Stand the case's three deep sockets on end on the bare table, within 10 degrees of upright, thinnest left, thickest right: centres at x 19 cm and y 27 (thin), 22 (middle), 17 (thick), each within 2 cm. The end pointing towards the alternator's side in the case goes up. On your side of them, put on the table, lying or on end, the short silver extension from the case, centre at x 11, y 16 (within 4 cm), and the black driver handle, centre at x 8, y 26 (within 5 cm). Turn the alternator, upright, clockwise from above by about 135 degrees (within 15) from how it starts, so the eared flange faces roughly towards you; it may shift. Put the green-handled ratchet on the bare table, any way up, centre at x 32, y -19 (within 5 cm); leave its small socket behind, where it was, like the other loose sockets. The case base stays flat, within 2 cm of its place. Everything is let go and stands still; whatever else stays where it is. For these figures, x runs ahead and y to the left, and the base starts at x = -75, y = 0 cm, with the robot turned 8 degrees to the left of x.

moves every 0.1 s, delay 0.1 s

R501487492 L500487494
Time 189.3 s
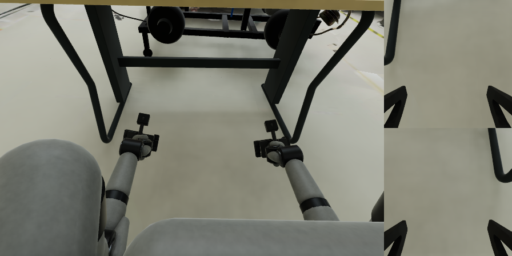C547 R586663381513568572598479502089e574606265 L451660388494567574598517492089e454605270

R502475483 L499473488
R505460472 L497455480
R509455461 L494447473
R509448461 L495443471
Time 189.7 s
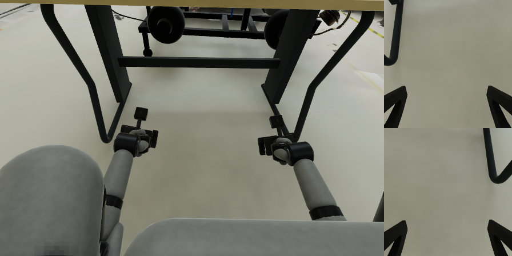C547 R586649374513567573598479502089e577607257 L451646382496567575598516491089e451606264

R506446465 L496445471
R505443472 L496444473
R503441478 L496442475
R501438486 L498438480500501501500
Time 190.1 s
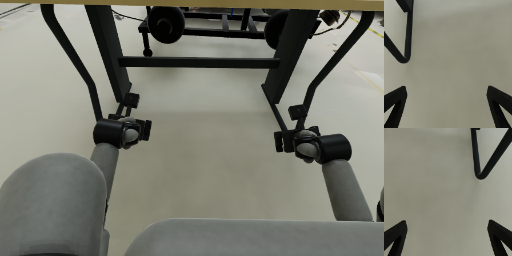C547 R590626361515567572598478501089e583606249 L450622371495567574598516492089e446606259

R501435491 L500436483
R502428500 L502429491502503500500
R504424500e522467533 L497426496503504501500
R503448504503499498500 L497453499501501502500
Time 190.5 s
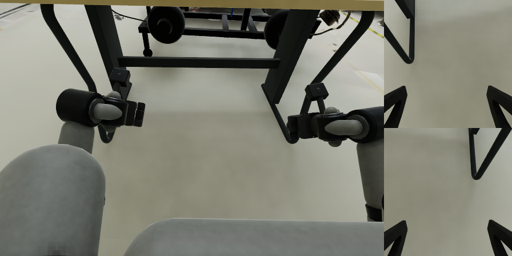C547 R590602357513569571598480502089e590600254 L450597365500567574598513488089e440601264

R501452502 L497453500502502502500
R499471498 L502466498499501500500
R503453501502499501500 L497449501502503501500
R501463500500501500500 L501462499499500501500
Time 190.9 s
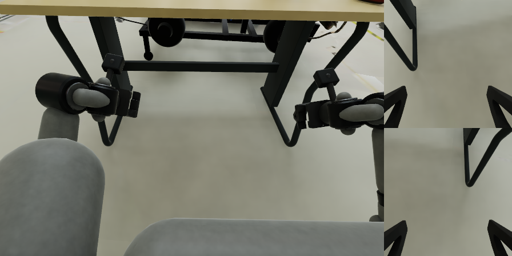C546 R591594358510568573598479505089e596596260 L450589362501566575598512488089e439596264

R503451501502498500500 L496449502503502502500
R498464500499500500500 L500464500500501500500
R500476500 L498476500497497502500
R499464500500499501500 L500463501500501501500
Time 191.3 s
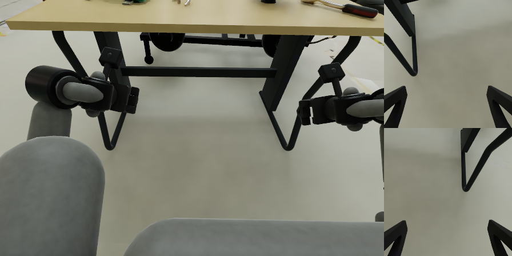C546 R592590358511567574598478504089e597594259 L450585362504565576598513485089e436594264

R500468498499501501500 L501467499498499500500
R504453500502499500500 L495450502502502501500
R499465500500499501500 L500464500500501500500
R501478499498502500500 L497476501498497502500
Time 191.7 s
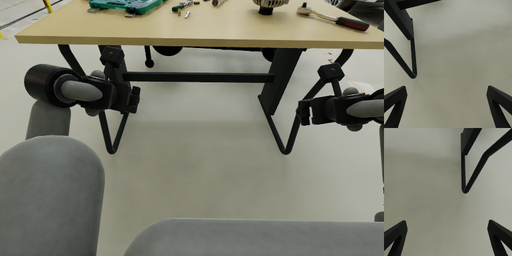C546 R594589359510567574598479505089e599593261 L453582363507564576598511482089e438592266

R500465500500500500500 L500465501499501500500
R500468499499501501500 L500468499497499499500
R504454500502499500500 L495449502502502501500
R500466500500499500500 L500465501500501500500
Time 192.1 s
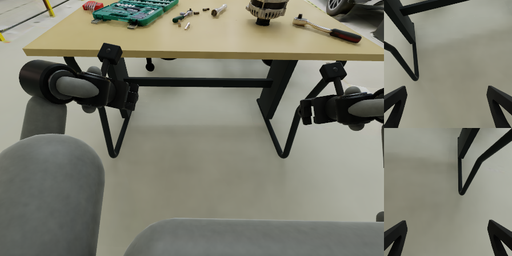C547 R597592352513566574598479502089e598597254 L457585361511565575597509477089e437595265

R500477500498502500500 L497476501498497502500
R500465500500499501500 L499464501500501500500
R500468499498501501500 L500467500498499500500
R505455500502499500500 L497449503502502501500
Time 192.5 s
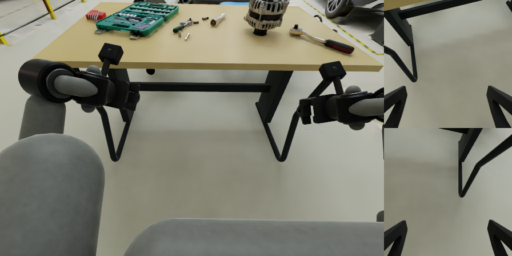C546 R594588353510566574598479505089e598593255 L453580358511565575597509479089e435591262

R500466500500500501500 L501466501499501500500
R500478499497503500500 L496476501498497502500
R499465500500499500500 L498465500499501500500
R502468499500500501500 L500468499498499500500
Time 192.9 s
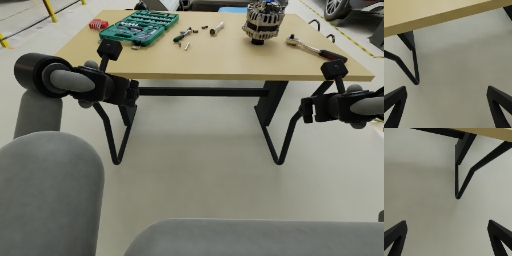C546 R592592359511566574598479505089e596597261 L452584364513565575597507476089e432594269

R502480499497503500500 L496476502499497502500
R500466500499499501500 L500464501500501500500
R501469499498500502500 L499466500499500500500
R505453500500497500500 L497449502502502501500
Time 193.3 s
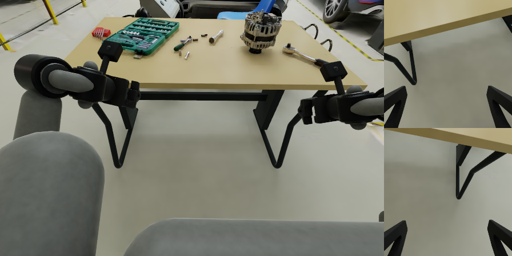C547 R595592360510567574598479505089e600596262 L455583366515565574597506476089e434593271

R500466500498500501500 L500465501498500500500
R503454501497494501460 L496449502501502501500
R499468501496494502460 L498464501498499501500
R505454502498490500460 L496449502502502501500
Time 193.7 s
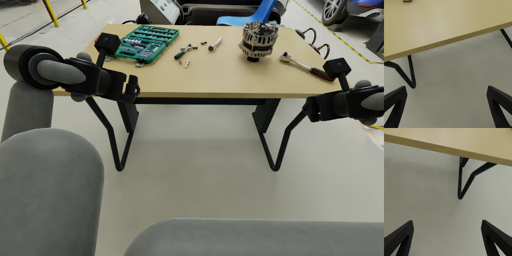C545 R587587358504569572597481513064e597590260 L446577361518565574596504473089e425588267

R502468502499492501460 L499465501500500500500
R505482500499498500462 L499477501498497501500
R499481498495489503478 L500464501499501500500
R499483498495488503500 L500467500498499500500
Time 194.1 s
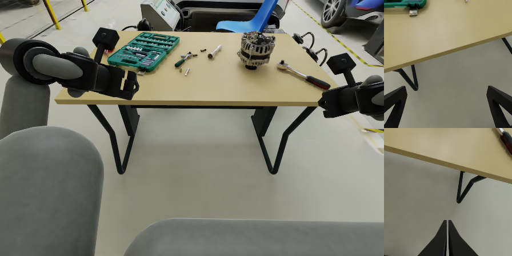C546 R595586358497570571596483522001e611579256 L455574364521565573595503470089e430585270

R508463502497485500500 L495448503502501501500
R500477499496488502500 L500464501499499501500
R507472500495485501500e518428491 L497449502501502501500
R500481499496488503500e511443492 L498464501500500501500
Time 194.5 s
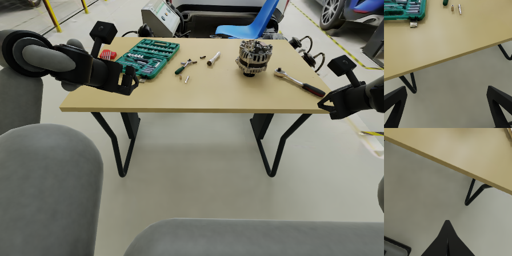C546 R596586362480573565590487542000e621565254 L456569366523564573595502468089e430582273

R505489499497496499500 L497476501499497502500
R498481498496487503500 L498464501500500500500
R500483498496488503500 L502468499498500500500
R506472502497487501500 L496448503502501501500
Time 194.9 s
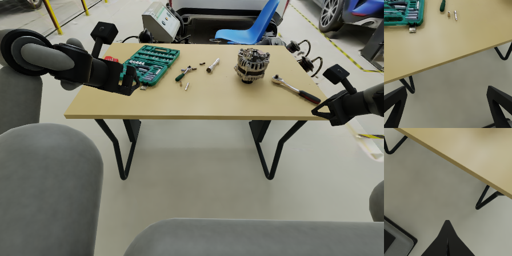C546 R595592360468575558583492556000e623558250 L456569365525564572594500467089e428581273

R499481500497490501500 L498464501499499501500
R504478500496488501500 L497449502501502501500
R500484498497491502500 L499463501499498501500
R505482500497492501500 L497454502501501501500
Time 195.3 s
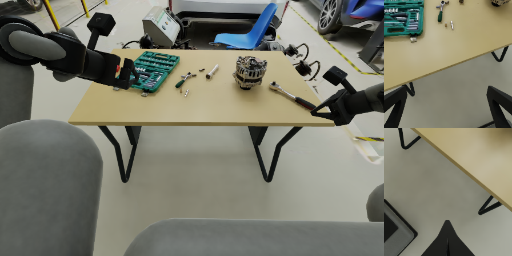C546 R593592358458576550573496568000e621551249 L453562364528564572593500463089e423576273

R500489499498495502500 L499469501498498500500
R503485500498494501500 L499459502500501500500
R501485500499495501500 L499469501499498501500
R503488500 L499470501
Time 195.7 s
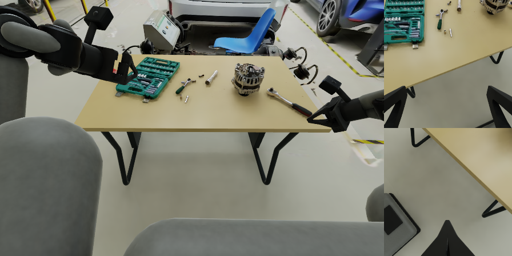C547 R595605359451577542565500576000e626552252 L455565362529563572593498464089e427578271

R501488502 L499470500499499501500
R502488503 L500478500
R502485504 L499488501
R502488505 L499496501
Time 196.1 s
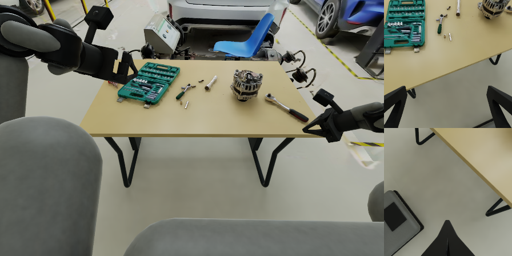C546 R599617358451577541565501576000e629554253 L459569363529564571593498463089e429583273

R500500500 L499498501
R499503499 L498498501
L498498500
R501494503e500502499 L499498500
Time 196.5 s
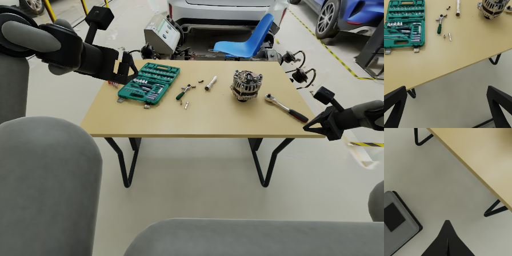C546 R599617358451577541565501576000e629554254 L459570363529564571593498463089e429583273

R501495503e500503499 L499498500
hold
R499501498
hold
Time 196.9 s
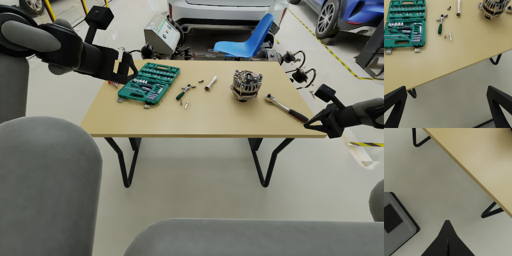C546 R599615359451577542565499576000e628554254 L459570363529564571593499463089e429583273

hold
hold
hold
hold
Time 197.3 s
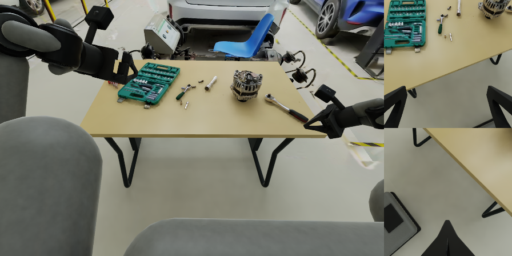C546 R599616359451577542565500576000e628554254 L459570363529564571593499463089e429583273

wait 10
B505500499
B510500500
B515500500
B518500501
B519500501
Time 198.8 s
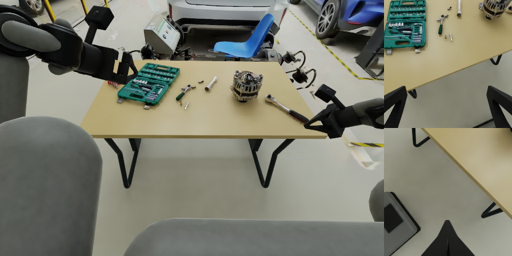C546 R599615360451577542565499576000e628554254 L459570364529564571593499463089e429583274

B519500501
B519499501
B520499501
B520499501
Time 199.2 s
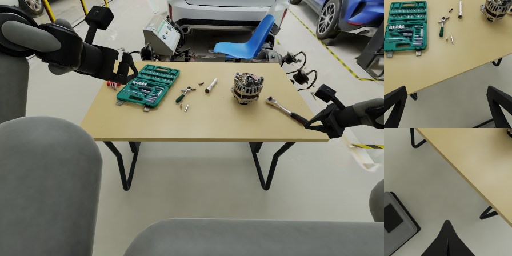C545 R597611360452577542566499575000e625550254 L456565366530564571593499462089e426578275

B520499501
B520499501
B519499501
B519499501
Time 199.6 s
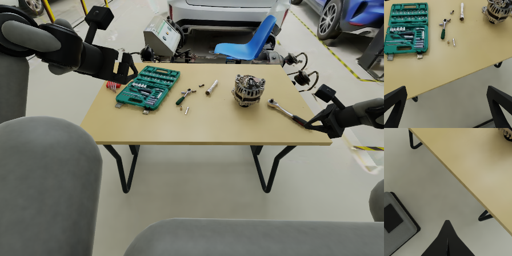C547 R596616358451577542565499576000e625555252 L455571361529564571593499464089e426584271

B519499501
B519499501
B520499501
B520499501
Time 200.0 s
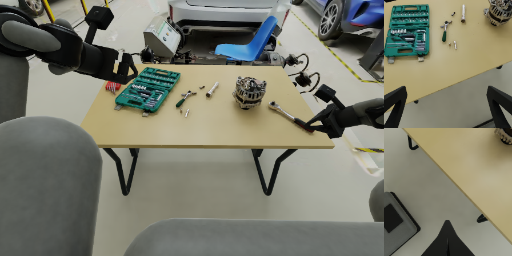C546 R598609358452577542565499576000e627548252 L458563363529564571593499463089e428576273

B520499501
B520499501
B519499501
B519499501
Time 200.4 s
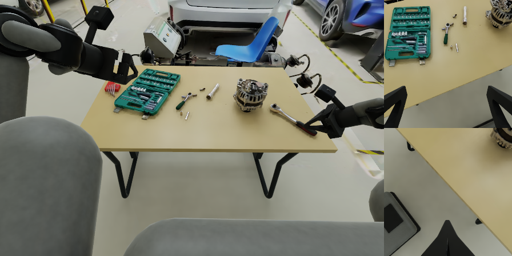C546 R595610360451577542565499576000e625549254 L455564364529564571593499464089e425577273

B519499502
B519499501
B520499501
B520499501
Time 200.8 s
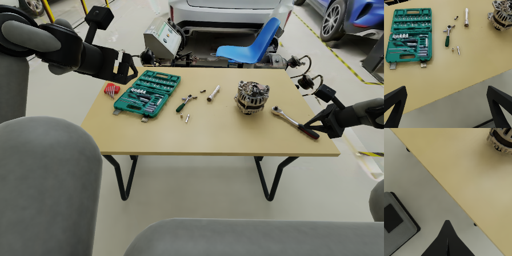C547 R596612357452577542565499576000e624551251 L456567362529564571593499463089e425580272

B520499502
B520499501
B519499501
B519499501
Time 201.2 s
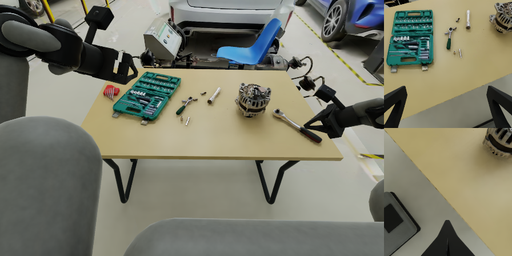C546 R597611360451577542565499576000e627550254 L457565363529564571593499464089e427578273

B519499501
B519499501
B520499501
B520499501
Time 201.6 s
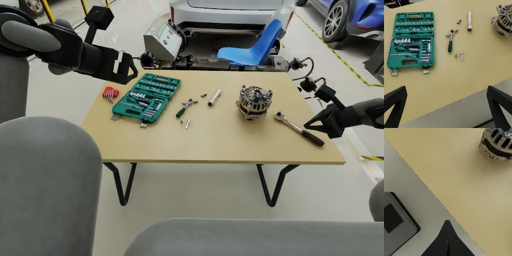C547 R599614354452577542565499576000e627553248 L458568359529564571593499463089e428581269

B520499501
B520499502
B519499502
B519499501
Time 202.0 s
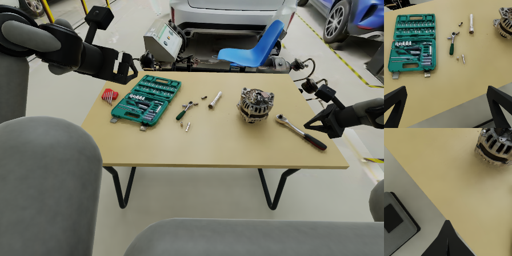C547 R599609358451577542565499576000e628548252 L459563362529564571593499463089e429576272

B519499501
B519499501
B520499501
B520499501
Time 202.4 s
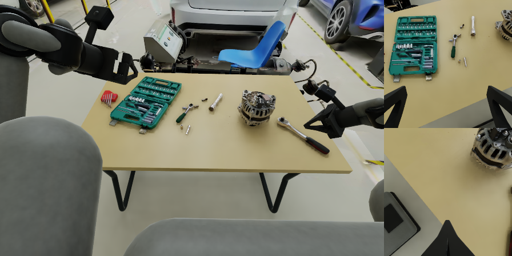C545 R595609363452577542565499576000e623548257 L454563367529564571593499463089e424576277

B520499501
B520499501
B519499501
B519499501
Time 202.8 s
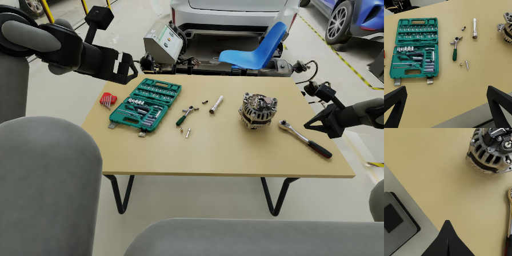C546 R596610359452577542565499576000e625549253 L456564364529564571593499463089e426577273

B519499502
B520499502
B520500501
B520500501
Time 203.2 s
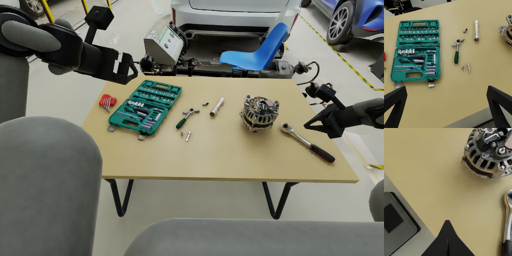C547 R599612360451577542565499576000e629551254 L458566363528564572593499464089e429579272

B520500501
B519500501
B519500501
B519500501
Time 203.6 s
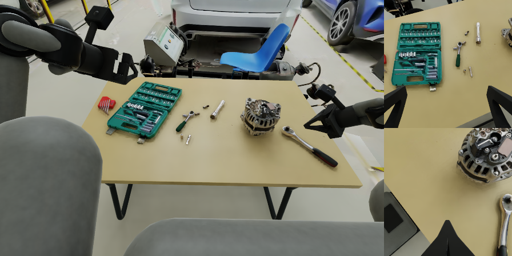C546 R595612359452577543566499575000e623551253 L455567365530564571593499462089e424580275

B519500501
B520500501
B520500502
B520500502
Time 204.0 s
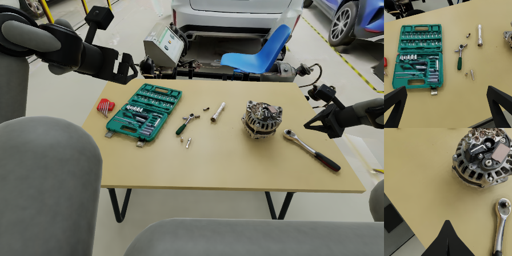C547 R595611362451577541564499577000e626550256 L454566363528564572594499465089e426579272

B520500501
B519500501
B519500501
B519500501
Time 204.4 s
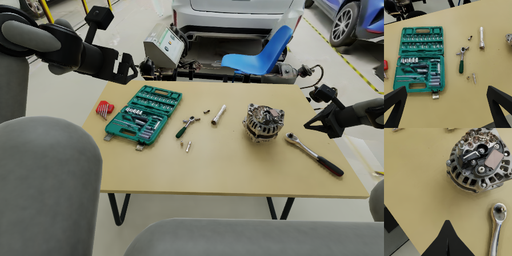C546 R595611360452577542566499575000e623550254 L454566366529564571593499463089e424579275

B520501501
B520501501
B520501501
B520501501
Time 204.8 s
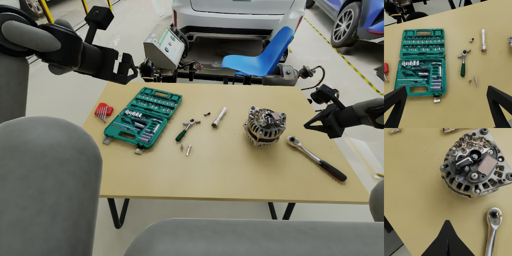C546 R594613361452577542565499576000e623552255 L454567365529564571593499463089e424580275

B519501501
B519501502
B519501502
B519500501
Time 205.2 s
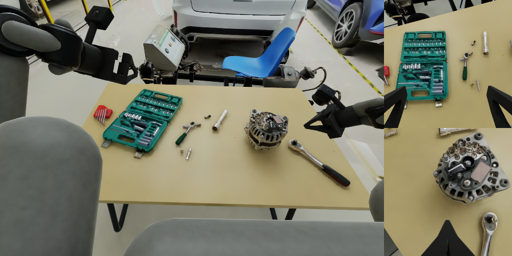C546 R595610360452577542565499576000e624549254 L455565365529564571593499463089e425578274

B520500501
B520500501
B520501501
B520501501
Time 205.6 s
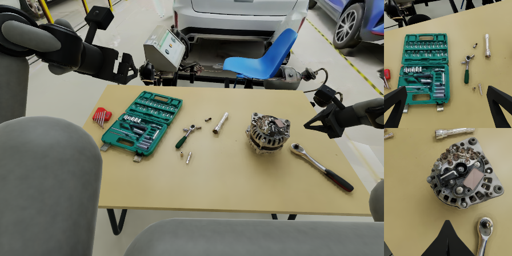C547 R597611358452577542565499576000e625550252 L456565363529564571593499463089e426578272

B520501501
B519501501
B519501501
B519501501
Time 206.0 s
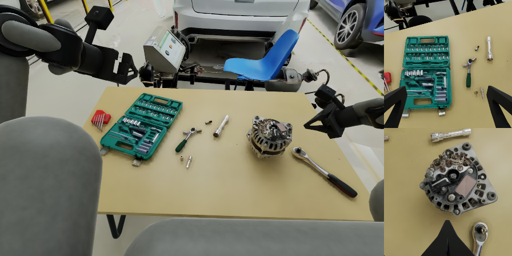C547 R595612359452577542565499576000e624551253 L455567363529564571593499463089e425580273

B519501501
B520501502
B520501502
B520501501
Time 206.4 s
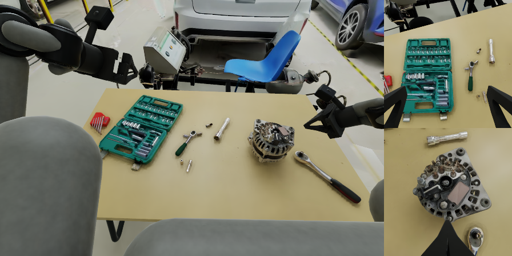C546 R594609365451577541564499577000e625548260 L453564367528564572594499465089e425577276

B520501501
B520500501
B519500501
B519500501
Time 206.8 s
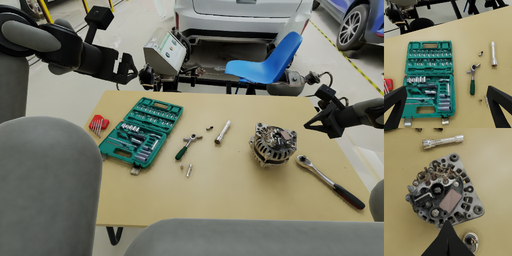C547 R597613356451577542565499576000e627552251 L457567360528564572593499464089e427580269

B519501501
B520501501
B520501501
B520501501
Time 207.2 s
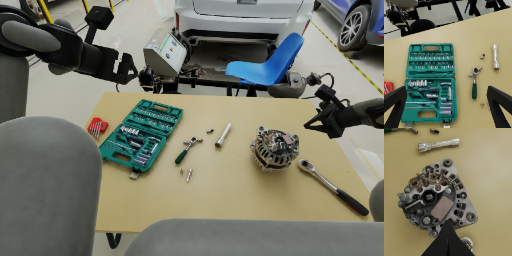C546 R595610360451577542565499576000e625549254 L455564363528564572593499464089e426577273

B520501501
B519501501
B519501502
B519501502
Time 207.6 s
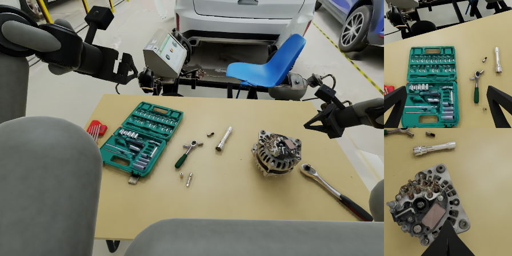C546 R597610363451577542565499576000e626549257 L456564366529564572593499464089e427577276

B520501501
B520501501
B520501501
B520501501
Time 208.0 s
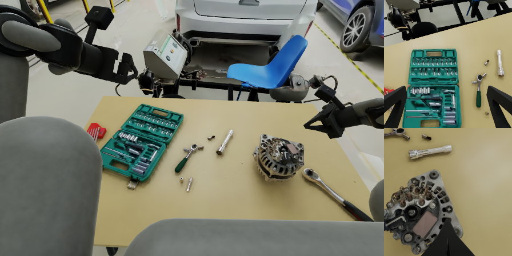C546 R597610359452577543566499575000e624549253 L456564365530564571593499462089e425577275

B519500501
B519500501
B519500501
B520501501
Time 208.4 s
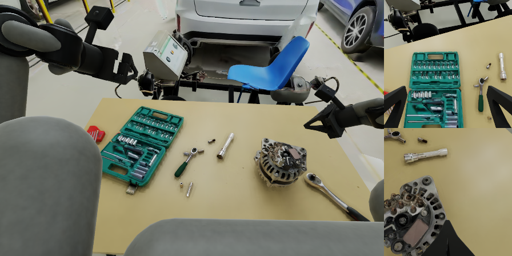C546 R595611359452577542565499576000e623550253 L454566364529564571593499463089e424579274

B520501501
B520501501
B520501502
B515501501
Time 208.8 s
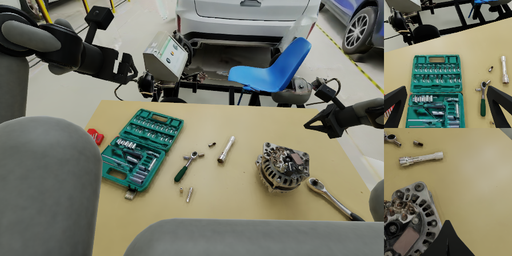C546 R593610360451577542565499576000e622549254 L452564363529564571593499464089e423577273

B509501501
hold
hold
hold
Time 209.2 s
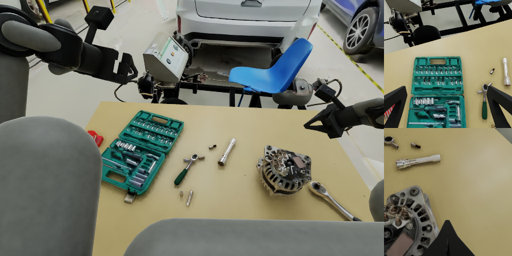C546 R597611359451577542565499576000e626550254 L457565363529564571593499464089e427578273

hold
R502502499494497497500
R504506498489495494500
R508498503484492490500
R508490511483489489500
R504496508479489490500
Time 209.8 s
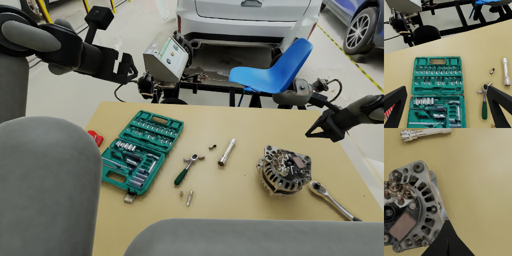C546 R601618355458589518558510581000e624550261 L457565363529564571593499464089e427578273

R502501506478489490500
R503501506478489489500
R502501505478488489500
R501505504480489491500e464479546
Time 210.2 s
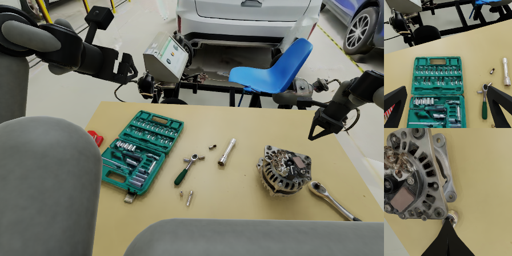C546 R605622354474594480549531581000e614551278 L457565363529564571593499464089e427578273

R499510504483490492500e455469548
R498507507492495496500
R495501513
R496500507
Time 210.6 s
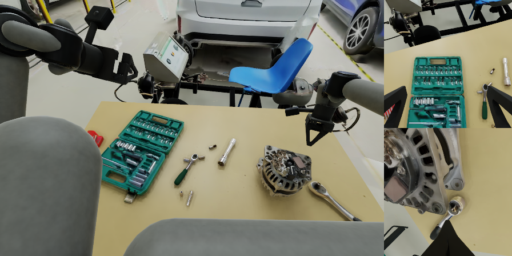C546 R606628354485590458544544579000e602546293 L457565363529564571593499464089e427578273

R502501500e496495503
R502500500e497494503
hold
R497497503
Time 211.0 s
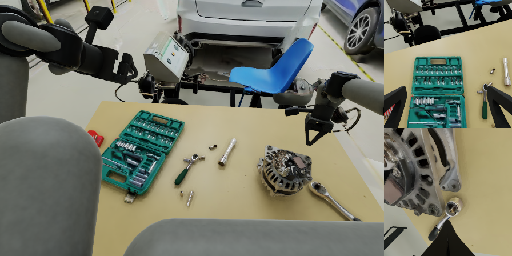C546 R607629354486590459545543578000e601545294 L457565363529564571593499463089e427578273

R498497502
R499498501
R500498501
R500498501
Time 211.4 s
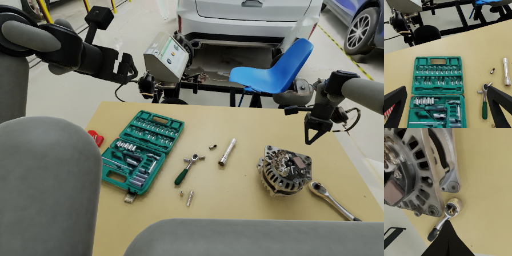C546 R606628355486590459544543579000e600545294 L457565363529564571593499464089e427578273

hold
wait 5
R499506498
R499514496
R498523493
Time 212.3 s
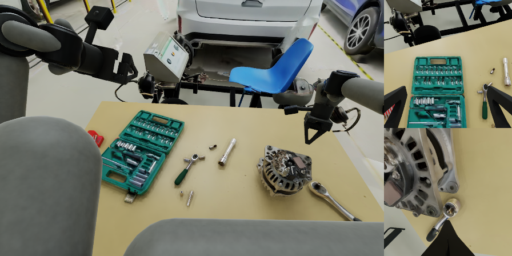C546 R606629356486591460544542580000e600545294 L457565363529564571593499464089e427578273

R498531489e492509504
R497527486e494505503
R495517487
R495506489
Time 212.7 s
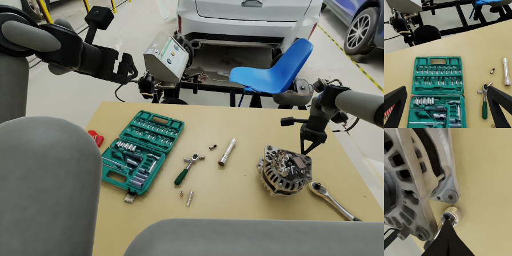C546 R605639351486590459544543579000e599548294 L457565363529564571593499463089e427578273

R496502486
R502500481500499502500
R506499479501499505500
R509499473502499509500
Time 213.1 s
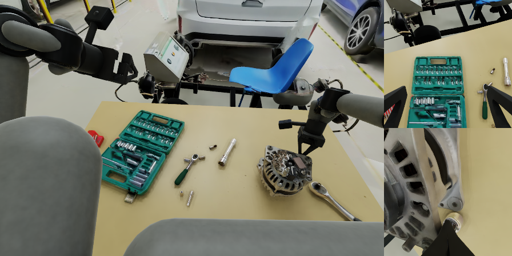C546 R603640349484591463542540581000e603546290 L457565363529564571593499464089e427578273

R509502470503498510500e523486475
R508504466503498510500e521486474
R505504465504498510500
R500503466505497510500
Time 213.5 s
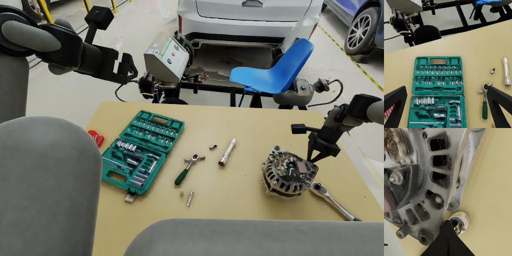C546 R607639341474592471534537586000e612541281 L457565363529564571593499464089e427578273

R498504464505497510500
R495505464506497509500
R492506464507497508500
R488506465507497507500
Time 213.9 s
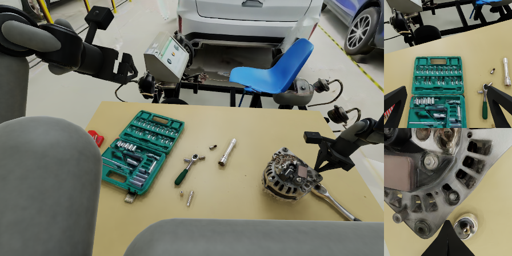C546 R608638332465592483528527592000e618535270 L457565363529564571593499463089e427578273

R485505465507497507500
R481505466508496506500
R478504467508496505500
R476504470509495504500
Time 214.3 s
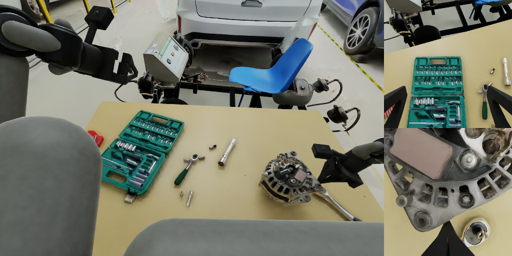C546 R606639323461592497524514596000e621529261 L457565363529564571593499463089e427578273

R474503473510495503500
R472502476510495502500
R469502476510495502500
R467502479510495501500
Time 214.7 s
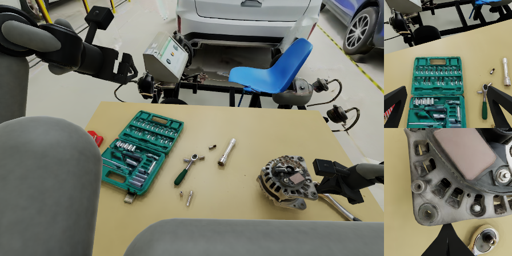C546 R600639315461592510520497598000e621525254 L457565363529564571593499464089e427578273

R466501482510495500500
R465500486510495498500
R465498489510496497500
R465497492510495496500
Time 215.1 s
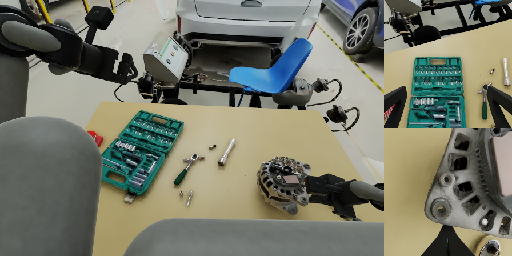C546 R592641309466591522515482597000e621523251 L457565363529564571593499464089e427578273

R465497494510495495500
R466496499510496494500
R464495501509495494500
R464495504508495495500
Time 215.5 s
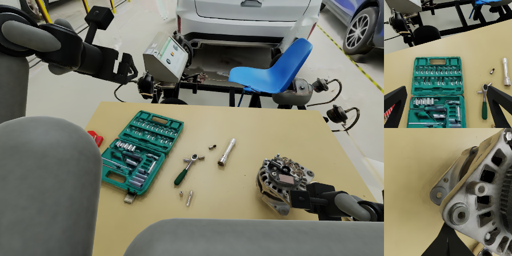C546 R583641306475591532509469595000e621524251 L457565363529564571593499464089e427578273

R467494507507495495500
R474494507506496495500
R478494507505497497500
R484494506504497499500
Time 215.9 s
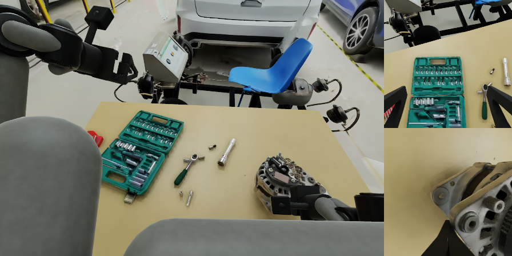C546 R575642306483591537502463593000e621528254 L457565363529564571593499464089e427578273

R489494505503498501500
R493494504
R493494504
R493494504
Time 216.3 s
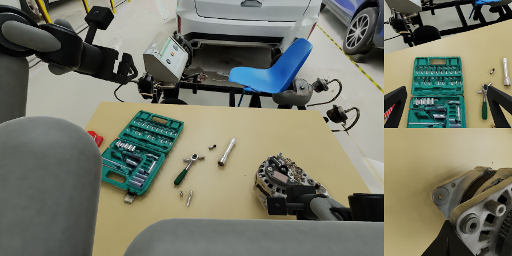C546 R573642307483591538501462592000e620529255 L457565363529564571593499464089e427578273

R493494504
R494495504
R496496503
R498497503
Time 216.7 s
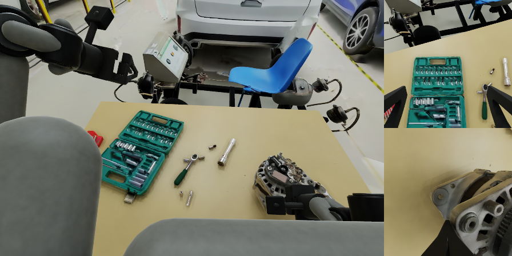C546 R572641307482590539501461592000e621529255 L457565363529564571593499464089e427578273

R499497502
R499497502
R500497502
R500498502
R500498502
R501498501
R501498501
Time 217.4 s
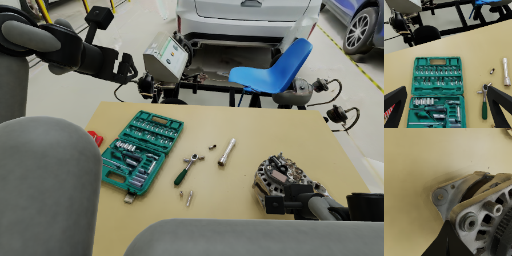C546 R571641307481590539501460592000e621529255 L457565363529564571593499464089e427578273

R502498501
R504497496
R507496491
R509483484
R512473478498500499500
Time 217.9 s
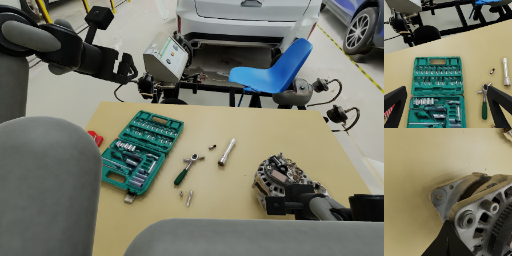C546 R570638307480589541500458591000e620528254 L457565363529564571593499464089e427578273

R493475492493493496538
R472483509490486494538
R449489525491480496529
R447499526490480496509
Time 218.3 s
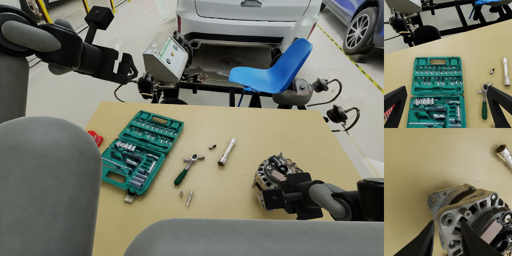C546 R562628309477592533485464592032e619523253 L457565363529564571593499464089e427578273

R448509524489480495500e484524559
R450514525490480494500e476524561
R449516525490479494500
R447517525489479495500
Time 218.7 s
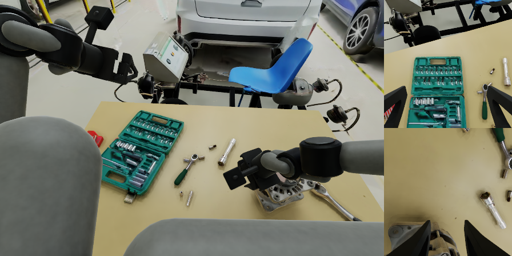C546 R540630323476596516456475586036e613533275 L457565363529564571593499464089e427578273

R450521524489480494500
R450522524490480495500
R449525520489480495500
R450526519489480494500
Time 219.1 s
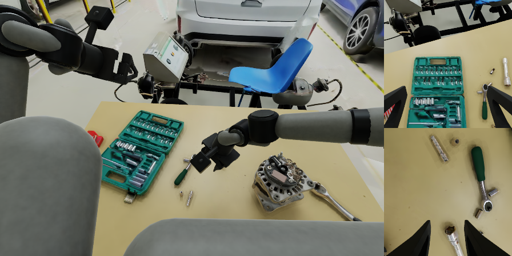C546 R517635337479598499431486571036e596545294 L457565363529564571593499464089e427578273

R452527519490481494500
R454528517490482495500
R473532506492489496500
R489533495495496497500
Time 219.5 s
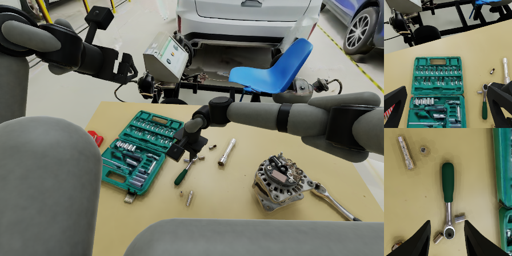C546 R497643348486598485414495551036e572556305 L457565363529564571593499464089e427578273

R503531490496499497500
R510527494497501497500
R509515496498501498500
R507509495497501498500
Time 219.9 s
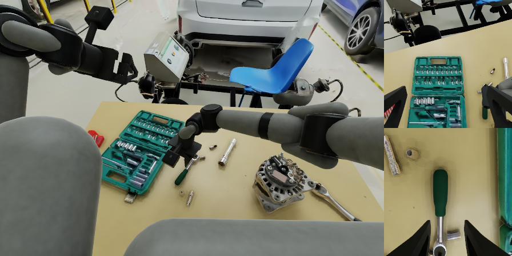C546 R495652348487598483412497548036e564561305 L457565363529564571593499463089e427578273

R507507494497501498500
R509507494498501497500
R510508494498501497500
R509507494498501497500
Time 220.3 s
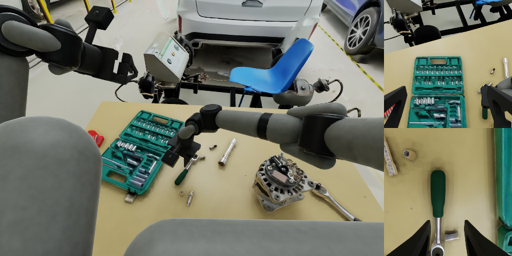C546 R495652348487598483412497548036e563562305 L457565363529564571593499463089e427578273

R508506495498501498500
R506504497
R504501499
R502500499
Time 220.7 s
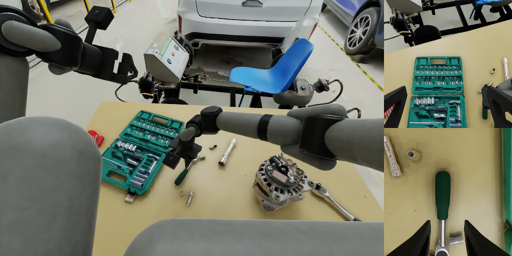C546 R496653347488598482413498548036e564562305 L457565363529564571593499463089e427578273

hold
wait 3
R502509498500501499500
R503520497499502499500
R502524496
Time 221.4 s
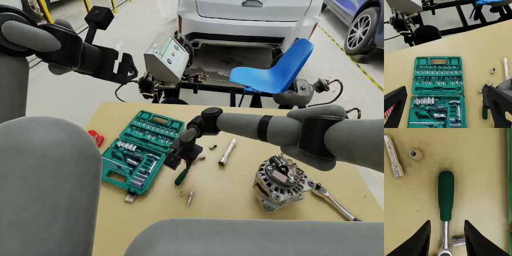C546 R498656347489598481413501550036e563563305 L457565363529564571593499463089e427578273

R497519497500501501500
R493509501
R493505502
R495504502
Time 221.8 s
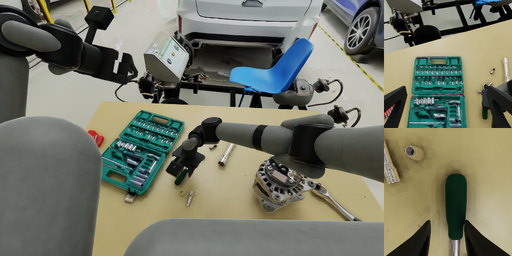C546 R499665345490597480414502551036e560567303 L457565363529564571593499463089e427578273

R496504502
R496501502501499501471
R496498502501499501471
R496497502501500501484
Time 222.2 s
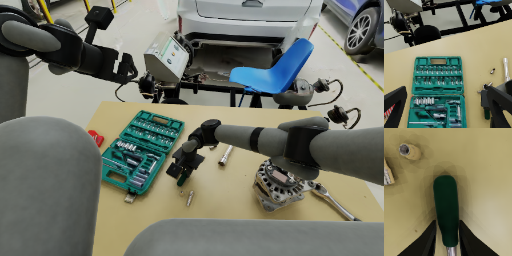C546 R499667345490597480414502551023e558568303 L457565363529564571593499463089e427578273

R496497502501500502487
R496497502501500502487
R498497502501500501487
R499497502
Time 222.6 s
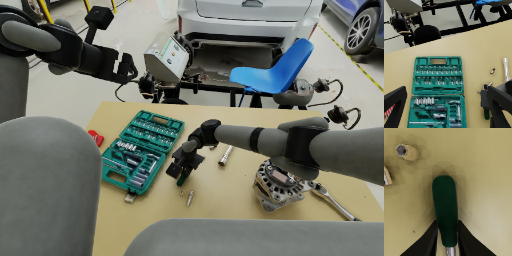C546 R498667345489597480414501551021e558568303 L457565363529564571593499463089e427578273

R498497501
R498497501
R499497501
R500498501
R499498501
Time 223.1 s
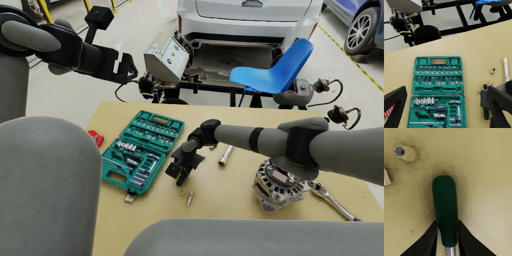C546 R498666345489597480414500551021e559568303 L457565363529564571593499463089e427578273

R500498501
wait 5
R501486499
R502474498
R517463505500503499490 L500508496498504505460
R534458514501508498490 L500518492496508509460
R555463522501514497490 L499534486492514516460
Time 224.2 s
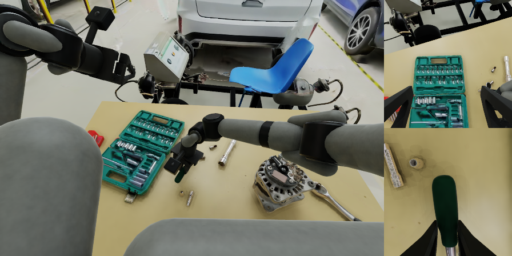C546 R499656345486597480415498553021e567563303 L457567363529565570592502460065e423574270

R566469524500516498490 L499544482490518520464e461435466
R569472523500517498490 L497547480488519523480e470430475
R567470524500518498490 L496548479488518523493
R563468525501518499490 L498546480489518521500
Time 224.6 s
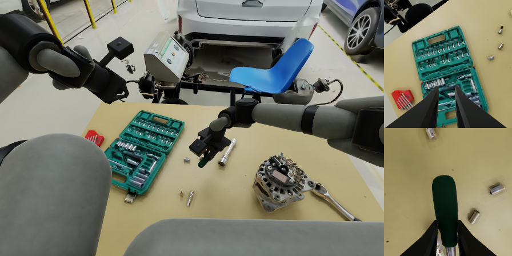C546 R523645352484597483429501570021e584553301 L457582357524580555577519439018e411553260

R562468525501517500490 L499545479489519521500
R564471522500517499490 L498540480490519521500e502479507
R568474521500518499490 L500530487493520520500
R569481517500519499490e525487483 L503530488493520519500
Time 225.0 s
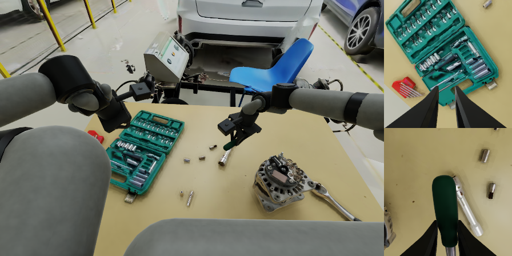C546 R547634361480597488448500585021e596545296 L455603348509593536550527418018e410541261

R571487514500520499490 L504531487492519519500
R573501505499520499490 L504532487492518518500
R571516497498519500490 L502533488492518518500e511504514
R565532489498517500490 L500534489492518519500e512502516
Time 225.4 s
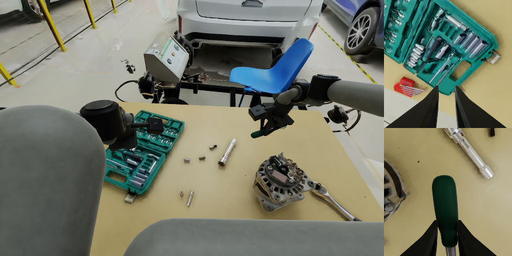C546 R574630367479598495472499596021e604542290 L455620341490597523517525405018e413546265

R558539485499515500490 L501531492493519520500
R550546480499514501490 L502531494493519519500
R548549478499513501490 L503536489491519519500
R539547481498510500490 L502539488491518518500
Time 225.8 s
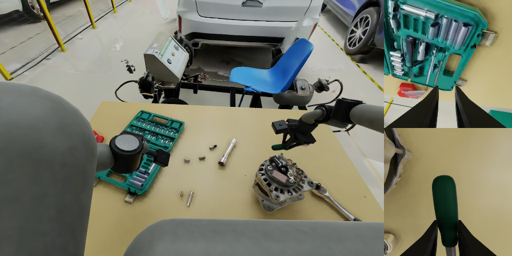C546 R596645362478597500492499600021e607548286 L454636335468593517485513402018e418549271

R531544485498508499490 L503538490492516517500
R510535493500503501490 L503533495496510510500
R496528497e490523504 L506528498498505503500
R494518499 L503520501
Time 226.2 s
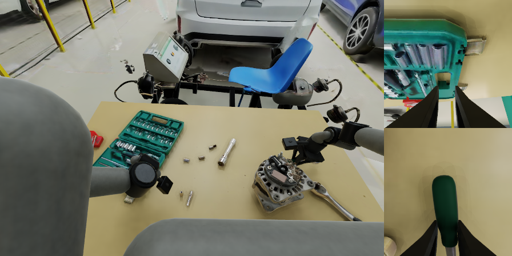C546 R607661357478598501501499600021e606557286 L454651330453587516466499406018e424557276

R498512498 L502517500
R501506498 L503509500
L502503500
R500499499499500500514 L502501501
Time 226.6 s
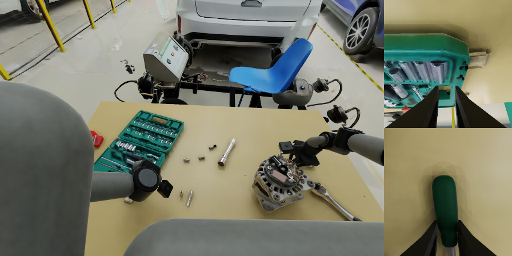C546 R606666357477597501501499600021e603562287 L454656330453587515466498406018e425561276

R500499499499500499513 L502501501
R501499499499500499511 L502501500
hold
hold
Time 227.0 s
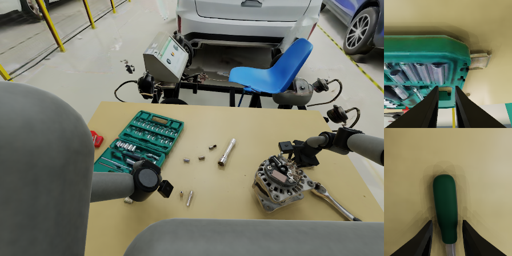C546 R606666357477597501501499600032e603562287 L454656330453587516466499406018e425561277

hold
R501498499
R501498500
hold
hold
hold
L500498500
L500498500
L500498500
hold
hold
hold
L500498501
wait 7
L502499502
L504499504500499501500
L504499504
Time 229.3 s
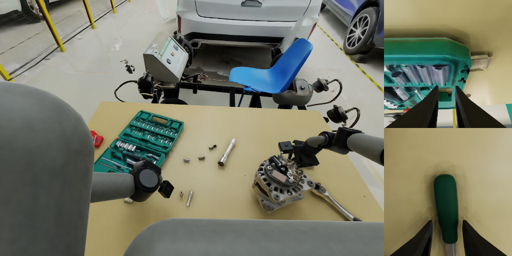C546 R606666357478597500501500600033e603562287 L455657331453587516465499406018e426562277

L502502503
L498504501
L498503501
L500505499
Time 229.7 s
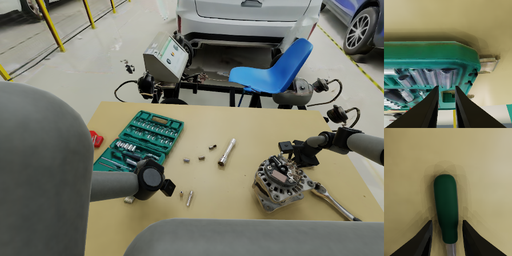C546 R606666357478597500501500600033e603562287 L456658332453587516465499406018e427563278

L500506499
L500505499
L500505499
L500504500
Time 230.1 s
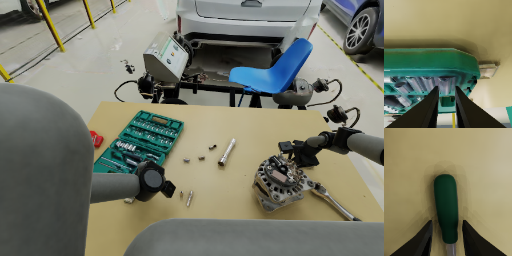C546 R606666357478597500501500600033e603562287 L456660332452587516466498406018e428565278

L499504500
L500505500
L500503500500499500491
L501501499500499500491
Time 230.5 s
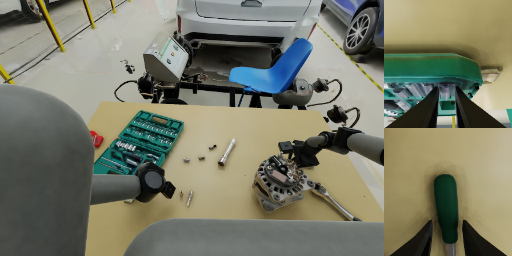C546 R606666357478597500501500600033e603562287 L456662332452586516466498406016e428566278

L500500499500499500495
L499500499500499500495
hold
L499500499500499500505
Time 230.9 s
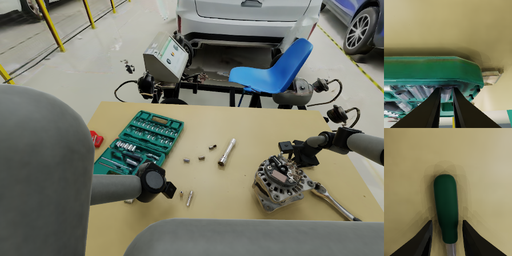C546 R606666357478597500501500600033e603562287 L456662332453587516466499406013e429566278

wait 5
L500500500
hold
L500499499
L500498499
L500498498
R501493500 L500493498
R501487500 L499488497
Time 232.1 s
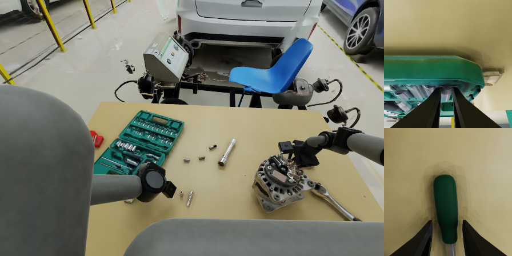C546 R606666357478598500501500600033e604561287 L456662332453587516467499406013e428566278

R502471500 L508479494499500497500
R504458501 L516471494499500495500
R516450500 L533474493496500486500
R526448497 L544483488492500477500
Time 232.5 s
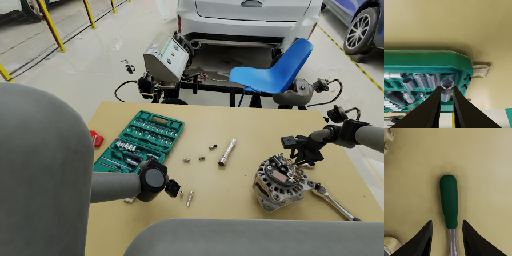C546 R606655357477597499500501600033e608554284 L462655329459590514467499406013e426563277

R537459490 L544488496492500473500
R542468487 L539494498491500474500
R534479488 L536497504491500474500
R527485491 L536497508491501473500
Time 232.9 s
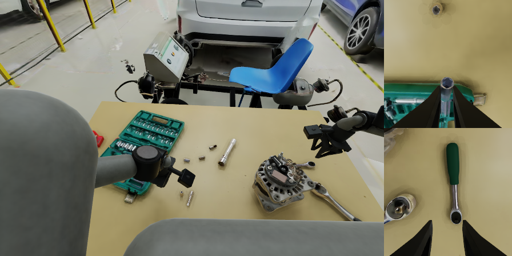C546 R620640353479598500500500600033e614544279 L480651329494600501467499406013e423563274

R512492495 L534497512491501473500
R502497498 L533499512490500474500
R498499499 L538498511491500473500
R497499499 L540497511491500472500
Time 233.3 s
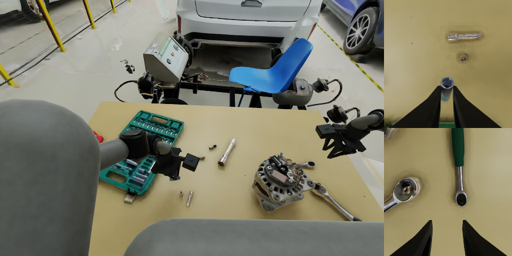C546 R626637352479598500501500600033e615542277 L493651334532594488466499406013e425569274

R498499499 L539497512491500473500
R498499499 L539496511490501473500
R498500499 L541495511490502472500
L540496512491501472500
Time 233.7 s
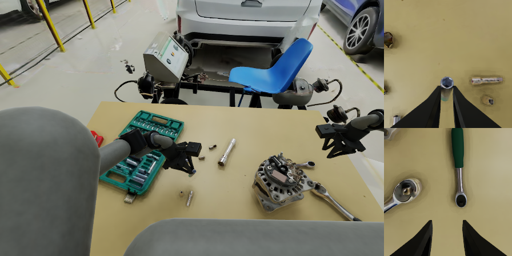C546 R625637352479598500501500600033e615542277 L507650340564573477467500406013e433580277

L532504508493501479500
L525512504495501485500
L514512502498501492500
L507509501500501497500
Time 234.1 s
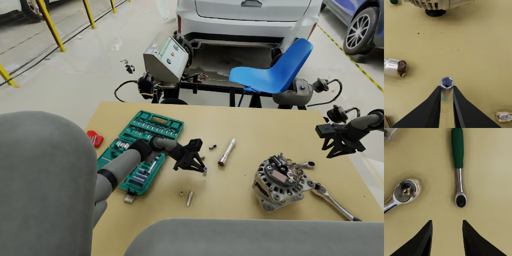C546 R625637352478598500501500600033e615542277 L517654343581551471467499406013e447589281

L503502501
L501498502
L501496501
L500496501
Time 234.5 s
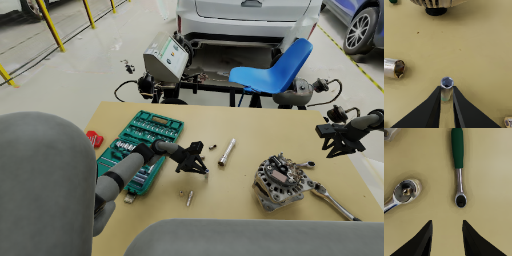C546 R625637352478598500501500600033e615542277 L518657343582550471467500406013e450591282

L500496501
L500496501
L500496501
L500497501
L500497501
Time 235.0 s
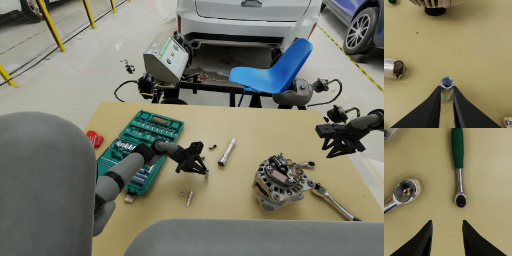C546 R625637352478598500501500600033e615542277 L518657343582550471466500406013e451591282

L500497501
L499498501
L499498501
L500498501
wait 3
L500500500
L500502500
L501502500
L500503499
L500503500
L500504499
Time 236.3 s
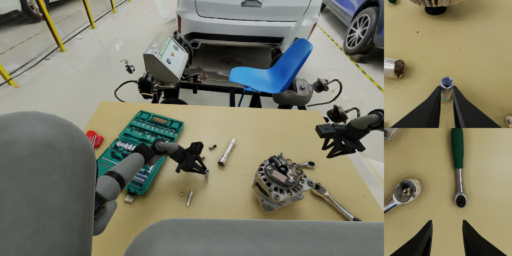C546 R625637352478598500501500600033e615542277 L518658343582550471466501406013e451591282

L501503499
L500503499
L500505499e502495505
L500500500500500500500
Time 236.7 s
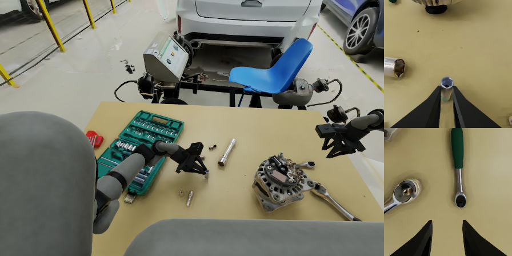C546 R625637352478598500501500600033e615542277 L518658343582550471466501406013e453591283

L500500500
hold
hold
L499501500500499500516
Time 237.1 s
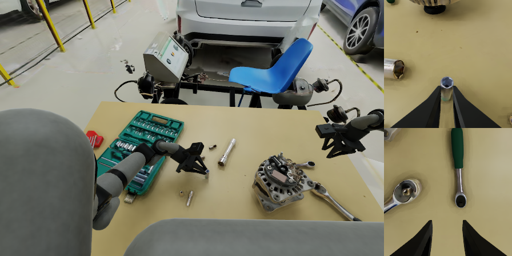C546 R625637352478598500501500600033e615542277 L519658343581550470464502407013e453590284

L499501500500499500516
L500500500500499500511
hold
hold
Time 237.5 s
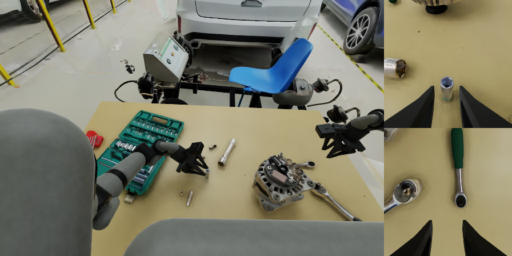C546 R625637352478598500501500600033e615542277 L519658344582550471465502406027e453590284

hold
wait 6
L495495501
L491492503
L484477506
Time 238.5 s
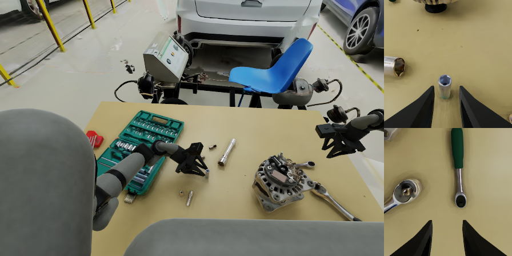C546 R625637352478598500501500600033e615542277 L518658344582550471466501406027e451590284

L479465507
L468468504505502512490
L459481499508502523490
L457490497510501528494
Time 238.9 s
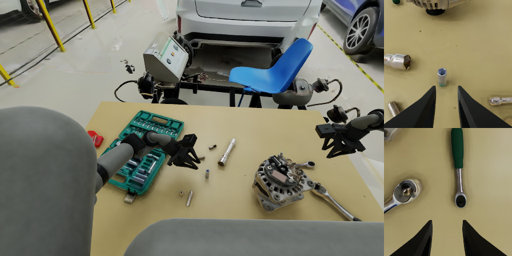C546 R625637352478598500501500600033e615542277 L509649344577558472465501406021e441583281

L456495498511500528500
L460495497511500527500
L460495498511500527500
L460494498511500527500
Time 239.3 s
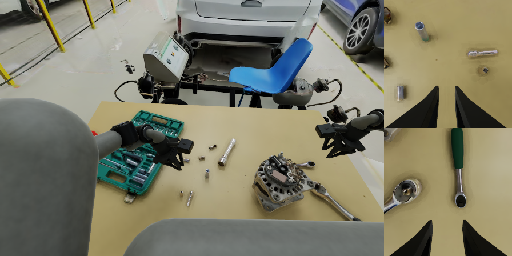C546 R625637352478598500501500600033e615542277 L493649341548586482465499406018e427570278

L461493499511500527500
L463492499510501527500
L464492499510501527500
L464491499510501527500
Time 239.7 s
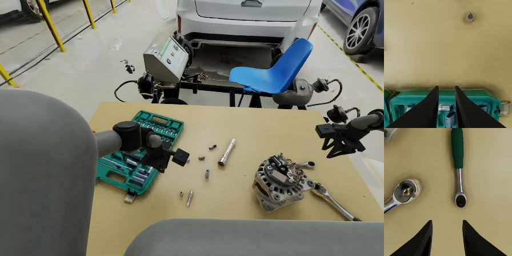C546 R625637352478598500501500600033e615542277 L478649339511599495465499406018e423560276

L464492497509500527500
L464494497509500526500
L466497497510501525500
L480507500506500517500
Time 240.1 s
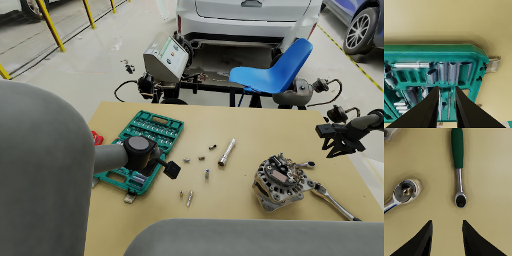C546 R625637352478598500501500600033e615542277 L462649337472596509465499406018e423557277

L492517502503500508500e511510509
L499516503501500503500
L502514501
L504505505
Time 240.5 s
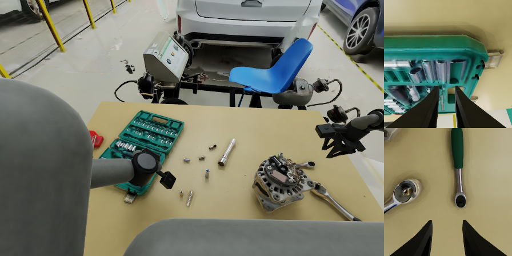C546 R625637352478598500501500600033e615542277 L457655335460591512466497406018e426559278

L503500504
L503498503
L502498503
L502498503
L502498503
L502498502
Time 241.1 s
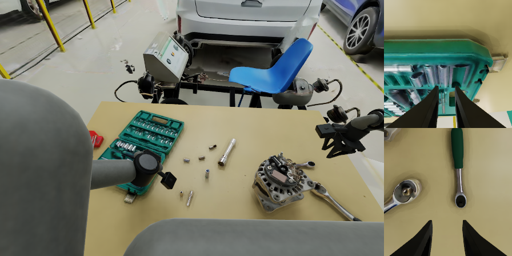C546 R625637352478598500501500600033e615542277 L457656336460591512466498406018e426560279

L501498501
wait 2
L501502500501499500500
L501505499
L501505498
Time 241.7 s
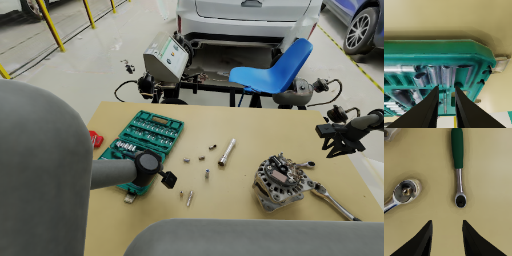C546 R625637352478598500501500600033e615542277 L458657337460591513466499406018e427561279

L500505499
L500505501
L500505500
L501504499
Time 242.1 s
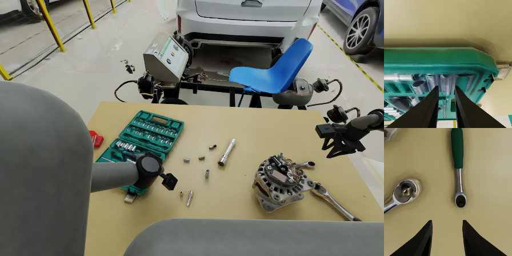C546 R625637352478598500501500600033e615542277 L458659336460591513466499406018e427563279

L500504499
L500504500
L500505500
L500503500500499500490
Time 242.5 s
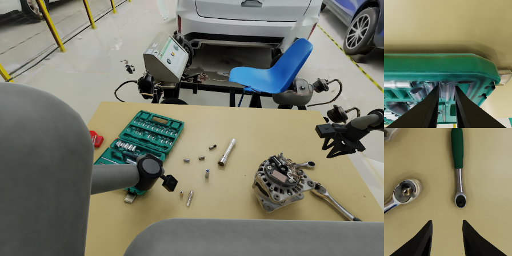C546 R625637352478598500501500600033e615542277 L458661336460591513466499406018e428564279

L501500500500499500490
hold
hold
hold
L500499499500500500505
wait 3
L500494498
L500489496
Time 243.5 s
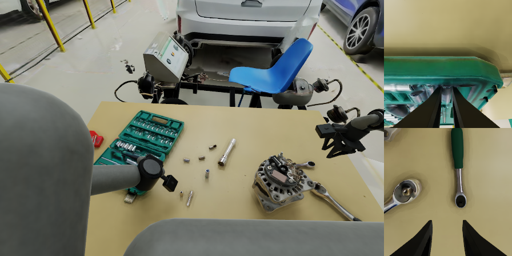C546 R625637352478598500501500600033e615542277 L458662337460591513467499406012e428565279

L509480494500500497500
L514472493499499495500
L530475492497497485500
L541483488495496477500
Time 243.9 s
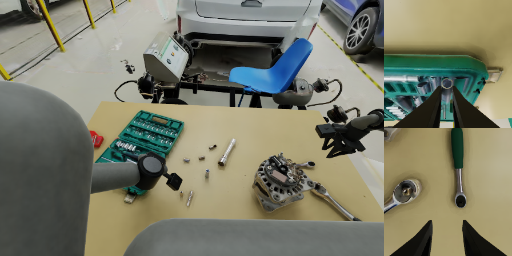C546 R625637352478598500501500600033e615542277 L465655334467594512467501405012e426562278

L538490494495497473500
L532497495493497473500
L522499502494496474500
L521499505494497473500
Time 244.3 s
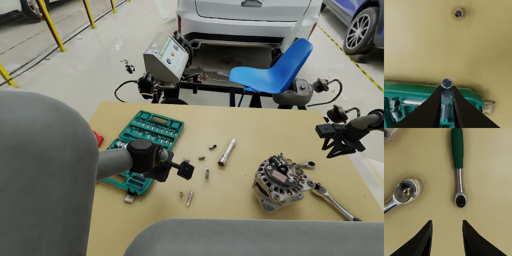C546 R625637352478598500501500600033e615542277 L480651333504600503474504404012e422562274

L519500507494496473500
L515501508493495474500
L517501508493496473500
L521499510494496472500
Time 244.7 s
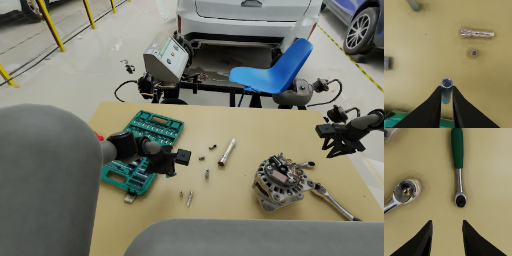C546 R625637352478598500501500600033e615542277 L488650337542591496480504402012e422567271

L524498510495496472500
L524498509494496472500
L524498508493497472500
L524498509493497472500
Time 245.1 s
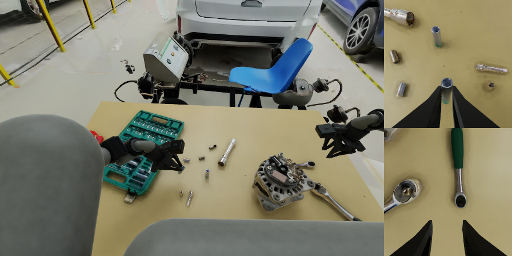C546 R625637352478598500501500600033e615542277 L496650342574567494488503401012e427577271

L521506507495498477500
L517514504497499483500
L511515501498499491500
L507511500499500497500
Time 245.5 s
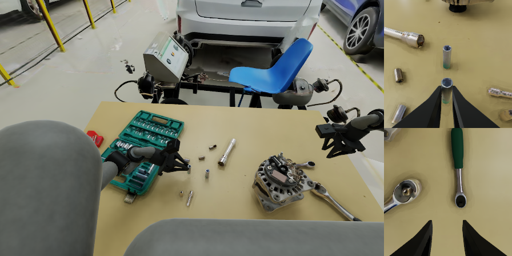C546 R625637352478598500501500600033e615542277 L502654345590544493492499400012e437588272

L502503501
L500498502
L499496502
L499496501
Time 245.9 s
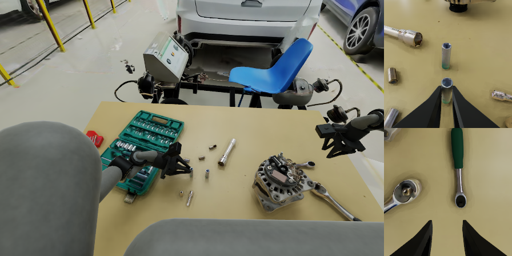C546 R625637352478598500501500600033e615542277 L504657344590542493493499400012e440591273

L499496501
L499496502
L499496501
L499497502
L499498501
L499498501
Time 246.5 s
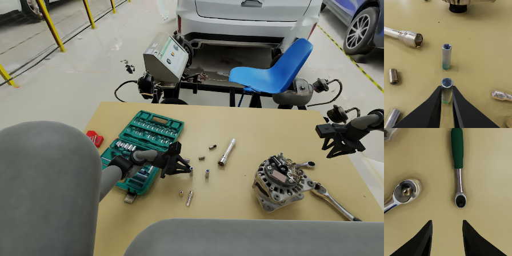C546 R625637352478598500501500600033e615542277 L504657345590542492492499400012e441591273

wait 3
L500500500
L500502500
L501503500
L502502499
L502502500
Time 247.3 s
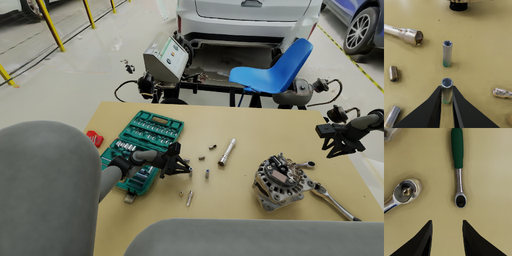C546 R625637352478598500501500600033e615542277 L503658345590542492492499400012e441591273

L501503500
L501503499
L501504499
L500505498
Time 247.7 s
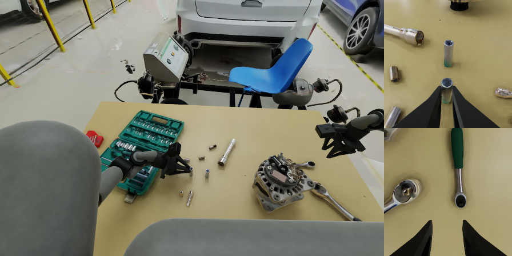C546 R625637352478598500501500600033e615542277 L504658345591542493492500400012e442591274

L500500500500500500500
L500500500
hold
hold
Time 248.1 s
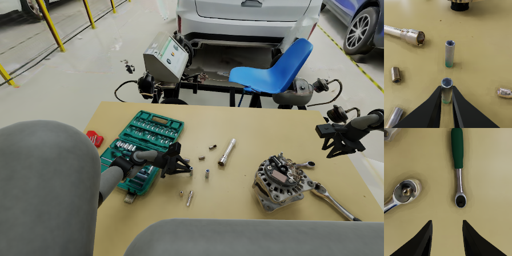C546 R625637352478598500501500600033e615542277 L504658346591541493492501400012e443592274

L500501498500500500516
L500501498500500500516
L500501499499500500511
hold
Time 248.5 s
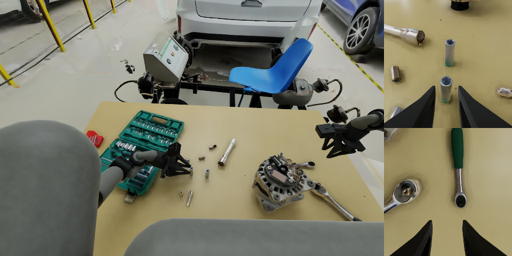C546 R625637352478598500501500600033e615542277 L503659346591542493492501400026e443592274

hold
hold
hold
L501498500
L500498500
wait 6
L495495500
L490492501
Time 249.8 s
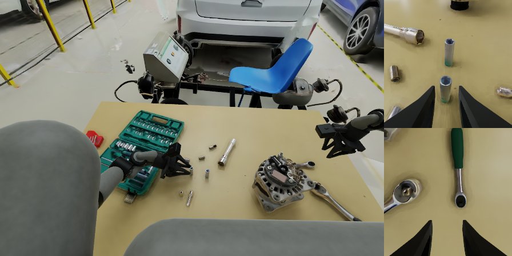C546 R625637352478598500501500600033e615542277 L503659346591541493492500400026e443591274

L482480501501500501500
L477469502
L473473501503501513492
L471485499504502524492
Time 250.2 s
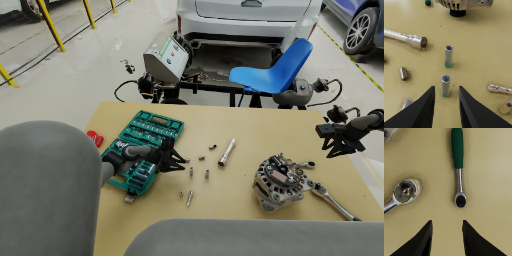C546 R625637352478598500501500600033e615542277 L497651346590544492491501400025e436587272

L473491499507503528495
L472495501508502528500
L475497500507502528500
L476496500507503528500
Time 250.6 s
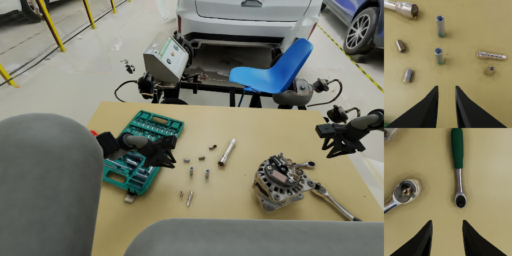C546 R625637352478598500501500600033e615542277 L488649344567574492485503401018e424573271

L477494502508503528500
L477493503508503527500
L478493502507503527500
L477493502507503527500
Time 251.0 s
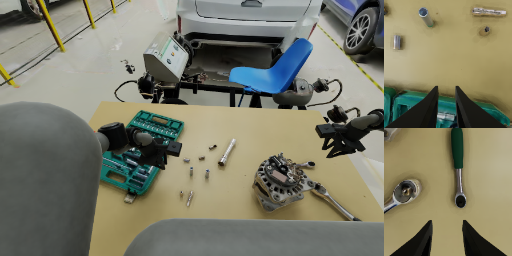C546 R625637352478598500501500600033e615542277 L479649343532595497479504402018e421564273

L479493500507504527500
L479493500507504527500
L482493501506504526500
L485491503507504525500
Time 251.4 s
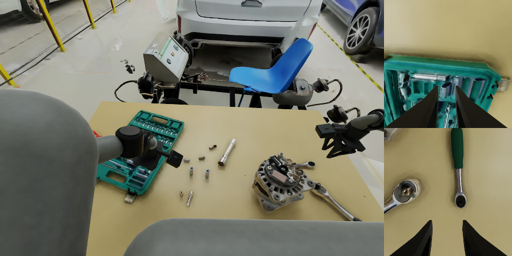C546 R625637352478598500501500600033e615542277 L468649341492600505472502404018e422560275

L484494503507504526500
L481498502507503527500
L488509503505502518500
L497517505503502508500
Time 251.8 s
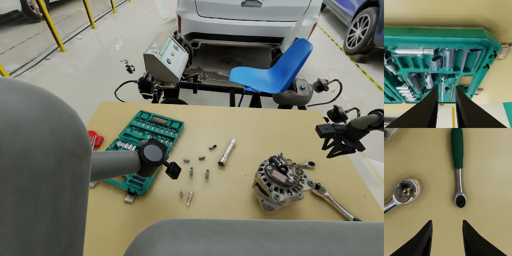C546 R625637352478598500501500600033e615542277 L461649340457589514467499406018e427560280

L499517503502500503500
L501517499
L503509500
L503503501
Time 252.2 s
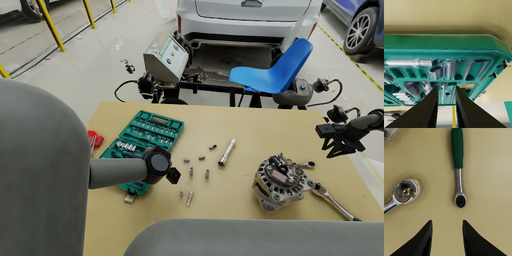C546 R625637352478598500501500600033e615542277 L460655341452587515467498406018e431564282

L502499503
L502499503
L501499503
L501499502
L501499502
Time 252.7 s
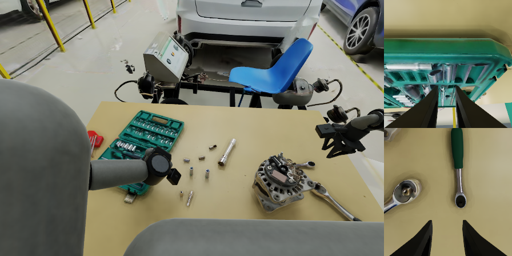C546 R625637352478598500501500600033e615542277 L460656341452587515467498406018e431565282

hold
hold
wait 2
L500501497
L500503495499500500500
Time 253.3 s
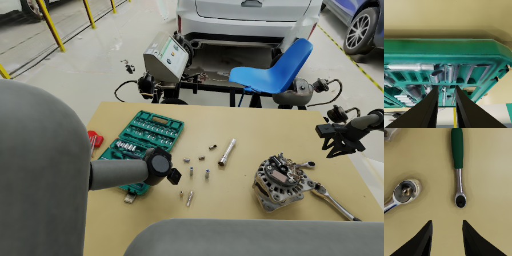C546 R625637352478598500501500600033e615542277 L460656341453587516466499406018e431565282

L499502495
L499503497
L499505498
L500506497
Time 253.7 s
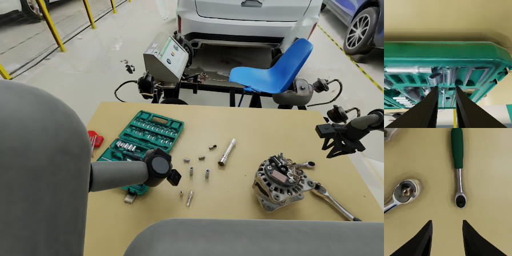C546 R625637352478598500501500600033e615542277 L460657341452587516467499406018e431566282

L501506498
L501505500
L500503500
L501503499
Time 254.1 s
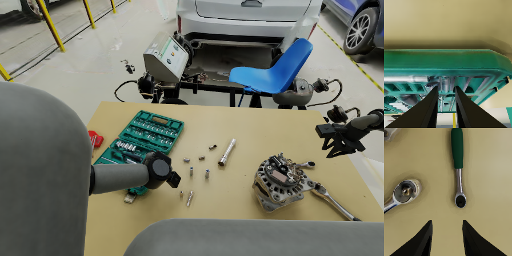C546 R625637352478598500501500600033e615542277 L460660340452587515467499406018e432567282

L501503500
L501504499
L501504499
L501502500500500499489
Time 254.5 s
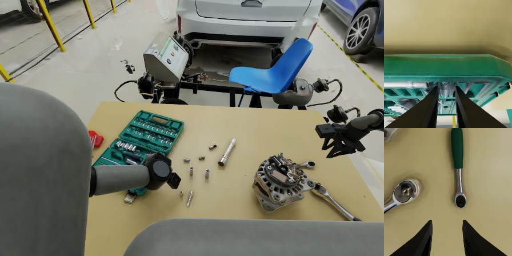C546 R625637352478598500501500600033e615542277 L460661340452587515467499406018e432568282

L501500500500500500489
L501499500499500500495
hold
hold
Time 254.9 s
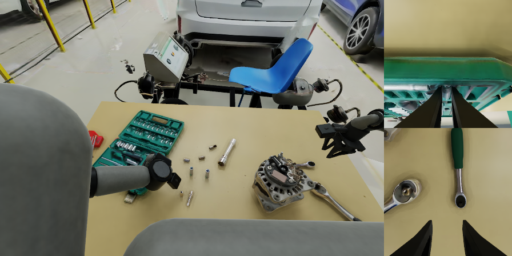C546 R625637352478598500501500600033e615542277 L460662341453587516467499406010e433569282

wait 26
L499494498
L499489497
L508479496500500497500
L517473495500499495500
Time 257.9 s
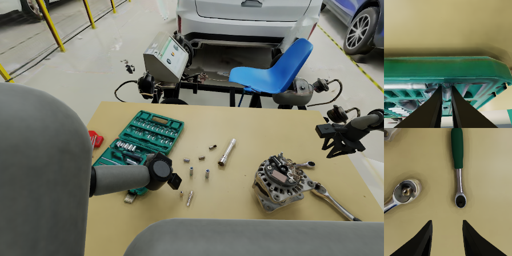C546 R625637352478598500501500600033e615542277 L461660339454587514467497406010e432568281

L533476493499498485500
L544483489497497476500
L536490495497497473500
L525497497495497473500
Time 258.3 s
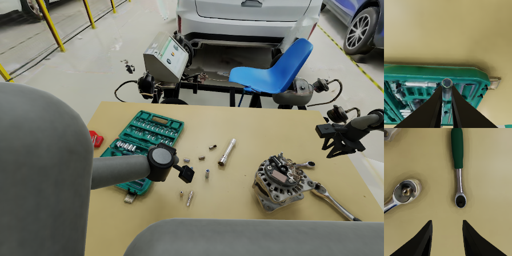C546 R625637352478598500501500600033e615542277 L476652336476597509470501405010e428565279

L513500503495496473500
L509500505495496473500
L508500506495496473500
L508501507495496474500
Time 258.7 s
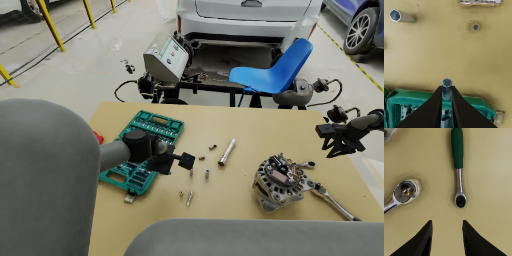C546 R625637352478598500501500600033e615542277 L483650338517599500475504403010e423566273

L505503508495495474500
L507502508495495474500
L508502508494495474500
L511500509494496472500
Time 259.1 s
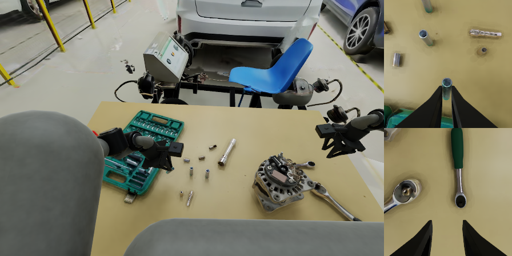C546 R625637352478598500501500600033e615542277 L486649342552585494483504402010e423571270

L512500508494496472500
L512501508494496473500
L512510505495497478500
L511518505497497484500
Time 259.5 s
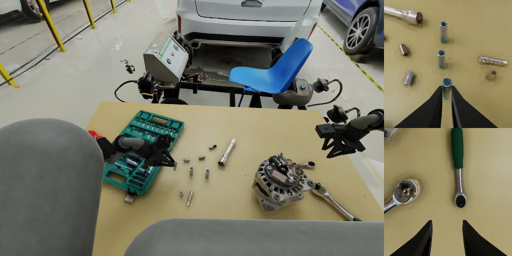C546 R625637352478598500501500600033e615542277 L489650346580559492489501401010e429581270

L509518501498498492500
L506514500499499497500
L502506501
L500501502
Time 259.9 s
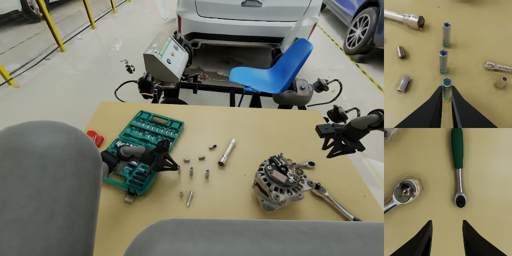C546 R625637352478598500501500600033e615542277 L492656346587549492491499400010e436588272

hold
hold
hold
hold
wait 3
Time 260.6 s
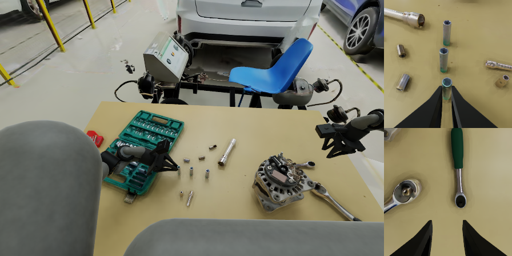C546 R625637352478598500501500600033e615542277 L491657346587549492491499400010e437588273

hold
L500501501
L500502500
L500502500
L500503500
L500503500
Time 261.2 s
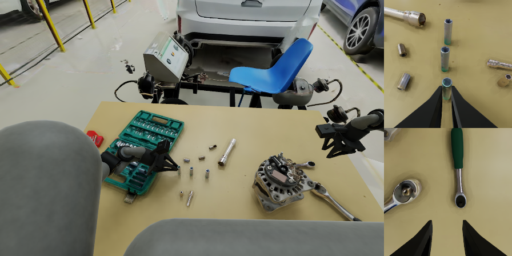C546 R625637352478598500501500600033e615542277 L491658346587550493491500400010e437589273

L501502500
L500502500
L500503499
L500500500
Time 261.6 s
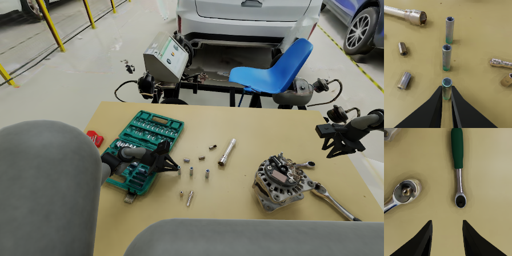C546 R625637352478598500501500600033e615542277 L492658347587549493492501400010e439589273

L500500500500500500500
hold
hold
L500500499500500500516
L500500499500500500516
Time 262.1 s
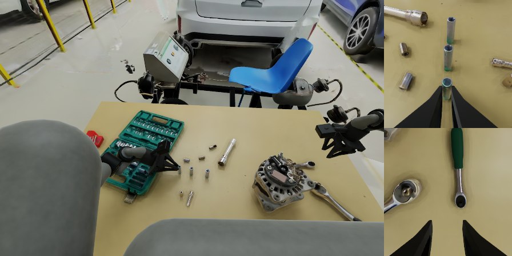C546 R625637352478598500501500600033e615542277 L492658347587549493492501400012e439589274

L500500499500500500511
hold
hold
hold
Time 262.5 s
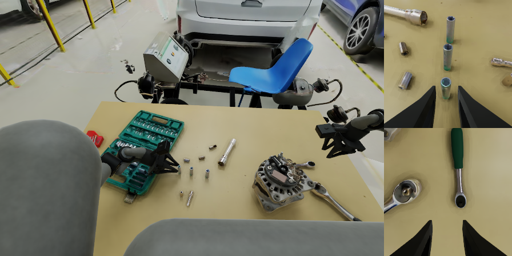C546 R625637352478598500501500600033e615542277 L492659347587549493492501400024e438589274

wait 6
L495495500
L490491501
L481476501500501501500
L476462501501503501500
L476469501507512506500
L480483500512521510500
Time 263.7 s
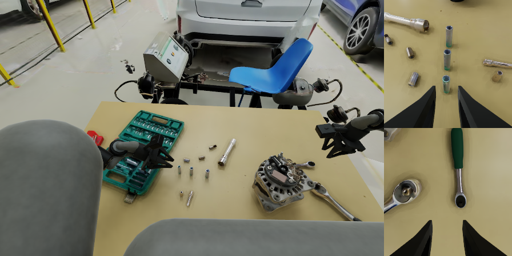C546 R625637352478598500501500600033e615542277 L486650347586550491487504401024e434585273

L488491501515524510500
L492493503515524509500
L493494502514524509500
L493494503515523510500e509480526
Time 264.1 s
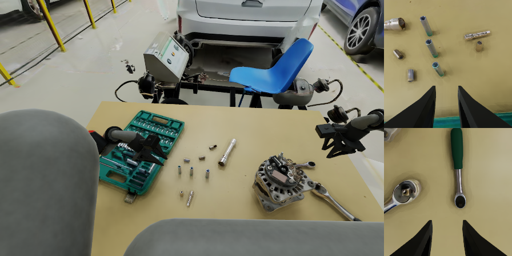C546 R625637352478598500501500600033e615542277 L480648347572565476454519413024e435581280

L492494504515523510500e508477526
L490492506515523509500
L490491507515523509500
L492494504515524510500
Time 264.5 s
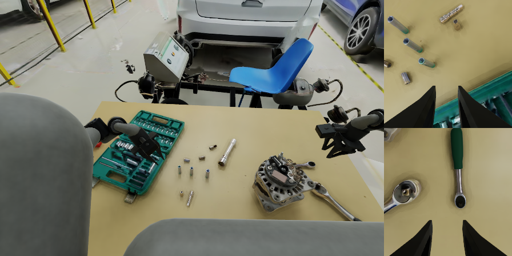C546 R625637352478598500501500600033e615542277 L476647347553580470425526439024e439575288

L492495503515524510500e503484512
L491495503515524510500e500484508
L491491506516523509500
L490492506516523509500
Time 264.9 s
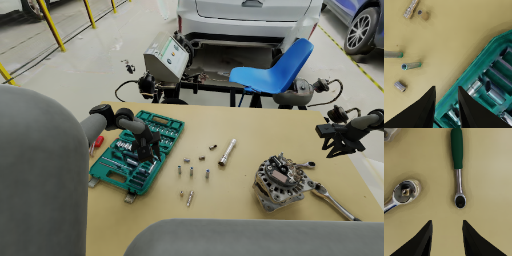C546 R625637352478598500501500600033e615542277 L473647347529592473406523475024e441572291

L490495502515523509500
L491500498513523509500e495506491
L491502498513523509500e490499490
L489500500514523509500
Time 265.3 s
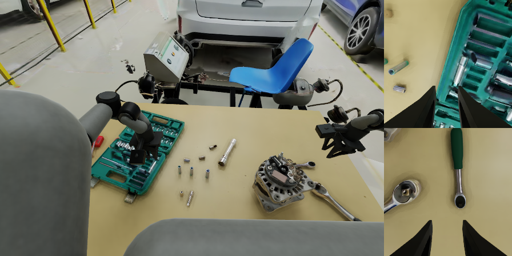C546 R625637352478598500501500600033e615542277 L469645349510599488401511512024e439575289

L491510499510517507500
L495523496505510504500
L501525494501504501500
L508518495
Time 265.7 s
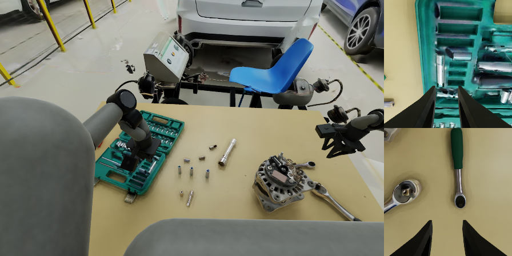C546 R625637352478598500501500600033e615542277 L464651349498600500406498533024e437577285

L506506500e497488504
L500500502e495487504
L496494504
L495495505
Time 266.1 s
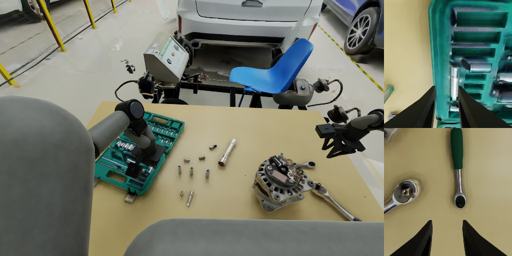C546 R625637352478598500501500600033e615542277 L467655347500600499406500535024e437577285

L498497502
L498498501
L499498501
L499498501
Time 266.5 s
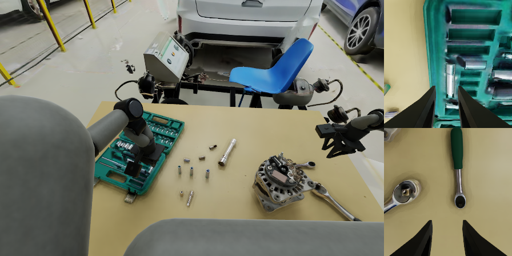C546 R625637352478598500501500600033e615542277 L466655348499600500406500534024e437576285

L500498501
L500498501
L500498501
L501498500
hold
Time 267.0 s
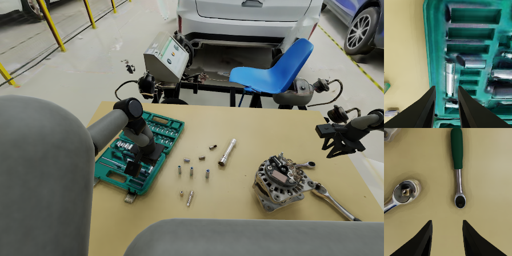C546 R625637352478598500501500600033e615542277 L466654348500600500406500534024e437576285

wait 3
L498502499
L497504498499501500500
L498504498e496485504
L499505497e495482505
L496501501
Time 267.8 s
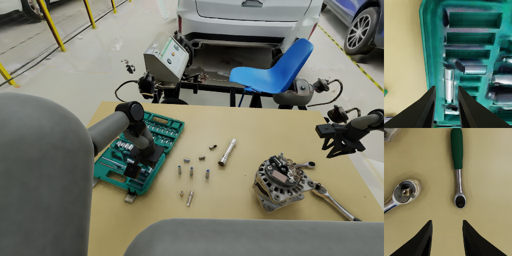C546 R625637352478598500501500600033e615542277 L466657347499600499406500535024e436574286

L496500502501500500500
L499503500
L500506498e500488505
L501505498e500486507
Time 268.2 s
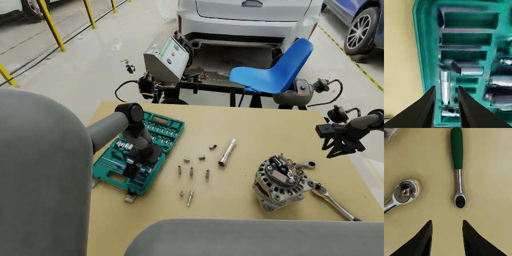C546 R625637352478598500501500600033e615542277 L465658348499600500406499535024e436572287

L499502501
L498500506
L501503501
L504504500
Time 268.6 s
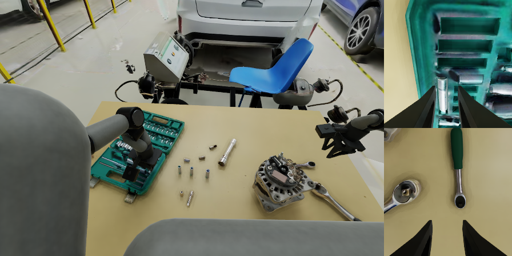C546 R625637352478598500501500600033e615542277 L463660347498600500406499535024e436569288

L506504500e504492506
L505505499e504491506
L503502501
L502502500499500499482
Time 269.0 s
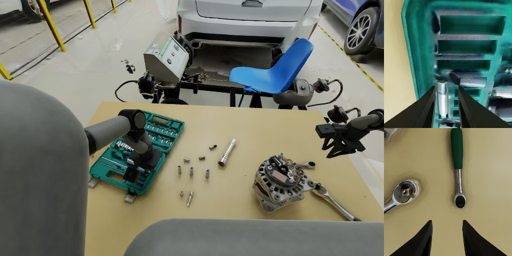C546 R625637352478598500501500600033e615542277 L464662348498600500406498535024e437568289

L503501499499501499482
L504500499500501499492
L504500498
L503500499
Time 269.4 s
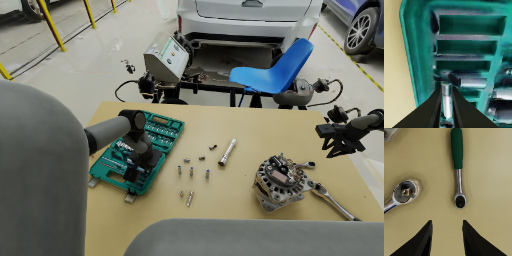C546 R625637352478598500501500600033e615542277 L464663348499600500406499535012e437568290

L503499499
L503499499500500499504
L502499499
L501499499500500500490
hold
L500499499499500500504
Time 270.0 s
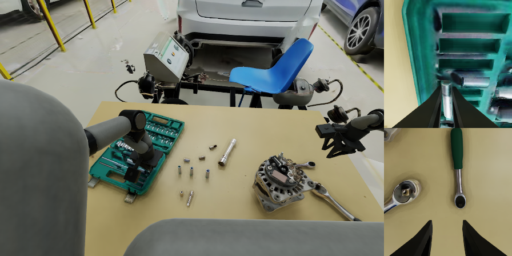C546 R625637352478598500501500600033e615542277 L464663348499600500406499535012e437568290

hold
hold
L502488499
L503477498500500500490
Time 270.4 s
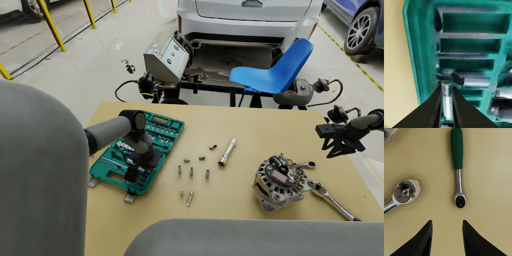C546 R625637352478598500501500600033e615542277 L465662347500600500406500535012e437567290

L519472493
L531471491501500502504
L547475481
L554478475
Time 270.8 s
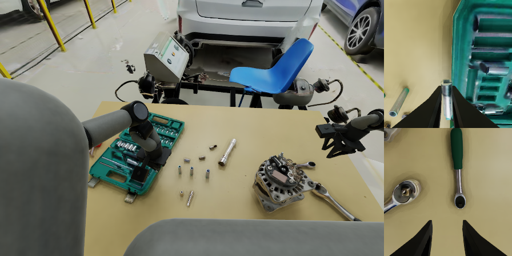C546 R625637352478598500501500600033e615542277 L476654342500600499406501535012e434565288

L554484472
L552489474
L554501473502500500490
L559510471501501499504
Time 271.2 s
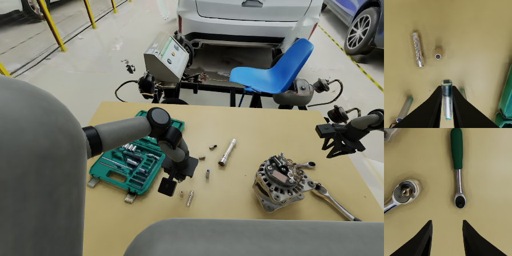C546 R625637352478598500501500600033e615542277 L498650330499600499406499535012e436564289

L550521474
L541527477
L520527491
L505525498
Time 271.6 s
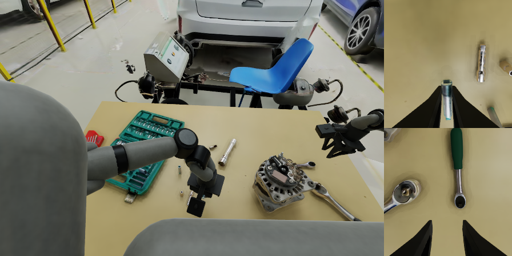C546 R625637352478598500501500600033e615542277 L516658320501600499407501536011e443573289

L500517500
L500510501
L503503502
L502500503
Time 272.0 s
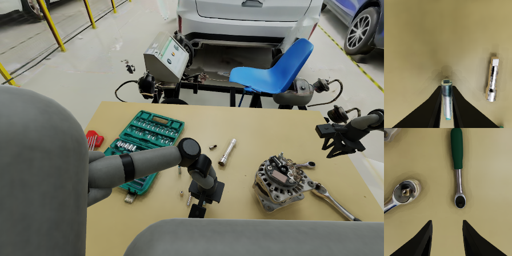C546 R625637352478598500501500600033e615542277 L516665319500600499406500535011e446577289

L501499502501500500514
L501499502501500500512
L501499501500500500509
hold
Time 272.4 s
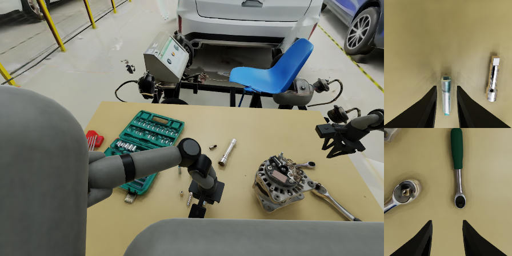C546 R625637352478598500501500600033e615542277 L516665319499600500406500535022e446577289

hold
hold
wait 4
L500492500
L499485500
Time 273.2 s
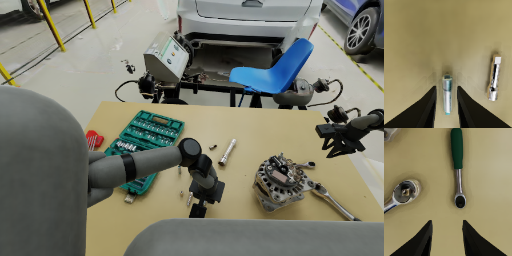C546 R625637352478598500501500600033e615542277 L517665319500600499406500535023e446577289

L497469502501499500500
L492457506501498501500
L471466519501486502507
L452481530502474502507
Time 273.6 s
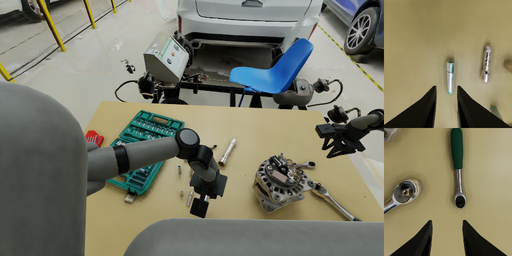C546 R625637352478598500501500600033e615542277 L517653320502600498405503531024e442572289

L437493534501469503500
L439496529500470503500
L447494528500470501500
L450494527500470500500
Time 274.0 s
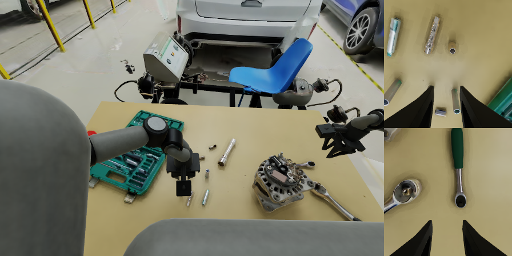C546 R625637352478598500501500600033e615542277 L495650334499600500401499489029e431564284

L447496528500470500500
L446498528499470500500
L446498527499470500500
L447496527500470500500
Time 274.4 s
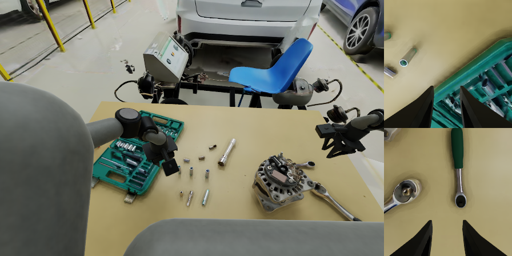C546 R625637352478598500501500600033e615542277 L476648347500600500414500449029e426560281

L448496527500470501500
L448496528500470501500
L449499527499470500500
L450501526499471500500
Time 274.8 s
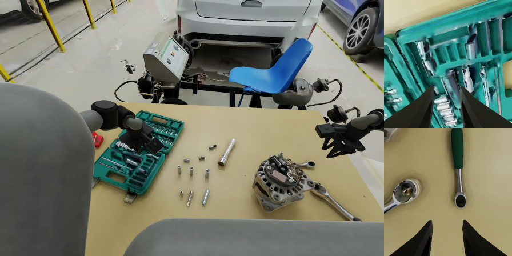C546 R625637352478598500501500600033e615542277 L454646360500600501444501417029e425559281

L471513515499482500500
L490523505498492500500
L503525499
L505519499
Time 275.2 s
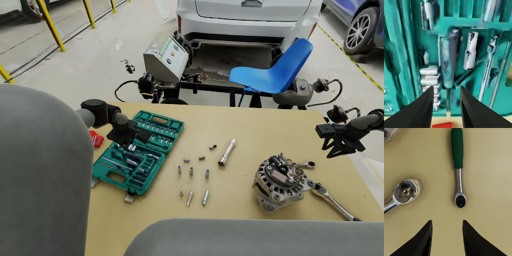C546 R625637352478598500501500600033e615542277 L442652365499600499466499406029e428563284

L503506502
L501499502
L500497502
L501497502
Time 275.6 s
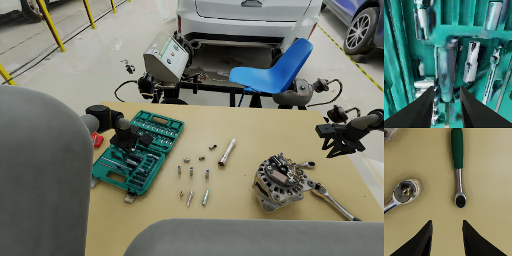C546 R625637352478598500501500600033e615542277 L443655365500600498466498406029e430566284

L500497502
L500497501
L500498501
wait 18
L501501500
L501504499
L503505499
L503507498
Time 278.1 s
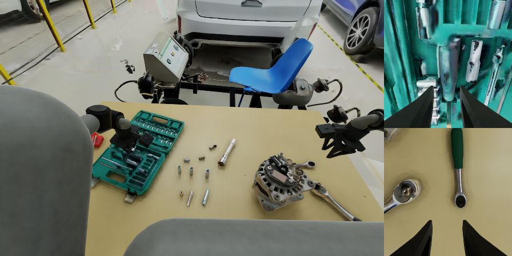C546 R625637352478598500501500600033e615542277 L443656366500600499465499406029e430566285

L503508498
L502508497
L502508498
L501508498
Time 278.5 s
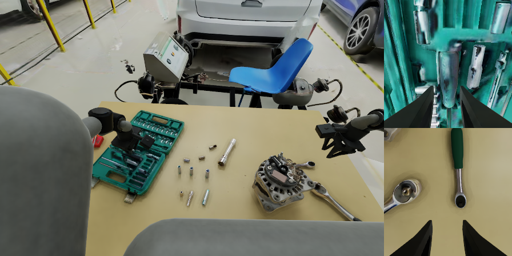C546 R625637352478598500501500600033e615542277 L444658365500600499465499406029e431567285

L502507498
L502507499
L502507499
L502507498
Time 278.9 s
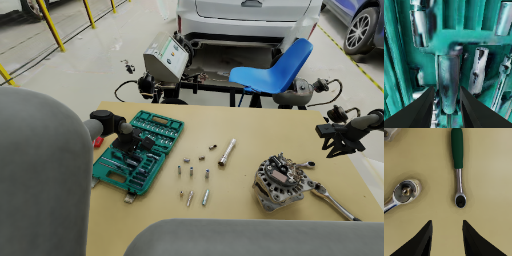C546 R625637352478598500501500600033e615542277 L444661365499600499465499406029e432568285

L502507498
L501505498500500499479
L501502498500500499479
L501501499500500499487
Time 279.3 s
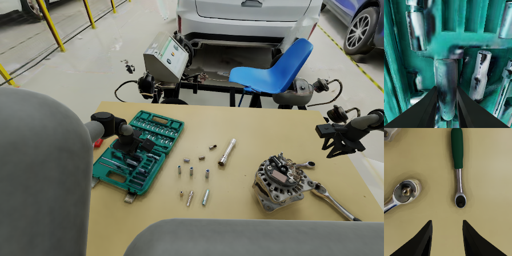C546 R625637352478598500501500600033e615542277 L444662365500600500465500406021e433569286

L501501499500500499487
L500501498500499500487
L500501498
L500501498
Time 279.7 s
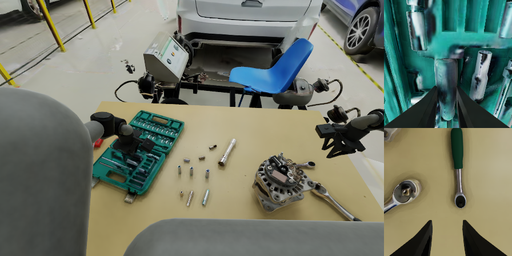C546 R625637352478598500501500600033e615542277 L444662366500600500465500406021e433569286

L500500500
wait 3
L500495498
L500490497
L498484497
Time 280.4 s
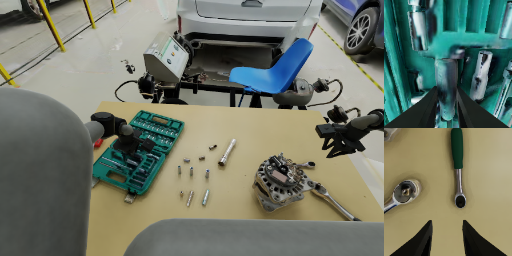C546 R625637352478598500501500600033e615542277 L444662365500600500465500406021e433569285

L496480498
L495486498
L496490501
L498494501
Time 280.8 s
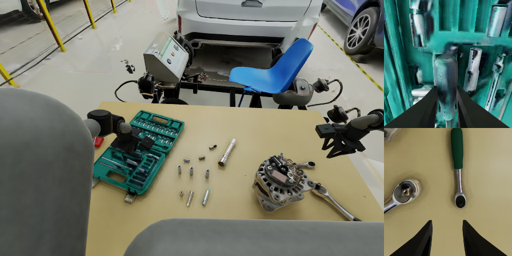C546 R625637352478598500501500600033e615542277 L444658364501600500466501406021e430567284

L498494501
L499494501
L499494501
L499495501
L499496501
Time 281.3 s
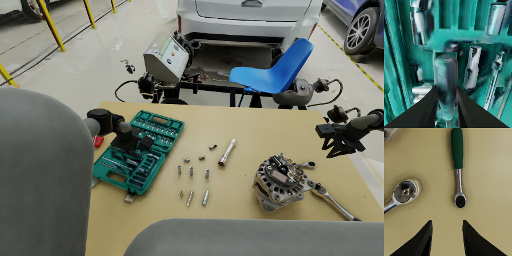C546 R625637352478598500501500600033e615542277 L444658365500600500466500406021e430567284

L499498500
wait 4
L503488496500502500490
L506477493500503500490
L520475479501510500490
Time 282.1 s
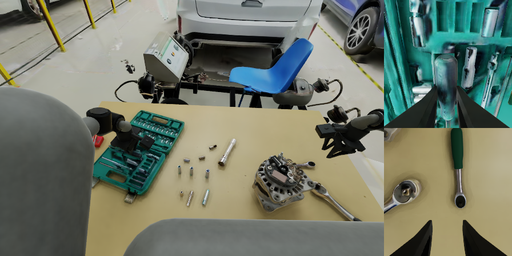C546 R625637352478598500501500600033e615542277 L445655363501600499464500407021e428565282

L531480464501516501490
L539489453500519500490
L538492454500519500490
L537495456501519500490
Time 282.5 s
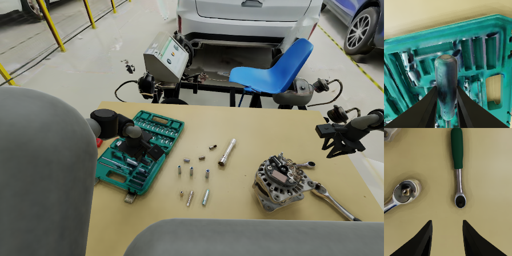C546 R625637352478598500501500600033e615542277 L459648348500600499443499418021e421557276

L539498456502519500490
L541503457502519499490
L541507457501519499490
L542512456500519499490
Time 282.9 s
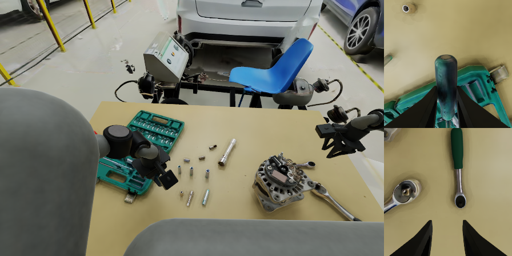C546 R625637352478598500501500600033e615542277 L475648330499600500423499436021e419555272

L544515454500519499490
L537520465500515498490
L529525474499511498490
L514524489500505499490
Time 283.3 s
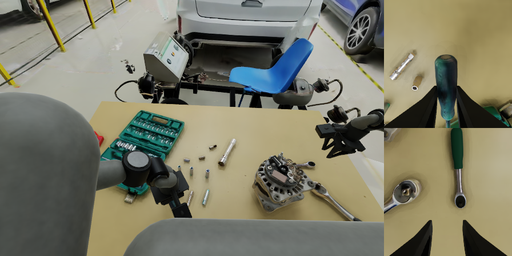C546 R625637352478598500501500600033e615542277 L489655314500600500410500456021e421560271

L506521495
L504515499
L505511499
L506505499
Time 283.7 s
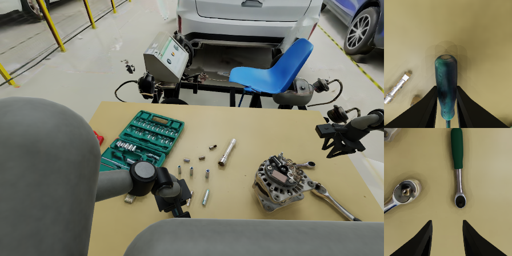C546 R625637352478598500501500600033e615542277 L490662312499600500409499458021e423565271

L505502499
L504501500501500498514
L504501500500500499514
L504501499500501499511
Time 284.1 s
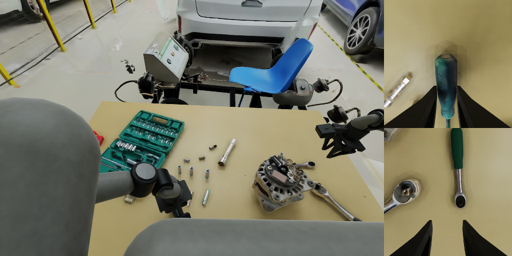C546 R625637352478598500501500600033e615542277 L491663312499600500409499458027e423566271

L504500499
L501500499
hold
hold
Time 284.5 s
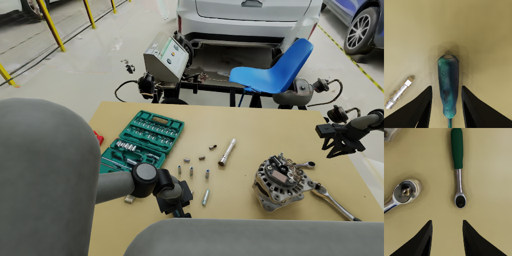C546 R625637352478598500501500600033e615542277 L491663312500600500409500459032e423566271

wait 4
L500494500
L500489500
L500477500
L498468501
L493461502
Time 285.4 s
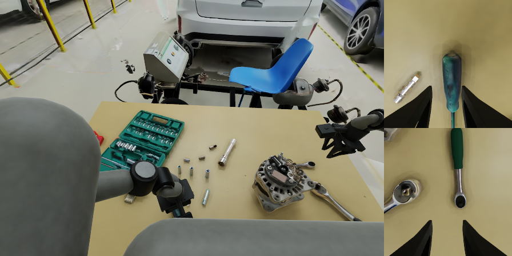C546 R625637352478598500501500600033e615542277 L493658312502600500409502459032e422564271

L489459500
L475461497
L461464494
L450469493
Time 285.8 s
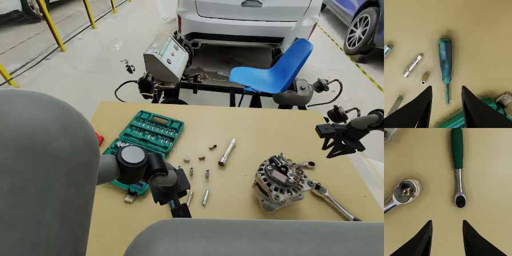C546 R625637352478598500501500600033e615542277 L487644311501600500409501459032e417551268

L449472494
L453475495
L458476495
L470480496
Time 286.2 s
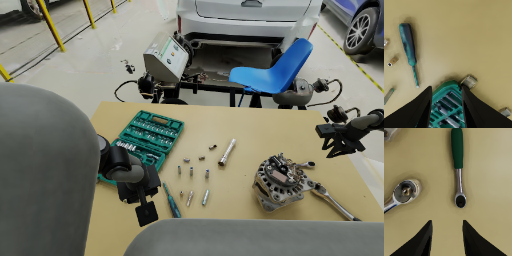C546 R625637352478598500501500600033e615542277 L469635308500600500409500459032e413533260

L477484497
L490490498
L497494500
L501496501
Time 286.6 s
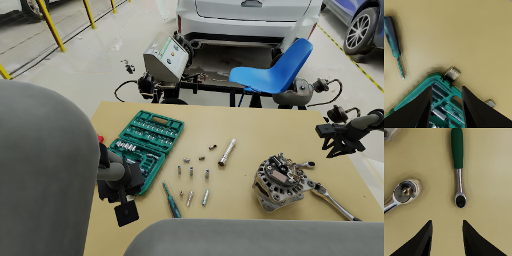C546 R625637352478598500501500600033e615542277 L460631307499600500409499459032e413525255

L502496501
L502496501
L502496501
L502496501
L501497500
L500498500
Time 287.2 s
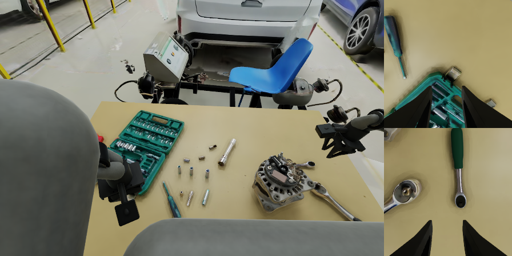C546 R625637352478598500501500600033e615542277 L461630307500600500409500459032e413525255

hold
hold
hold
hold
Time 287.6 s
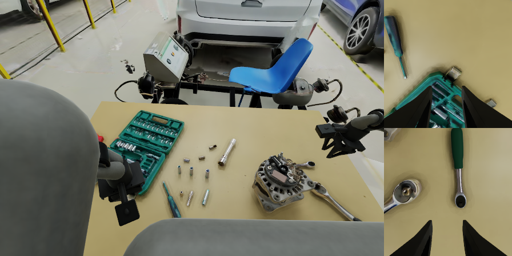C546 R625637352478598500501500600033e615542277 L461630307500600500409500459032e413525255

hold
hold
hold
hold
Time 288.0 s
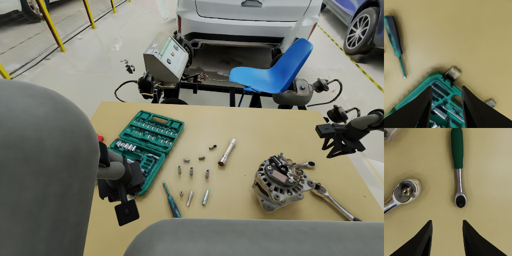C546 R625637352478598500501500600033e615542277 L461630307500600500409500459032e413525255

hold
hold
hold
hold
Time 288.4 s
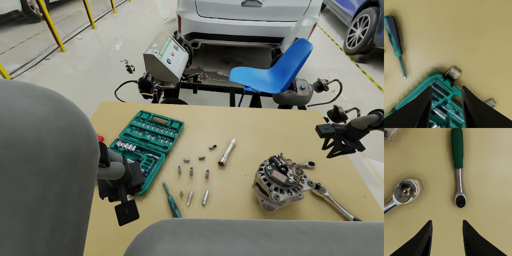C546 R625637352478598500501500600033e615542277 L461630307500600500409500459032e413525255

done
